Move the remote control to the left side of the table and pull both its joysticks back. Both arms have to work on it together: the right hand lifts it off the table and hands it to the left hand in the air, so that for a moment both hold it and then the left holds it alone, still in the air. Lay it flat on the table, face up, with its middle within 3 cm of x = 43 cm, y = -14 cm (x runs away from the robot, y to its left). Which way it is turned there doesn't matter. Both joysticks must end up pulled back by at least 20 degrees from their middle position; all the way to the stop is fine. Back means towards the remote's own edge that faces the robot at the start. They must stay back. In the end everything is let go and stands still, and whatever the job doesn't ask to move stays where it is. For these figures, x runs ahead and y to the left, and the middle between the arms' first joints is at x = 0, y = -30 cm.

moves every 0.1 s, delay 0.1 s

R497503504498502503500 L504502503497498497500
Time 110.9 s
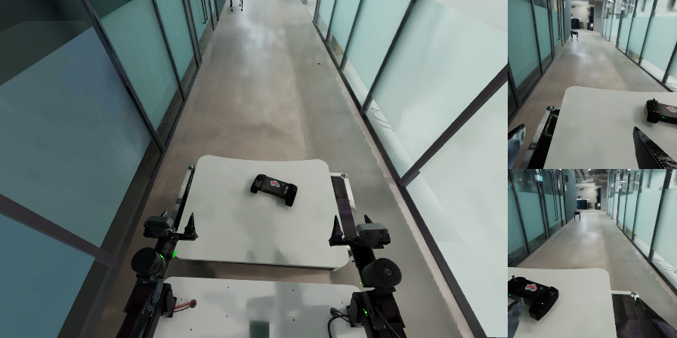C551 R578656324498497600600500502094 L439661330510504599599495490093

R494506509495505507500 L507503506494496495500
R493506514493509512500 L509501510492492491500
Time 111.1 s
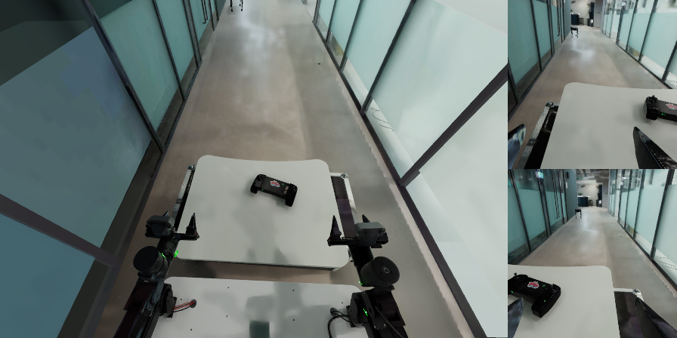C551 R575659326498503600600503502094 L441664331510510599599493491093

R494503516493513515500 L510497512491490489500
R493501518494514517500 L512498513490489487500
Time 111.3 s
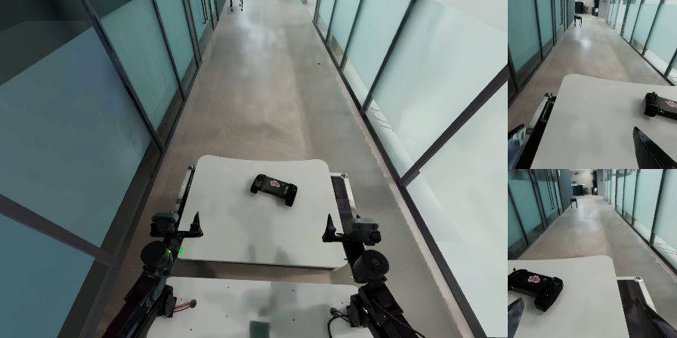C551 R573662329504511599599510495094 L444665333505518598599488497093

R493502519494514518500 L512499513490488487500
R491504519494514518500 L512501513490488487500
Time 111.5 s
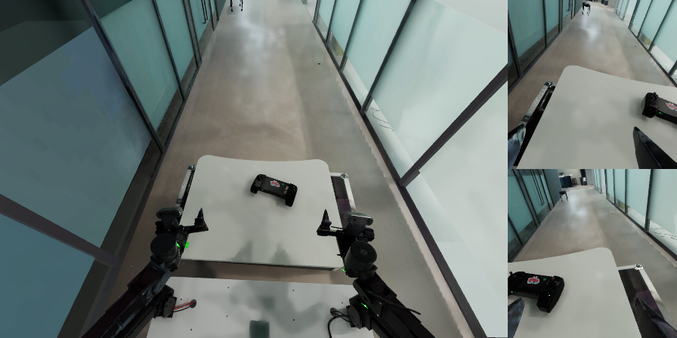C551 R572663333511517598597518486094 L446665335501525597598481504093

R490505518493513518500 L512502513489488487500
R490506518493513518500 L513505512488489487500
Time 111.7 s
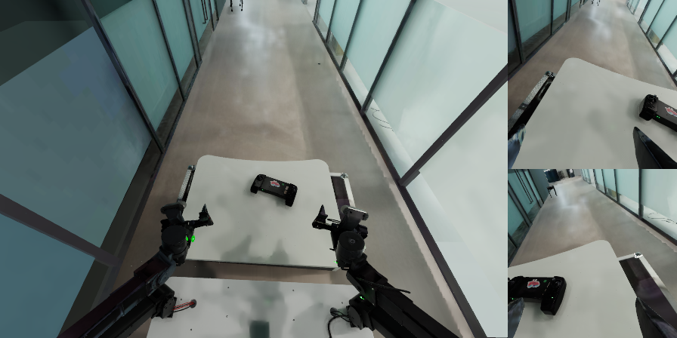C551 R569665337516525596594526477094 L449665338496532595596475513093

R490509518492513518500 L513506512487489487500
R490512517490513517500 L513507511487489487500
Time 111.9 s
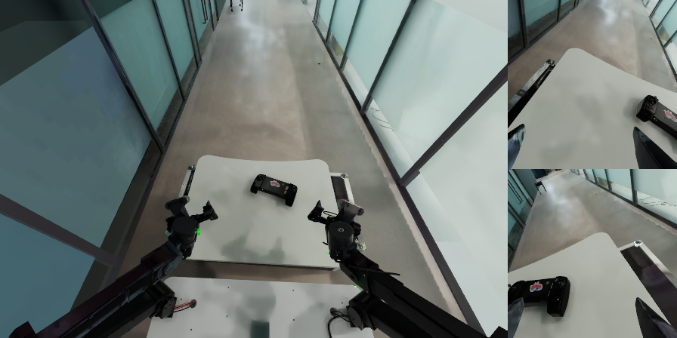C551 R567667341520532593588535469094 L452666341493541591593469521093

R490512517490513517500 L513507511487489487500
R490512516490513516500 L513508510487490488500
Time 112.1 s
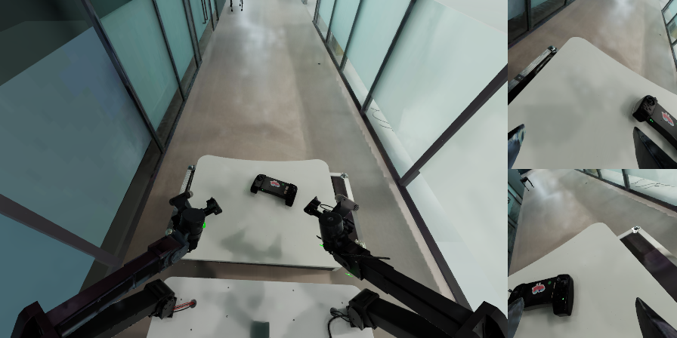C551 R565669345523540588582541460094 L455668343491549587588464530093

R490513516490513516500 L514508510487490488500
R489514515489512516500 L516508510486491488500
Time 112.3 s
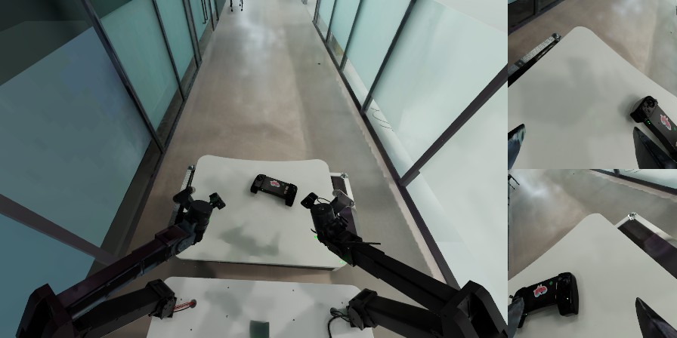C551 R563671349526548584574546451094 L457669346489557582584461538093

R488514515489512517500 L516508509486490488500
R489514515489512517500 L515509509486490488500
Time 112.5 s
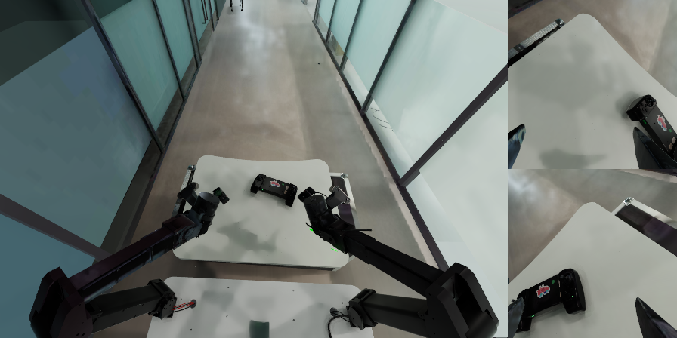C551 R561673352526557578565550442094 L461670349489564576578458546093

R489514515489512516500 L515509509485490488500
R488514515489512516500 L515508509485491488500
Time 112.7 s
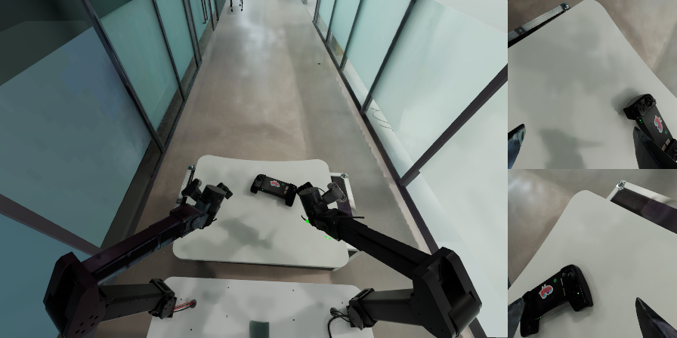C551 R559676356525564572555552434094 L464671351490572569572458555093

R488514514488512516500 L515508508486491488500
R488513514488512516500 L515509507485490488500
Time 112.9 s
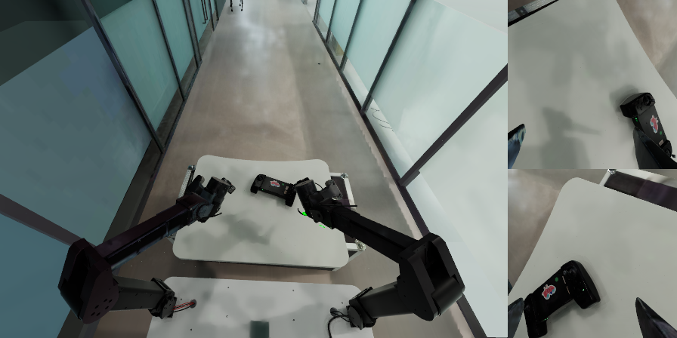C551 R556679360523572566544552427094 L467673353492578562566457562093

R489513514488512515500 L515509507485490488500
R488513514488512515500 L515508507485490488500
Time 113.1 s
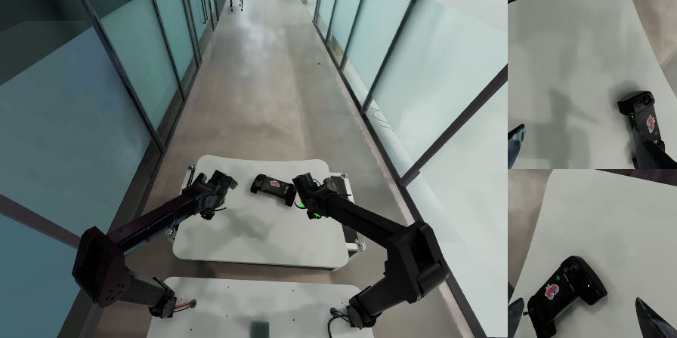C551 R554681363520578559533551421094 L470674356494584554558459570093

R488513513488512515500 L515508508485491488500
R488513513488512515500 L515507507485491488500
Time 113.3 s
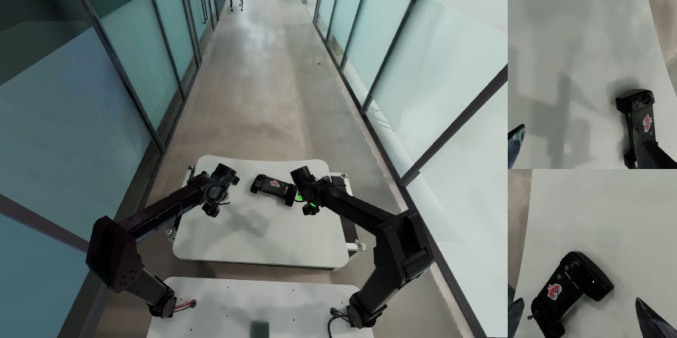C551 R552684367517584552523548415094 L473676358498589546551461577093

R488513513488511515500 L515507507485491489500
R488513513488511516500 L516507507485491489500
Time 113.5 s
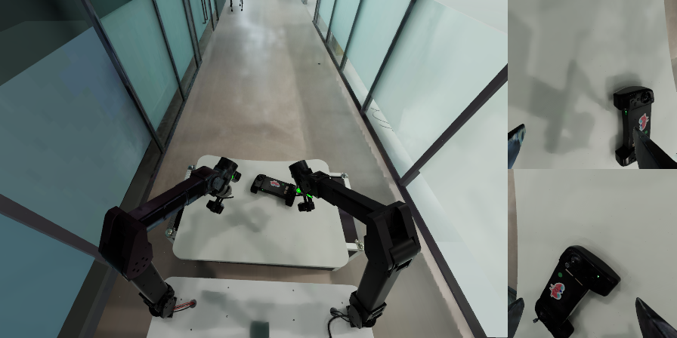C551 R550687371511589545512543411094 L476677361502592538544465583093

R487512513488512516500 L516507506485490489500
R487512513488512515500 L516507506485490488500
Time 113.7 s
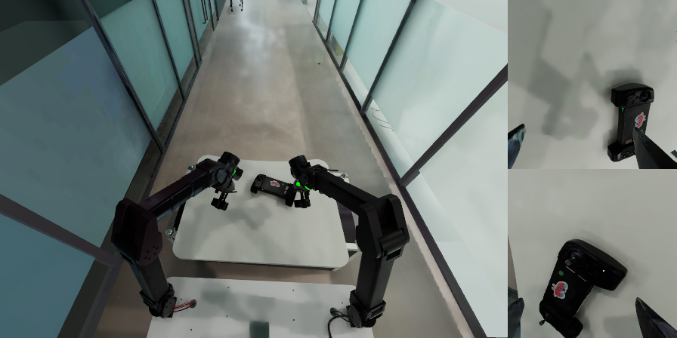C551 R548689374505592538501538407094 L479679363506595531536469588093

R487512512488511515500 L516506506484491488500
R487512512488511515500 L516506506484491488500
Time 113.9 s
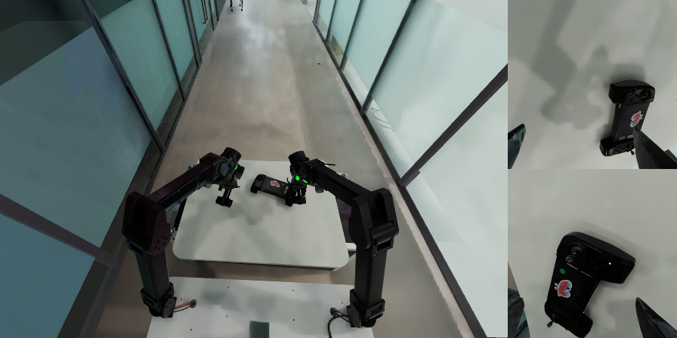C551 R545692378498595532491531405094 L483680365512597523529475592093

R487511513487512516500 L516506505484491489500
R487510511488511514500 L515505504485491489500
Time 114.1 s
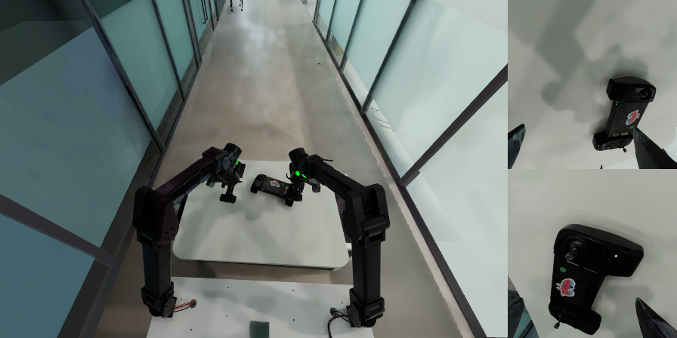C551 R543695381490596526481523405094 L486682368518597515522481596093

R490508508489509512500 L513504502487492491500
R492506506491507510500 L510502501489494492500
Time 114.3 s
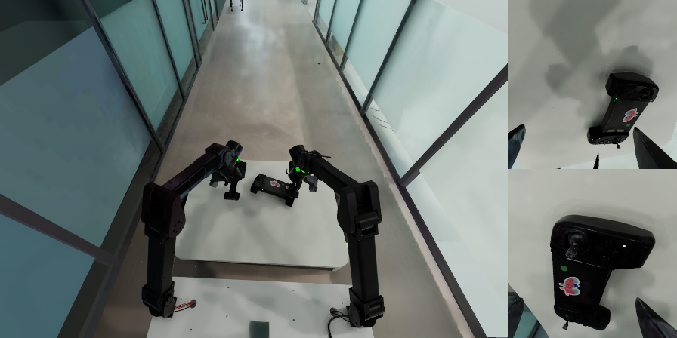C551 R541697384484597521474516405094 L488683369523597509516487598093

R495502501494505506500 L506500498493496495500
R496502500495504505500 L505500498494497496500
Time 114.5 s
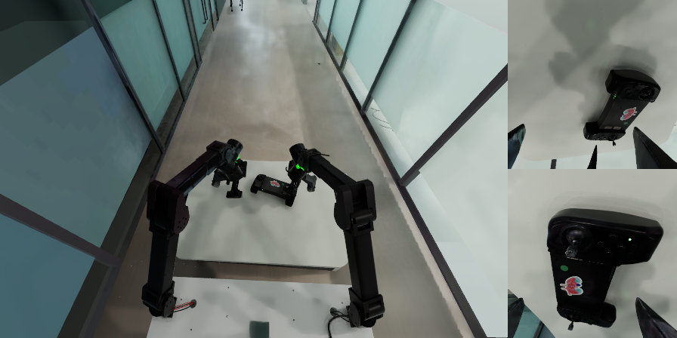C551 R540699385481596518470511405094 L490684370526596506513491599093

R496501502495504505500 L505500500494497496500
R495502502495504505500 L505501500493497496500
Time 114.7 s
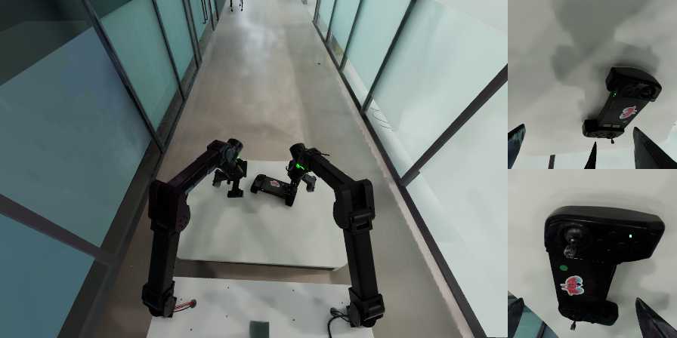C551 R539699386478596517468509406094 L491684371528596504511493599093

R497502502495504505500 L505501498493497496500
R496502502495504505500 L505500498493497496500
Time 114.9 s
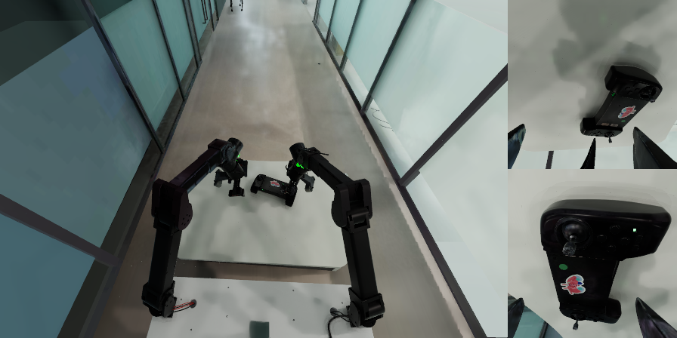C551 R538700387475596515465506406094 L492685371530595502509495599093

R496502502495504505500 L505500498493497496500
R497501499496503503500 L503500498495497497500
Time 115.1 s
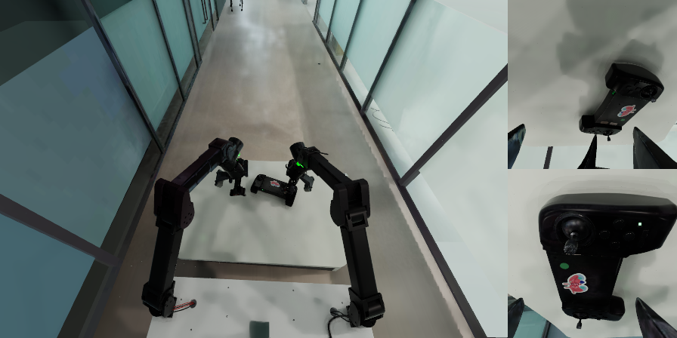C551 R538701388473595514463503407094 L493685372532595499508498600093

R499499498497501502500 L501499496496498498500
R500498497 L501498496
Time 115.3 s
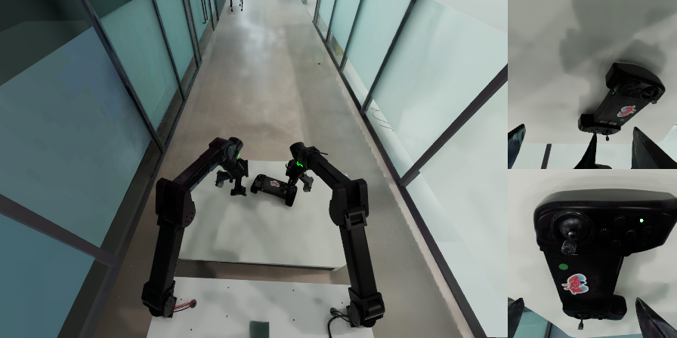C551 R537701388472595513462502408094 L493685372533595499506499600093

R501499497 L501498496
R501499497 L500499496
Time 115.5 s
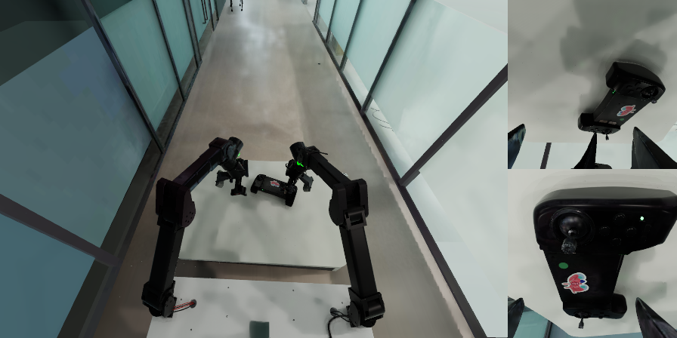C551 R537701389471595513462501408094 L493685372533594498506500600093

R500499497 L500499496
R500499498 L500499497
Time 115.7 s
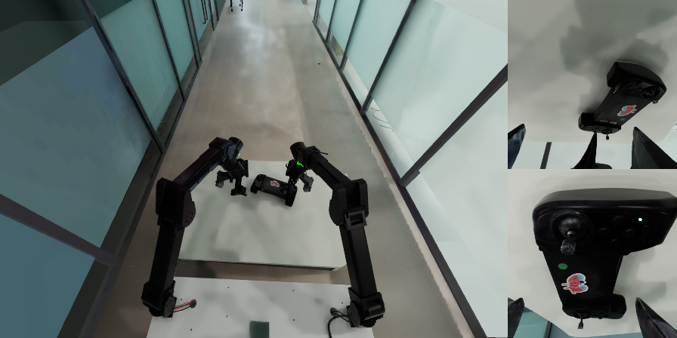C551 R537701388471595512462500408094 L493685371533594497506501600093

hold
hold
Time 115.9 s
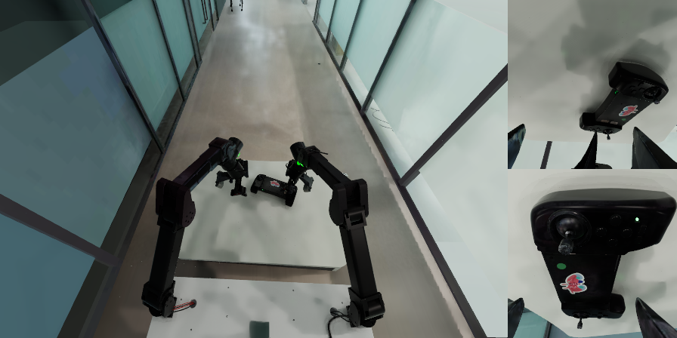C551 R537701388471595512462500408094 L493685371533594497506501600093

hold
hold
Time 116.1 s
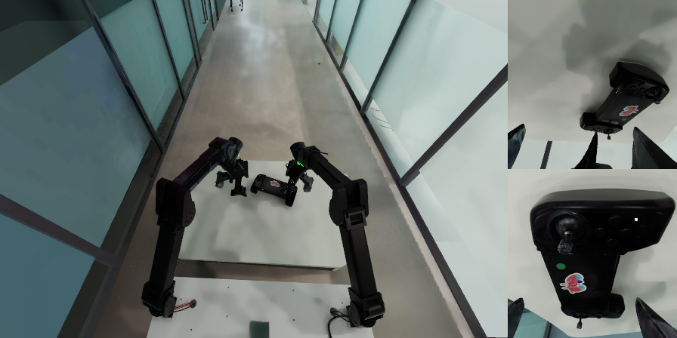C551 R537701388471595512462500408094 L493685371533594497506502600093

R498512501
R496524503
R492533505
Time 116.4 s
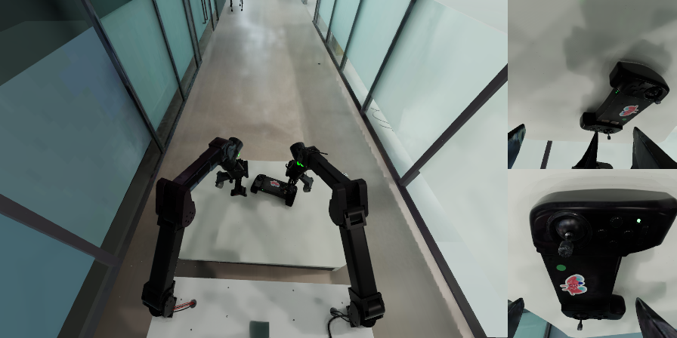C551 R537705388471595512462500408094 L493685371533594497506502600093

R489535505
R487529505
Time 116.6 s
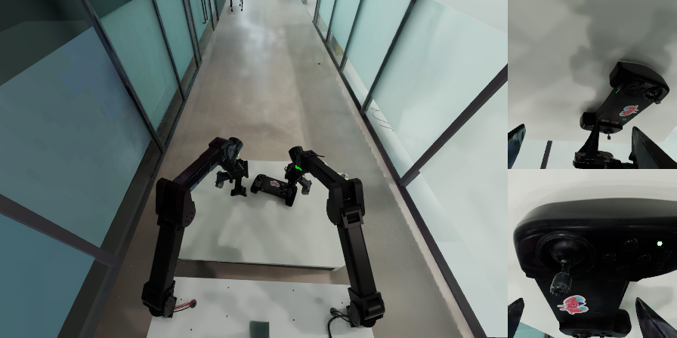C551 R536711389471595511462499408094 L493685371533594497506502600093

R488525505
R494513504
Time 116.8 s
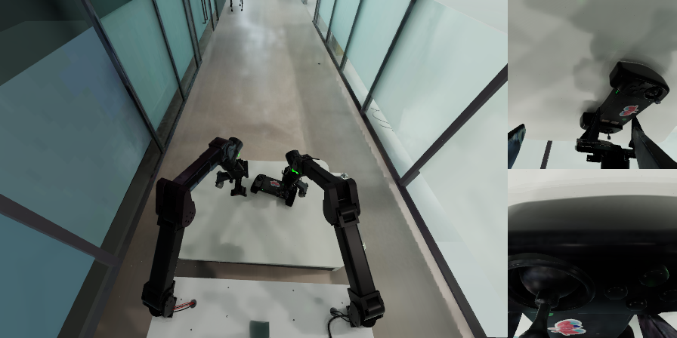C551 R533717389471595510462499408094 L493685371533594497506502600093

R498503504
R500499502
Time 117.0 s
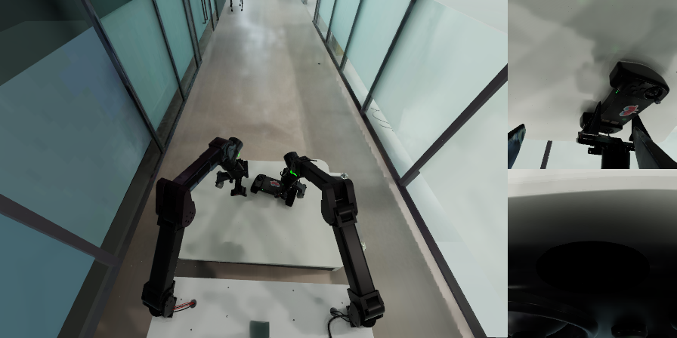C551 R533718390471595511462499408094 L493685371533594497506502600093

R501498501
R501498501501501499471
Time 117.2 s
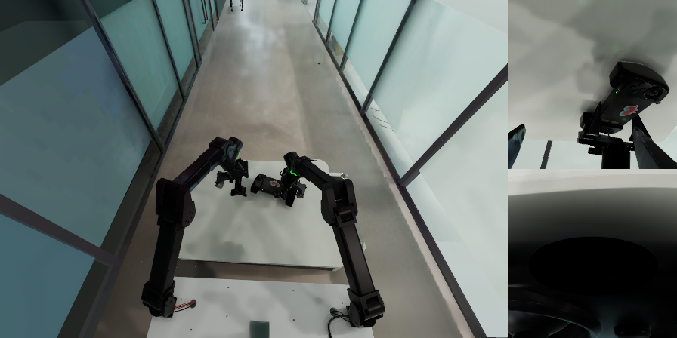C551 R533718390471595511462499408094 L493685371533594497506502600093

R500498501501501499471
R501498501501501499483
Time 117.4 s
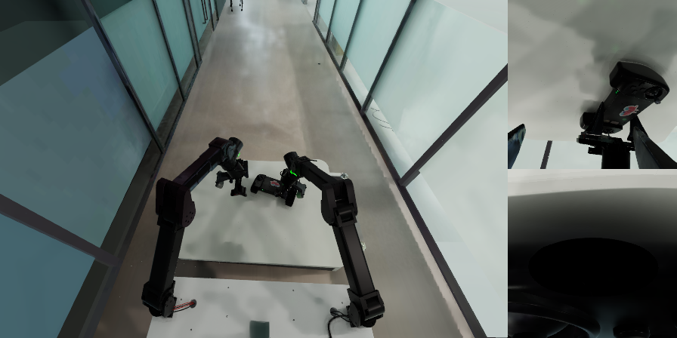C551 R533718390471595511462499408081 L493685371533594497506502600093

R501498500500501499485
R501498500500501499485
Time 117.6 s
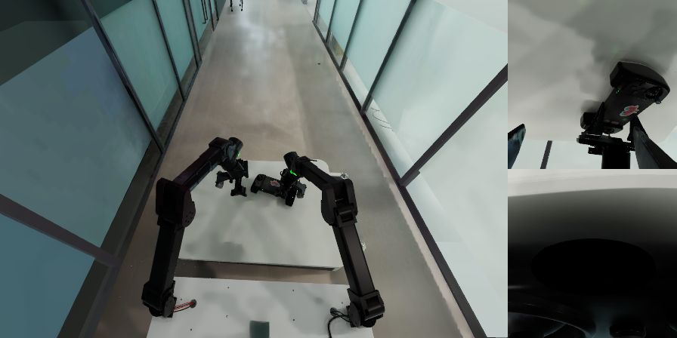C551 R533718390471595511461499408081 L493685371533594497506502600093

R500498500500501499484
R498489498501500500490
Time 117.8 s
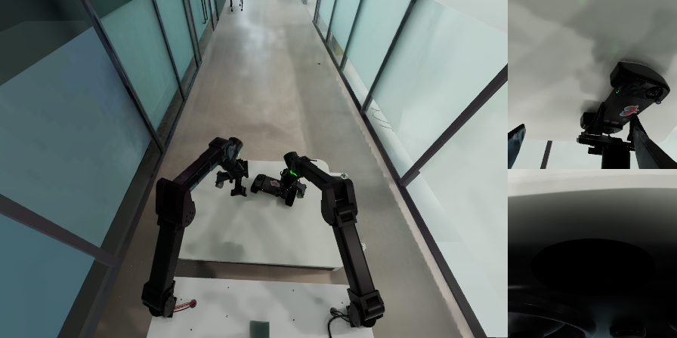C551 R533718390471595511461499408081 L493685371533594497506502600093

R495480496501498500490
R483469488501493500490
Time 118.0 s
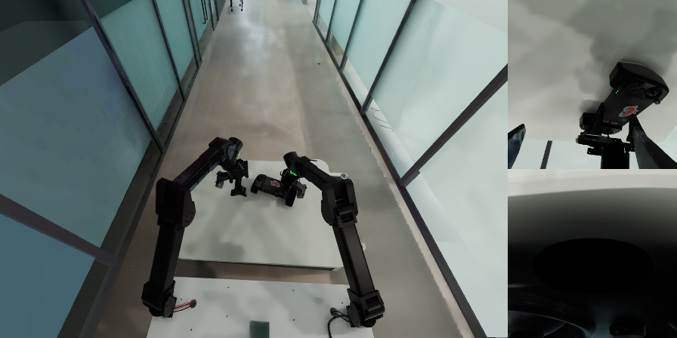C551 R534717388474596510461499408081 L493685371533594497506502600093

R469459482501488502490
R460463479502485504490
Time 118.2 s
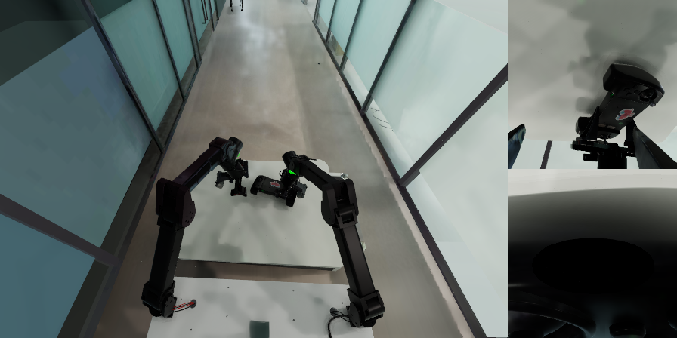C551 R530711385475596508466499406081 L493685371533594497506502600093

R461474479502485505490
R468485481501487504490
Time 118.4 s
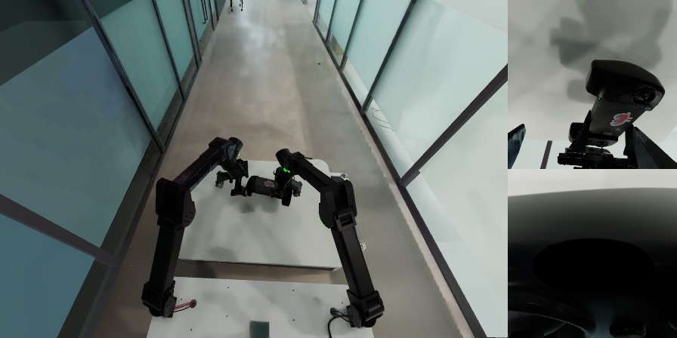C551 R522707381473596507475500403081 L493685371533594497506502600093

R480489487500491503490
R483488491501493503490
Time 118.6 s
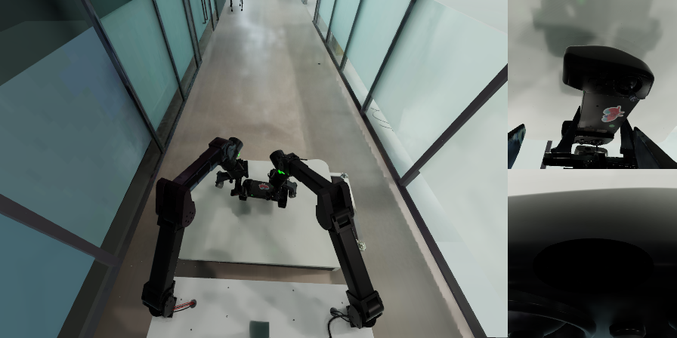C551 R518707378473596504481499402081 L493685371533594497506502600093

R483487493502493504490
R482486493502493504490
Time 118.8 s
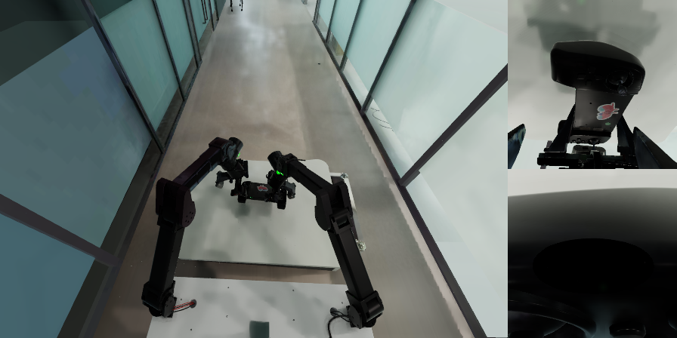C551 R517706377473596503483499401081 L493685371533594497506502600093

R482487492502493504490
R485488494501494504490
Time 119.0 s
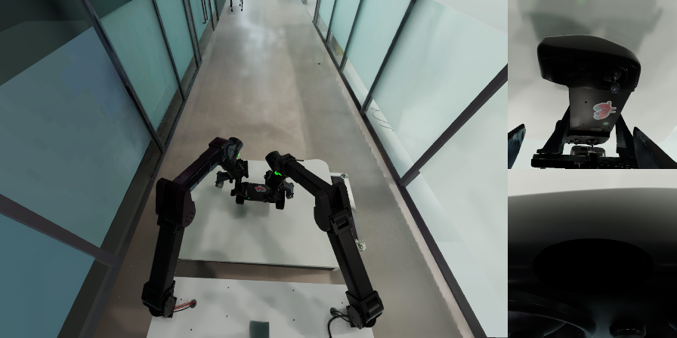C551 R514706375473596502487499401081 L493685371533594497506502600093

R488488496501496504490
R488488497501496504490
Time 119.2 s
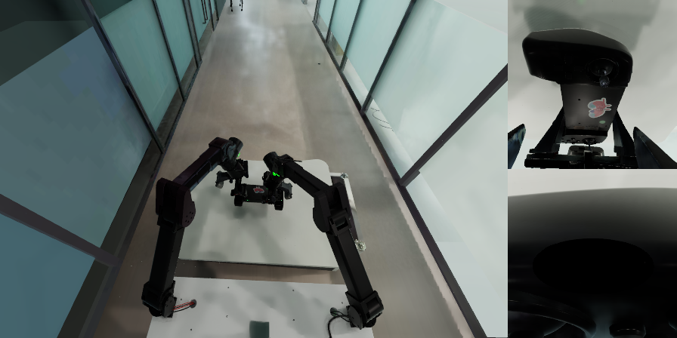C551 R513705374473596502489499401081 L493685371533594497506502600093

R487489496501496504490
R486488496501495504490
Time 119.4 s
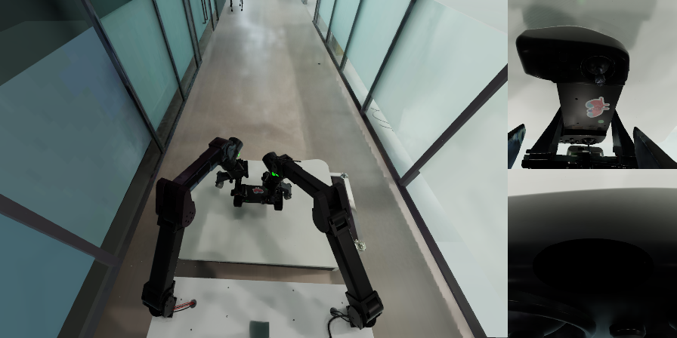C551 R512705373473596501491499400081 L493685371533594497506502600093

R488489497501496505490
R491490500501497505490
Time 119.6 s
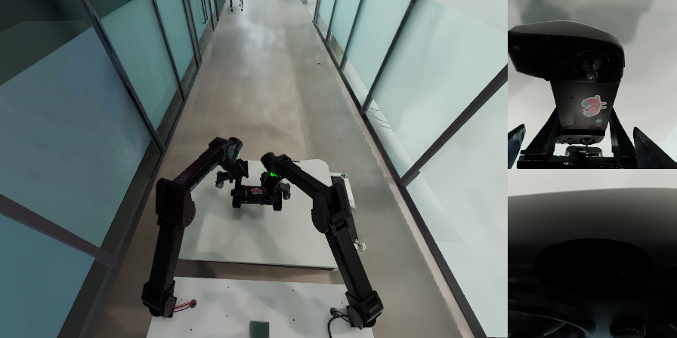C551 R510704372473596501492499400081 L493685371533594497506502600093

R493491501501498504490
R493491501501498504490
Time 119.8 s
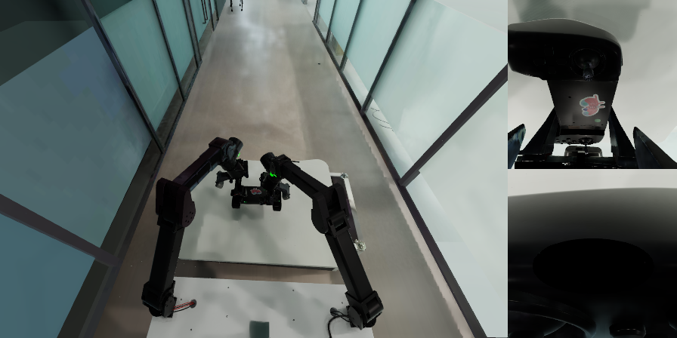C551 R510704372473596501493499400081 L493685371533594497506502600093

R493491502501499504490
R493491502501499504490
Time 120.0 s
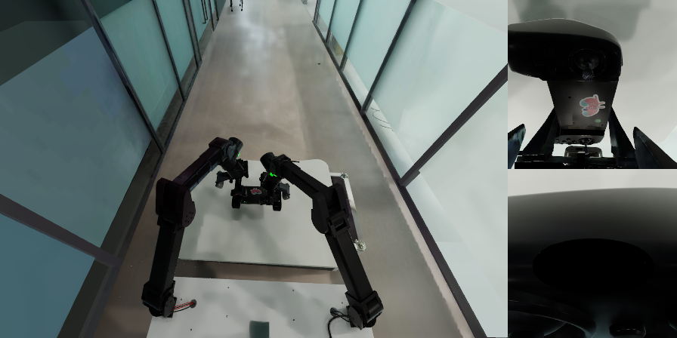C551 R510704372472596501493499400081 L493685371533594497506502600093

R494493501501499504490
R496495500
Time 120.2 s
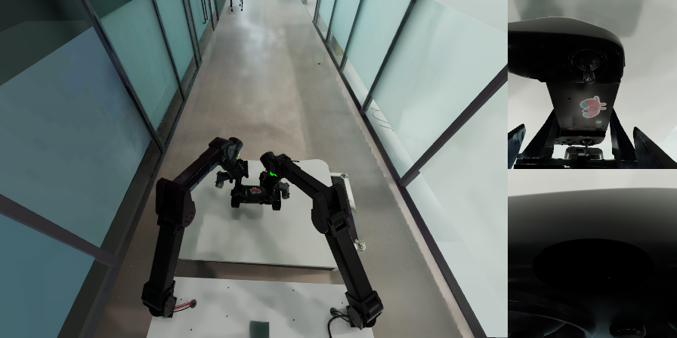C551 R509703372470596501493499400081 L493685371533594497506502600093

R498496501
hold
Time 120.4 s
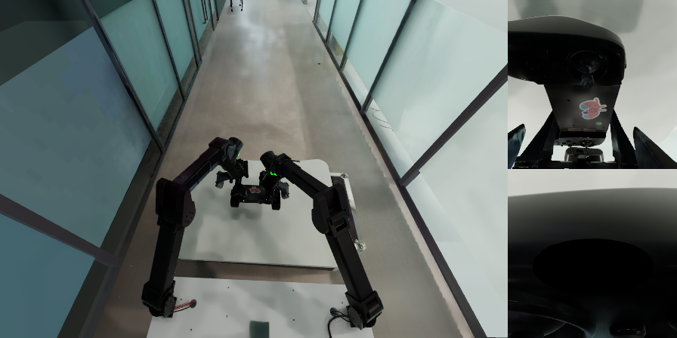C551 R508702372469595501494500400081 L493685371533594497506502600093

hold
hold
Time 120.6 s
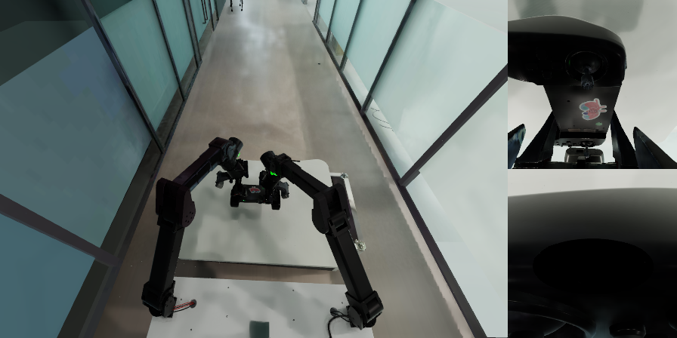C551 R508702372469595501494500400081 L493685371533594497506502600093

L504512500500501499500
L508523499
L512532500
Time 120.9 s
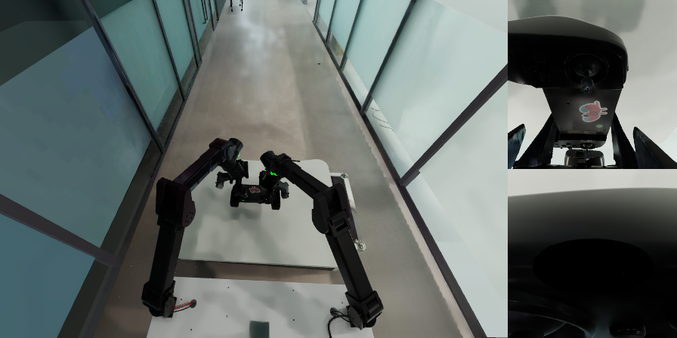C551 R508702372469595501494500400081 L494689370534594496506502600093

L515534501500501499500
L514532501
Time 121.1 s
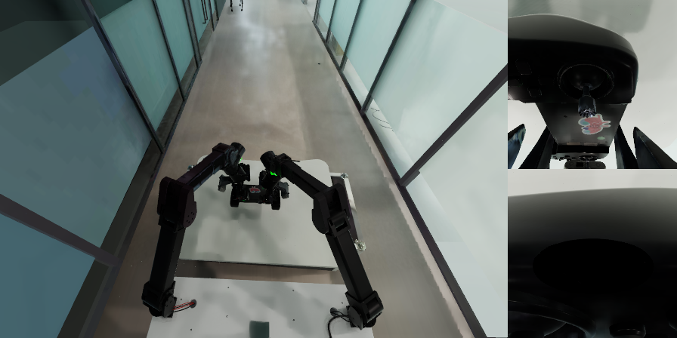C551 R508702372469595501494500400081 L496695370534594496507502600093

L512528501
L508517501
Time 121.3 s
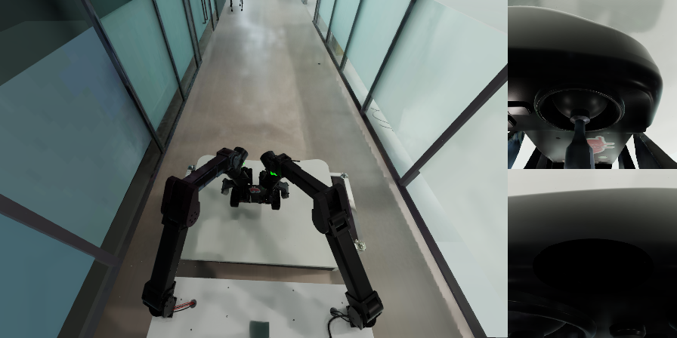C551 R508702372469595501494500400081 L498700370534594495507502600093

L503509501
L500502501
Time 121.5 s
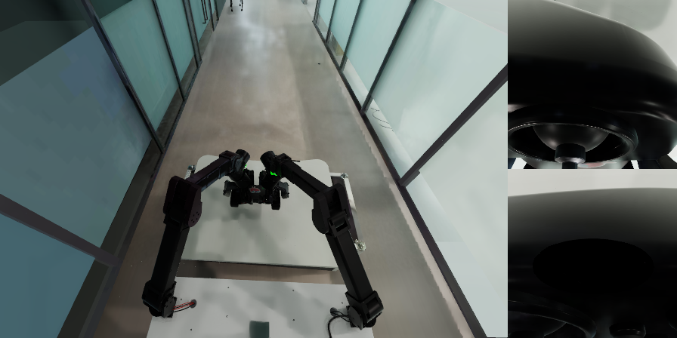C551 R508702372469595501494500400081 L499701370535594496507502600093

L499501500
L499501500500500500471
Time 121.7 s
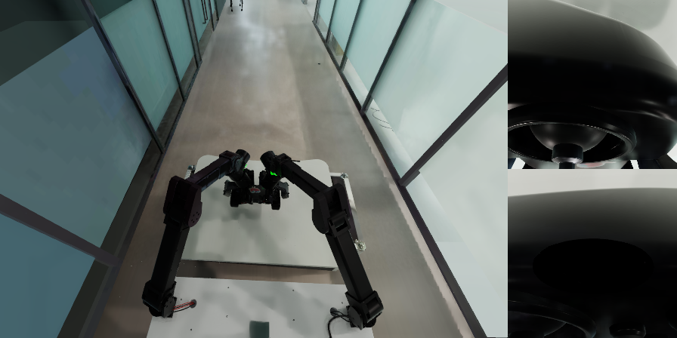C551 R508702372469595501494500400081 L499701370535594496507502600093

L500501500500500500471
L500501499500500500484
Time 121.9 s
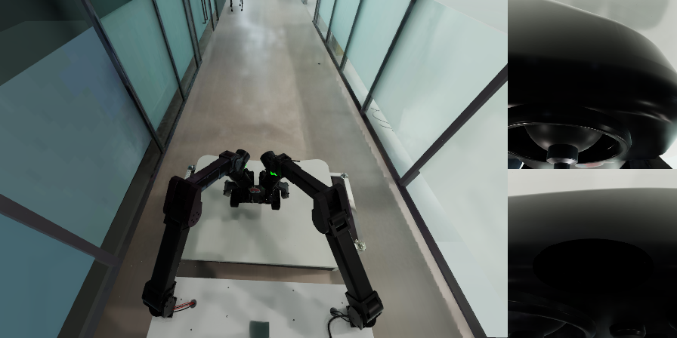C551 R508702372469595501494499400081 L499701370535594496507502600081

L499501499500500500484
L499501499500500500484
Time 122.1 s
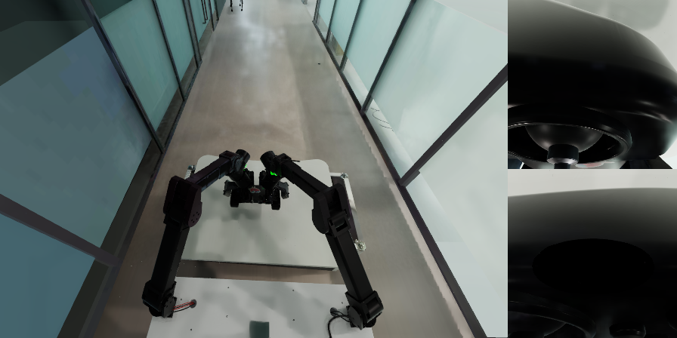C551 R508702372469595501494499400081 L499701370535594496507502600081

hold
hold
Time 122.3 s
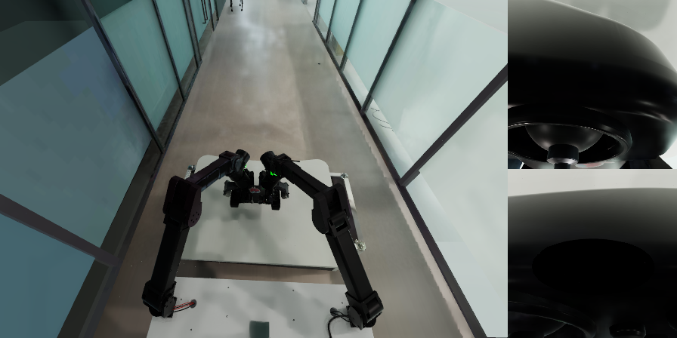C551 R508702372469595501494499400081 L499701370535594496507502600081

R500500500500500500514
R500500500500500500514
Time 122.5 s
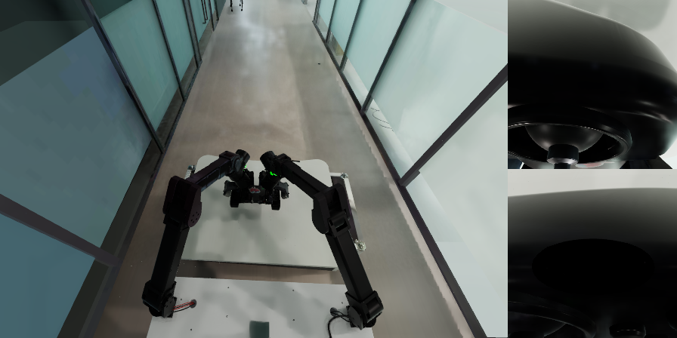C551 R508702372469595501494499400083 L499701370535594496507502600081

R500501500500500499511
R504506499499500497500 L503497502
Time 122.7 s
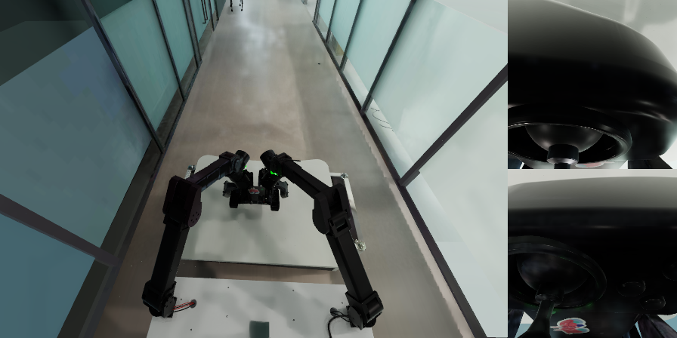C551 R507700373466594503495501400093 L498702370533594496507502600081

R505508498499500497500 L503497502
R504508498499500497500 L503498501
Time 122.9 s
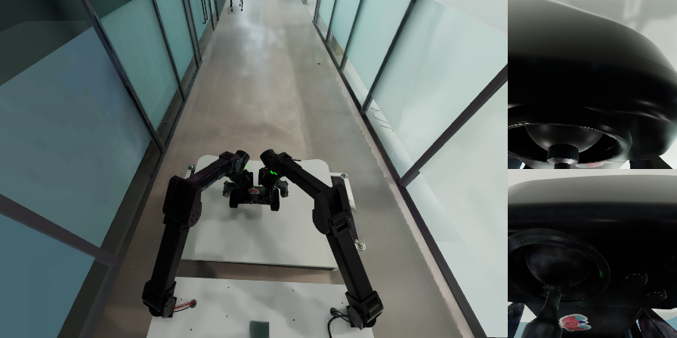C551 R507700373467594503494501400093 L498702370533594496507502600081

R503507498 L503499500
R507490499 L502499500
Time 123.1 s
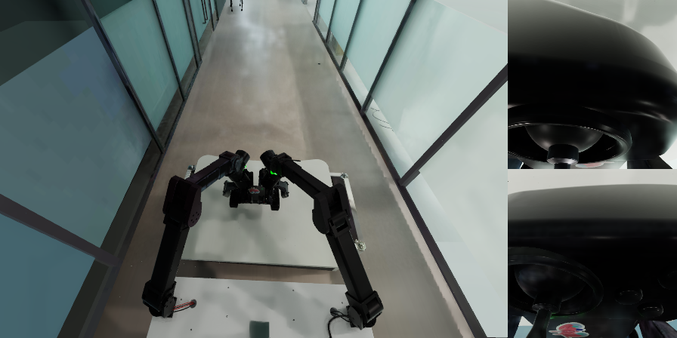C551 R508701373469595502494501400093 L499701370534594496507502600081

R512474499
R511464499 L491501503500502500490
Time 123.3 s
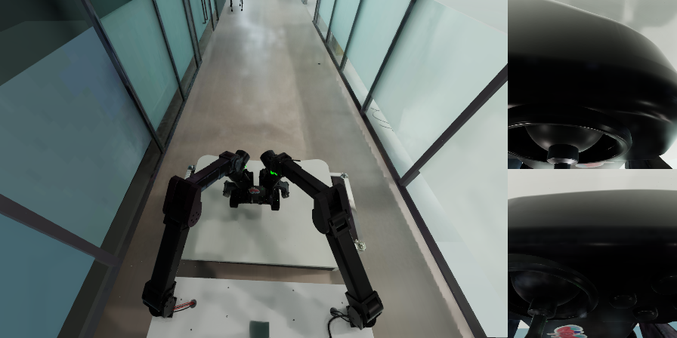C551 R509699372470595501495499400093 L499701370534594496507502600081

R510460500 L480502505500503500490
R499475498501502500500 L467505507500504501490
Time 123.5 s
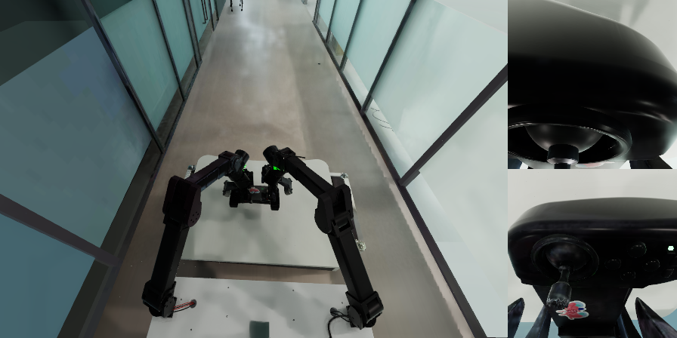C551 R512691373469595502494500400093 L496701371535594496509501600081

R488489496501503499500 L461507506500505501490
R482496496502503499500 L463507504499506501490
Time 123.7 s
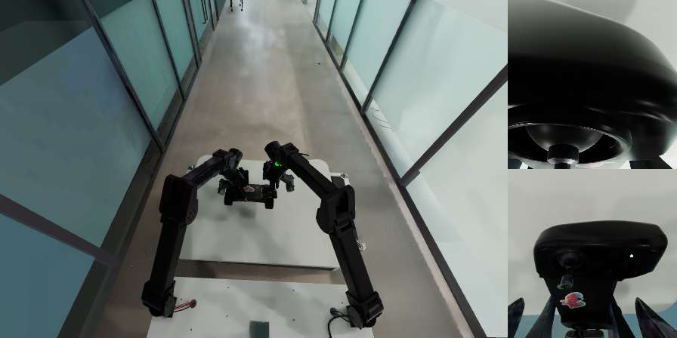C551 R511689373470595503492501400093 L489702374534594496511501599081

R481500497502503499500 L465506503499506501490
R484504500502504498500 L465506503499506501490
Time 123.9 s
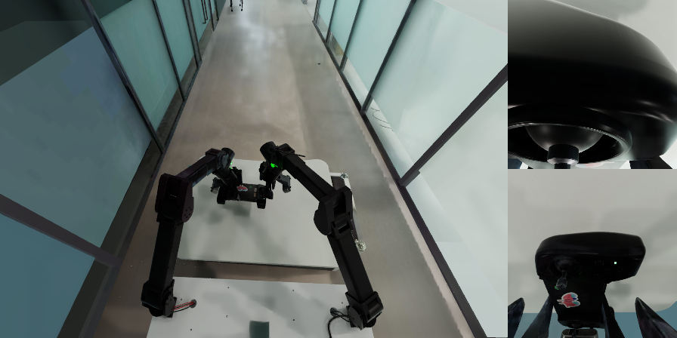C551 R507688371471596504491502400093 L482703375534594495513501599081

R485506502502504498500 L466506503499506500490
R483509501502504499500 L471516502499505500490
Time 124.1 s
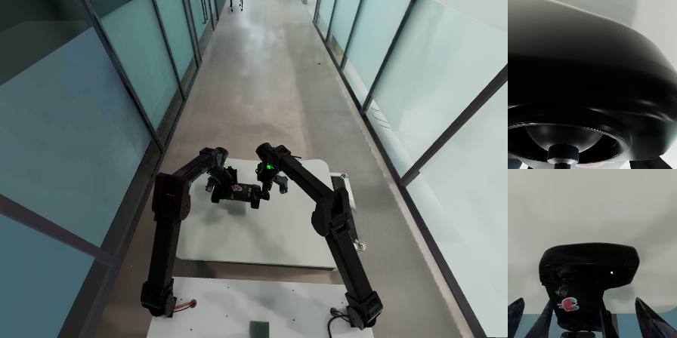C551 R504689372473596506489503401093 L475704377534594494517501599081

R482511500503504499500 L476527501499503501490
R486509500502503499500 L486525498
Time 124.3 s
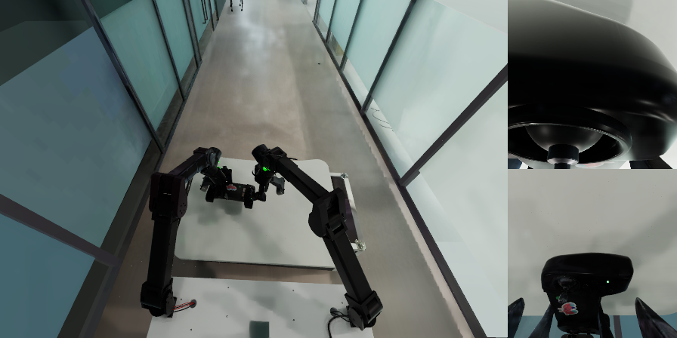C551 R501691372473596508487505401093 L470709378534594493518501598081

R484511500502503499500 L493521498
R482513500502504499500 L497517499
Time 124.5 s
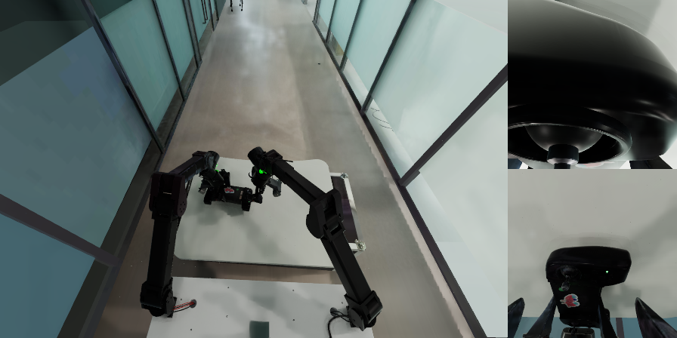C551 R499693371474596508486505401093 L469712377533594493519501598081

R479515501503505499500 L498514498
R477515500503505499500 L498509496
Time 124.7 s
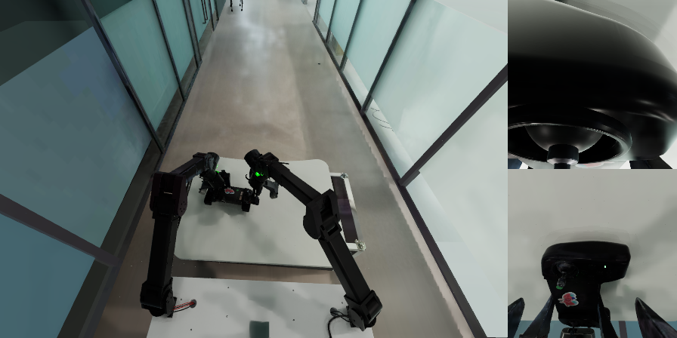C551 R495697371476596510484506402093 L469715378534594493519501598081

R486508501503503500500 L498504497499501500514
R494502502 L499503497499501500514
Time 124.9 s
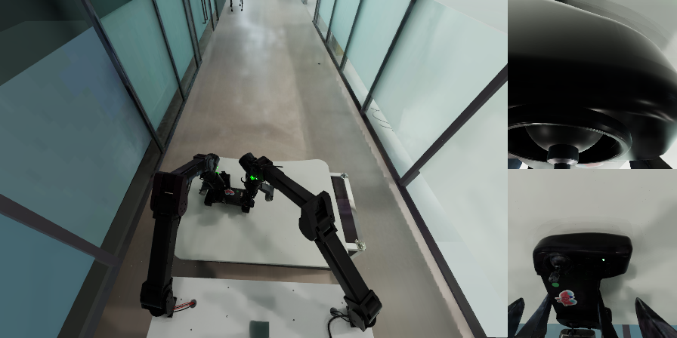C551 R492699370476596511482507402093 L469715378534594493519500598083

R499498503 L498503497498500501510
R500497503 L495504497499500503500
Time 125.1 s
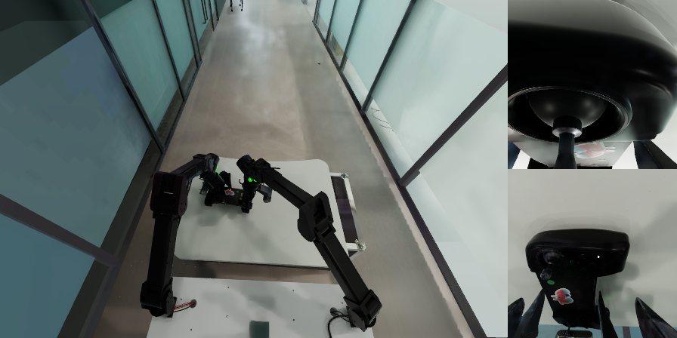C551 R491700370476596512482508402093 L470715378536593493520500598093

R499496502 L495505496498500504500
R500496502 L495506496498500503500
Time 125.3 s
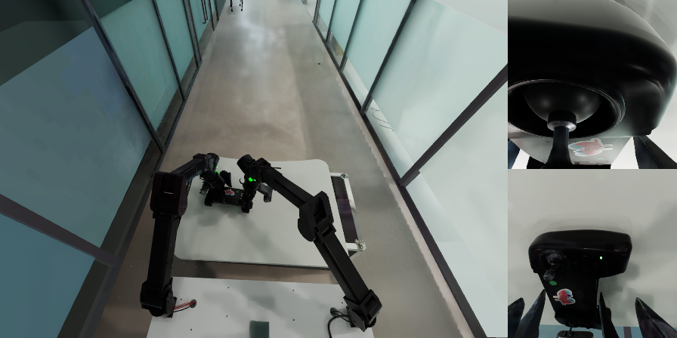C551 R492700370476596512482508402093 L470715378535593493520500598093

R499496501 L496504498
R499497501 L495493499
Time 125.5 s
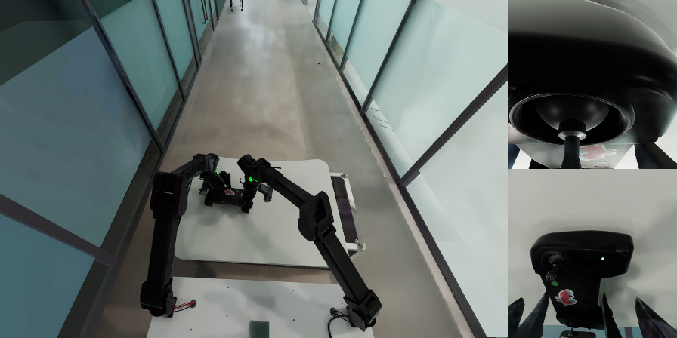C551 R492699371476596513481508402093 L469715377534594492520501598093

R500498501 L491483500
L487473501500500502500
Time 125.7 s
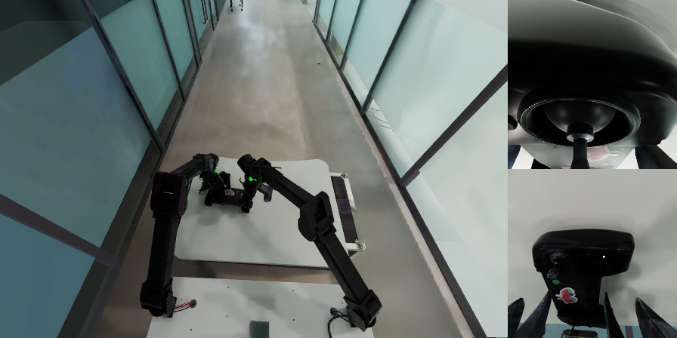C551 R492699371476596513481508402093 L468714377534594491519503598093

L486469501501500503500
L488472500
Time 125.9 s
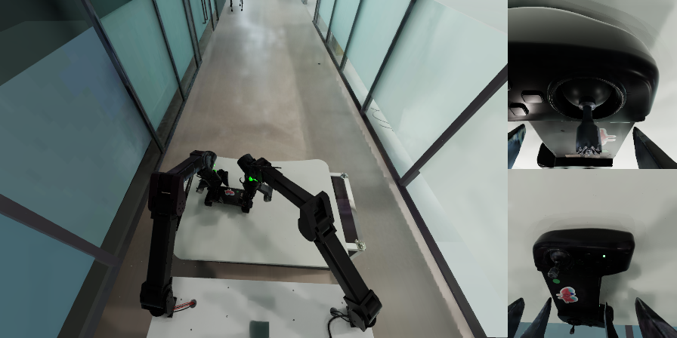C551 R492699371476596513481509402093 L465708378532594491519502598093

L493483499
L492488498501501503500
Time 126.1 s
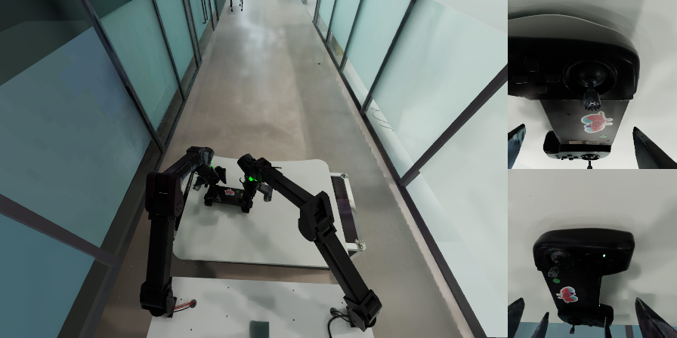C551 R492699371476596513481509402093 L464705377532594491519503598093

L491488498502501504500
L490487499502500504500
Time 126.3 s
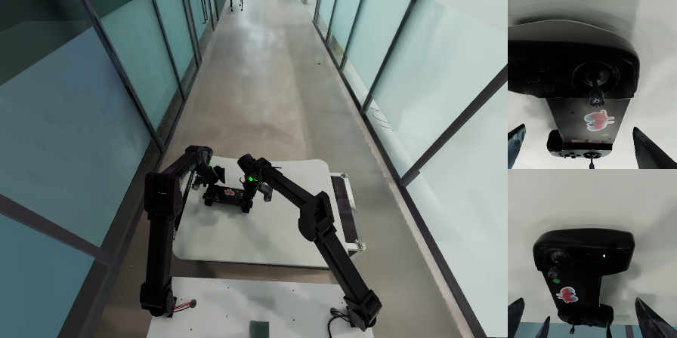C551 R492699371476596513481509402093 L462704377529595492520502598093

L491489499501500503500
L492491498501500503500
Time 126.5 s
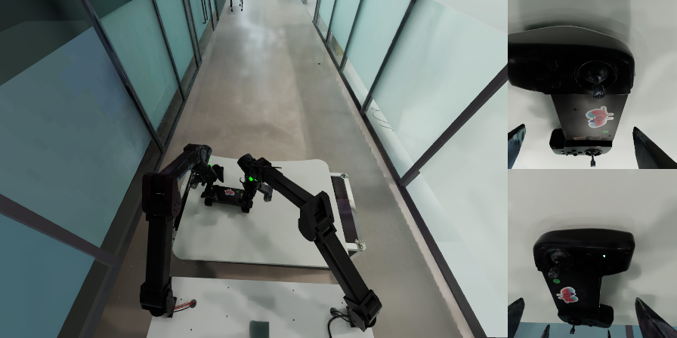C551 R492699371476596513481509402093 L461702377527596492519502598093

L493490499
L494490500501500503500
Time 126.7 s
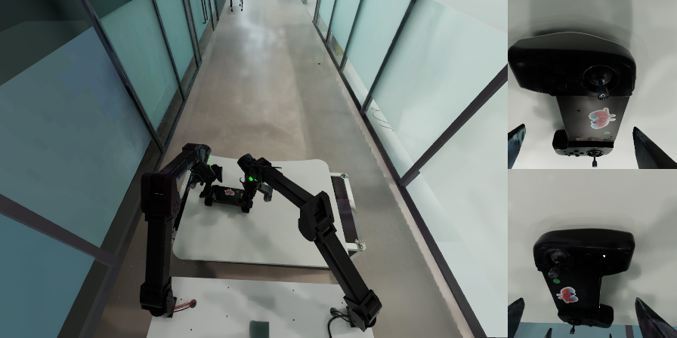C551 R492699371476596513481509402093 L459701377526596493519502598093

L493492499
L495493499501500502500
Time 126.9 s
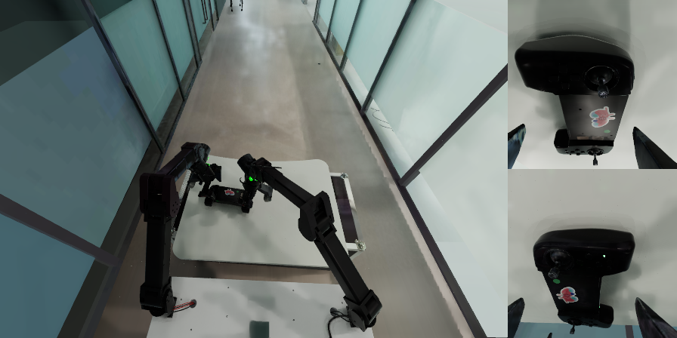C551 R492699371476596513481509402093 L458700376525597492519503598093

L496494500
L498495501
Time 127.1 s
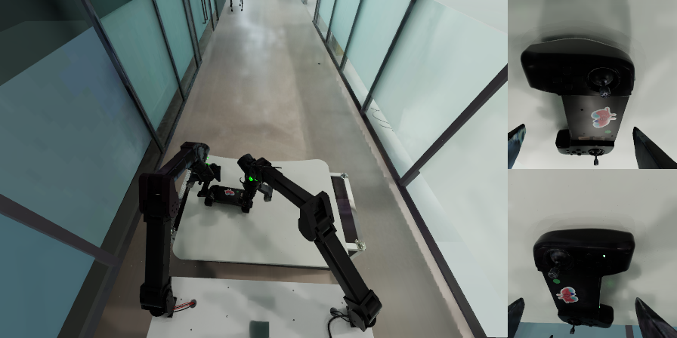C551 R492699371476596513481509402093 L458699376524597493519503598093

L499497501
L499497501
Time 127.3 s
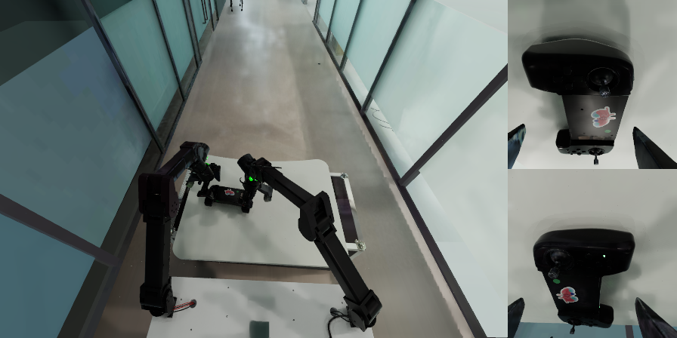C551 R492699371476596513481509402093 L458699376524597493519502598093

L499497501
L500497501
L500497501
L500497500
hold
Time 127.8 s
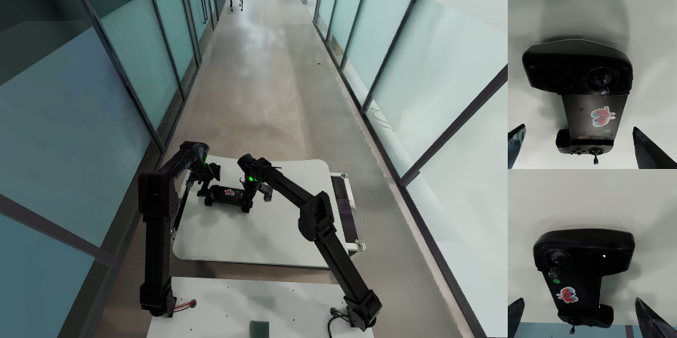C551 R492699371476596513481509402093 L457698377524597493519502598093

hold
hold
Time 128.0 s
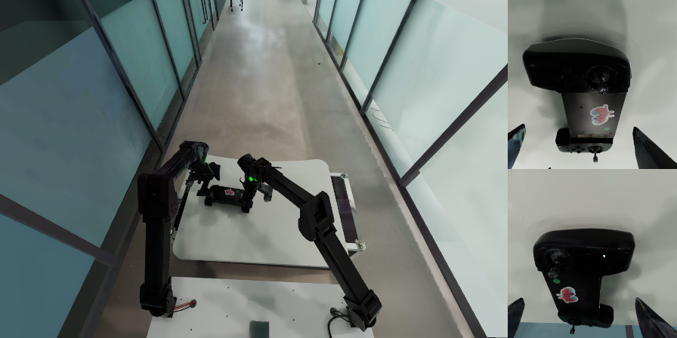C551 R492699371476596513481509402093 L457698377524597494519502598093

hold
R501504500498500500500 L495505499
R503508500495500500500 L491509499
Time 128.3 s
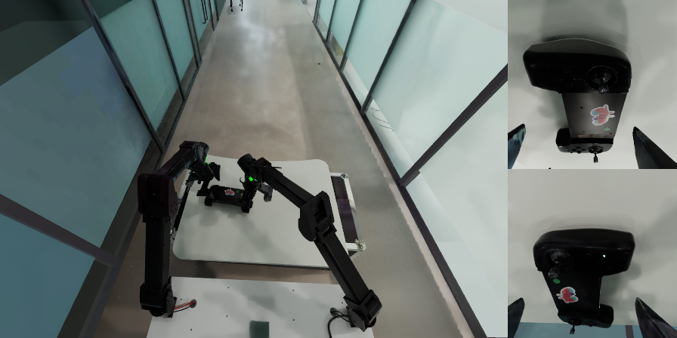C551 R492699371476596513481509402093 L457699376524597493520502598093

R505514498493499501500 L485513500
R507521494491499500500 L482514500
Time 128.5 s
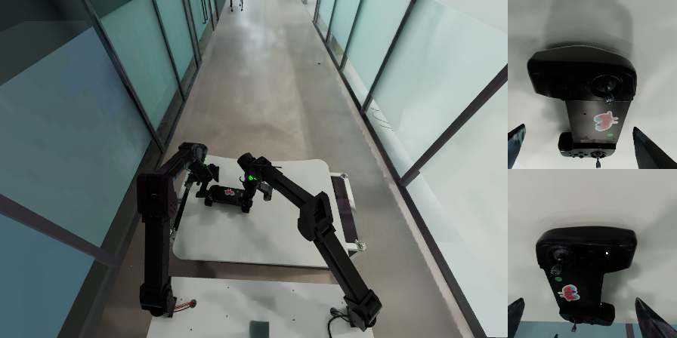C551 R492700371475596511481506402093 L455701375524597493519503598093

R504517491494499500500 L486512496
R501513488496499500500 L492509492
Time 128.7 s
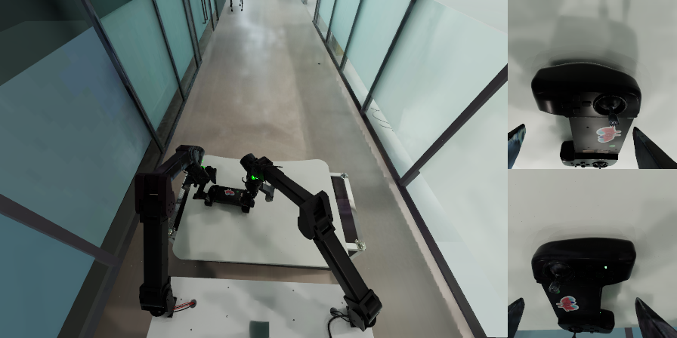C551 R495704371476597507480502402093 L451704374524597492519503598093

R495506485 L497504490
R493498485 L498501489
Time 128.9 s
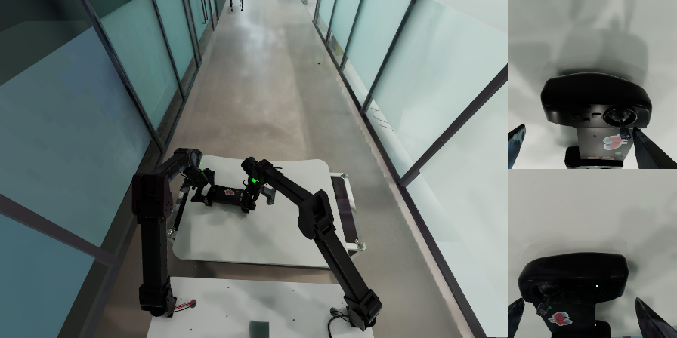C551 R495706368477597505481500402093 L450705372524597492519503598093

R493497486 L498499491
R495499488 L498499493
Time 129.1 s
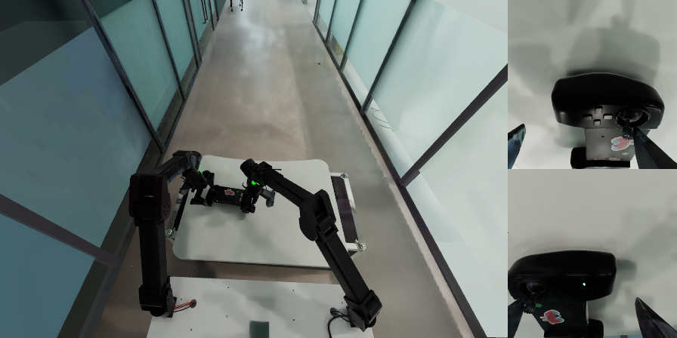C551 R494705365476597505482500402093 L450705369524597493519503598093

R496500492 L499500497
R497500495 L500500498
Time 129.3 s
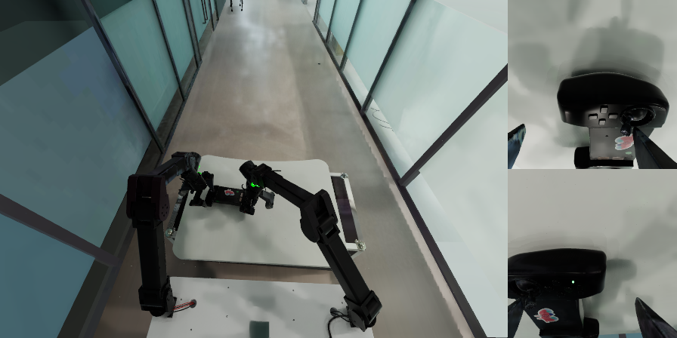C551 R493705363476597505482500402093 L450705368524597493519502598093

R498489499 L500490500
R499479501 L500479502
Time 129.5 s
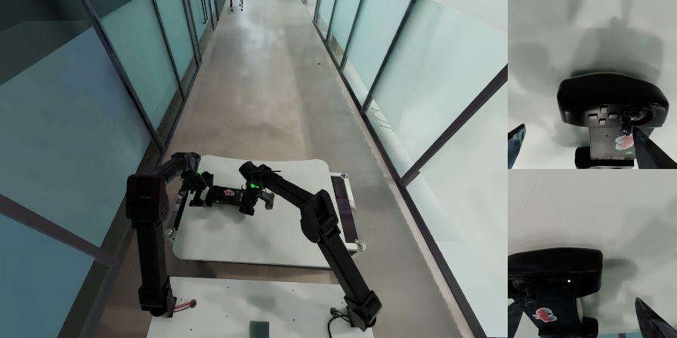C551 R493704363475597505482501402093 L450704368524597493519502598093

R507462502 L494462505
R515452501 L487451507
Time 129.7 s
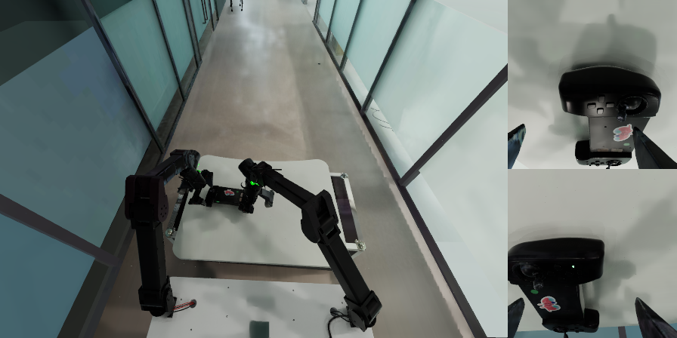C551 R493698364475597506482501402093 L449697370524597494520501598093

R513467499 L489467503
R507488497 L495489497
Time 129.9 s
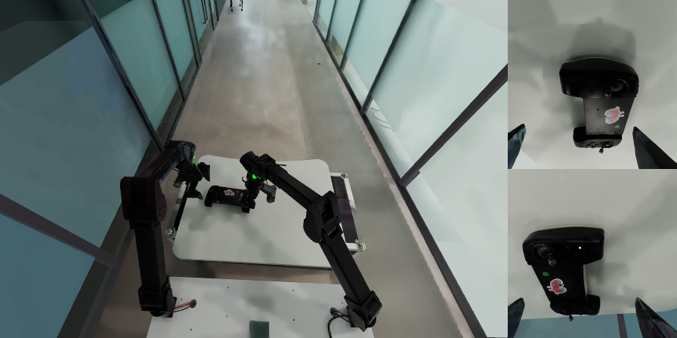C551 R496688366474596507480502402093 L446688372524597496519500598093

R501504495 L501502496
R499505495 L501503499
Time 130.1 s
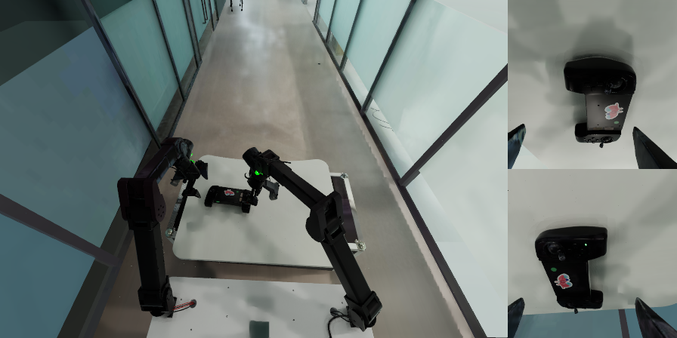C551 R496688365475597507480502402093 L446688371524597494519501598093

R499504496 L501502499
R499504497 L501502499
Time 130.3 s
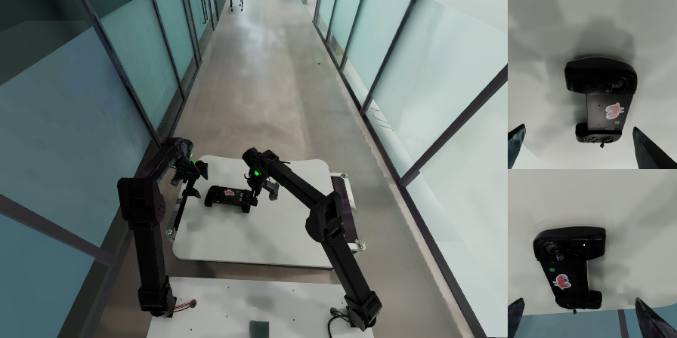C551 R496688365475597506481501402093 L446688371524597494519501598093

R499503498 L501502500
R499503499 L500502500
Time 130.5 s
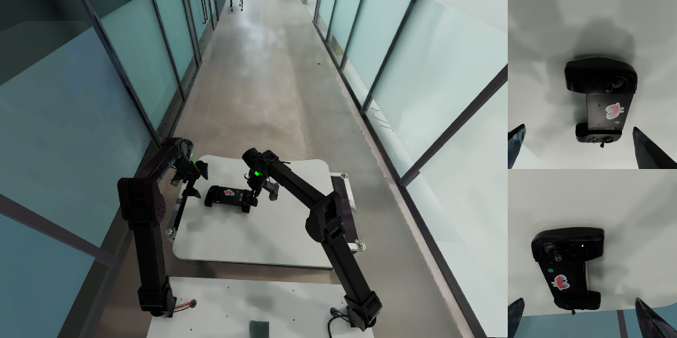C551 R496689364475597505481500402093 L446689371524597494519501598093

hold
hold
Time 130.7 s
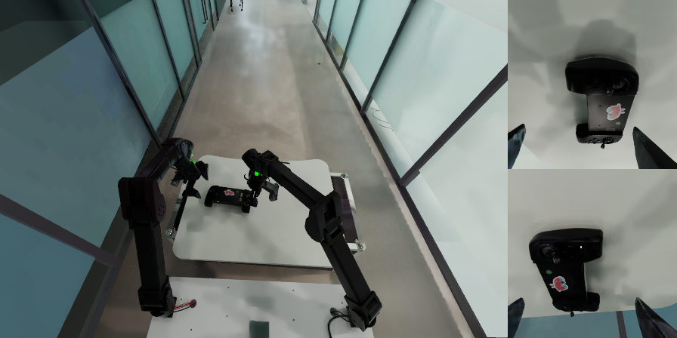C551 R496689364475597505481500402093 L446689371524597494519502598093

hold
hold
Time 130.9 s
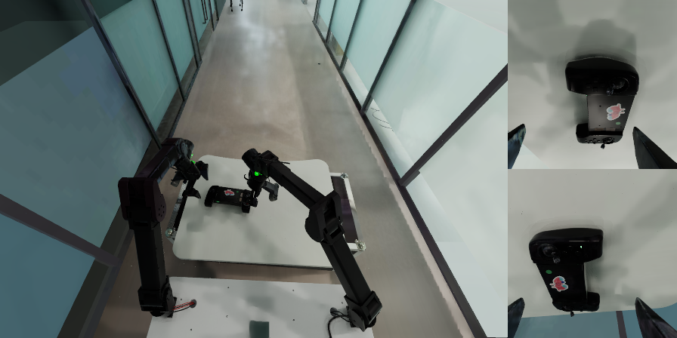C551 R496689364475597505481500402093 L446689371524597494519502598093

hold
hold
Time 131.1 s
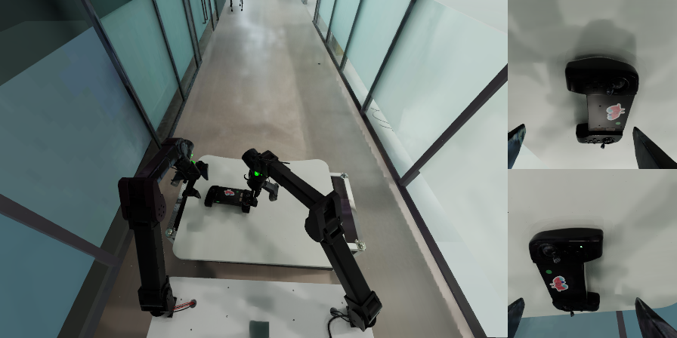C551 R496689364475597505481500402093 L446689371524597494519502598093

hold
hold
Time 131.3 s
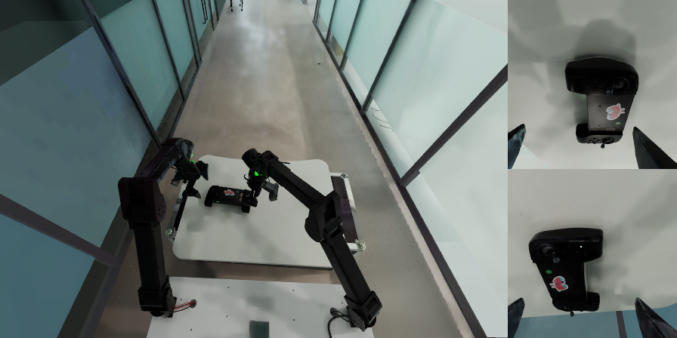C551 R496689364475597505481500402093 L446689371524597494519502598093

hold
hold
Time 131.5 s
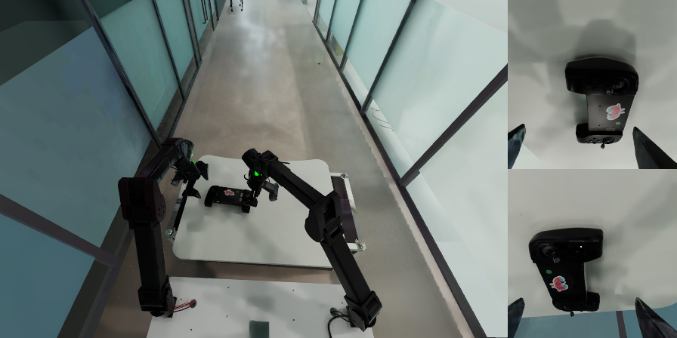C551 R496689364475597505481500402093 L446689371524597494519502598093

hold
hold
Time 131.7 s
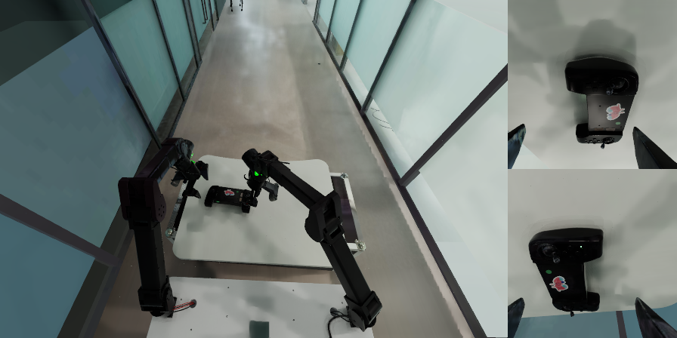C551 R496689364475597505481500402093 L446689371524597494519502598093

hold
hold
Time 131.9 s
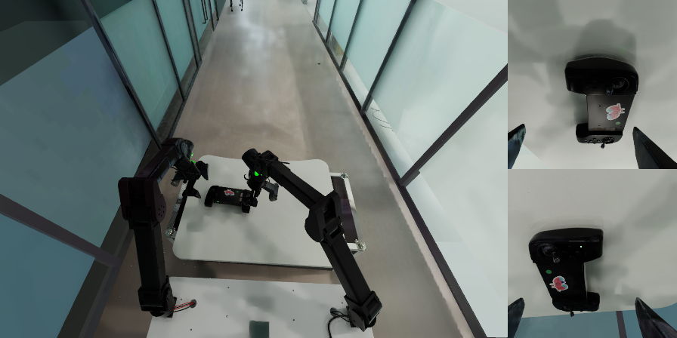C551 R496689364475597505481500402093 L446689371524597494519502598093

done
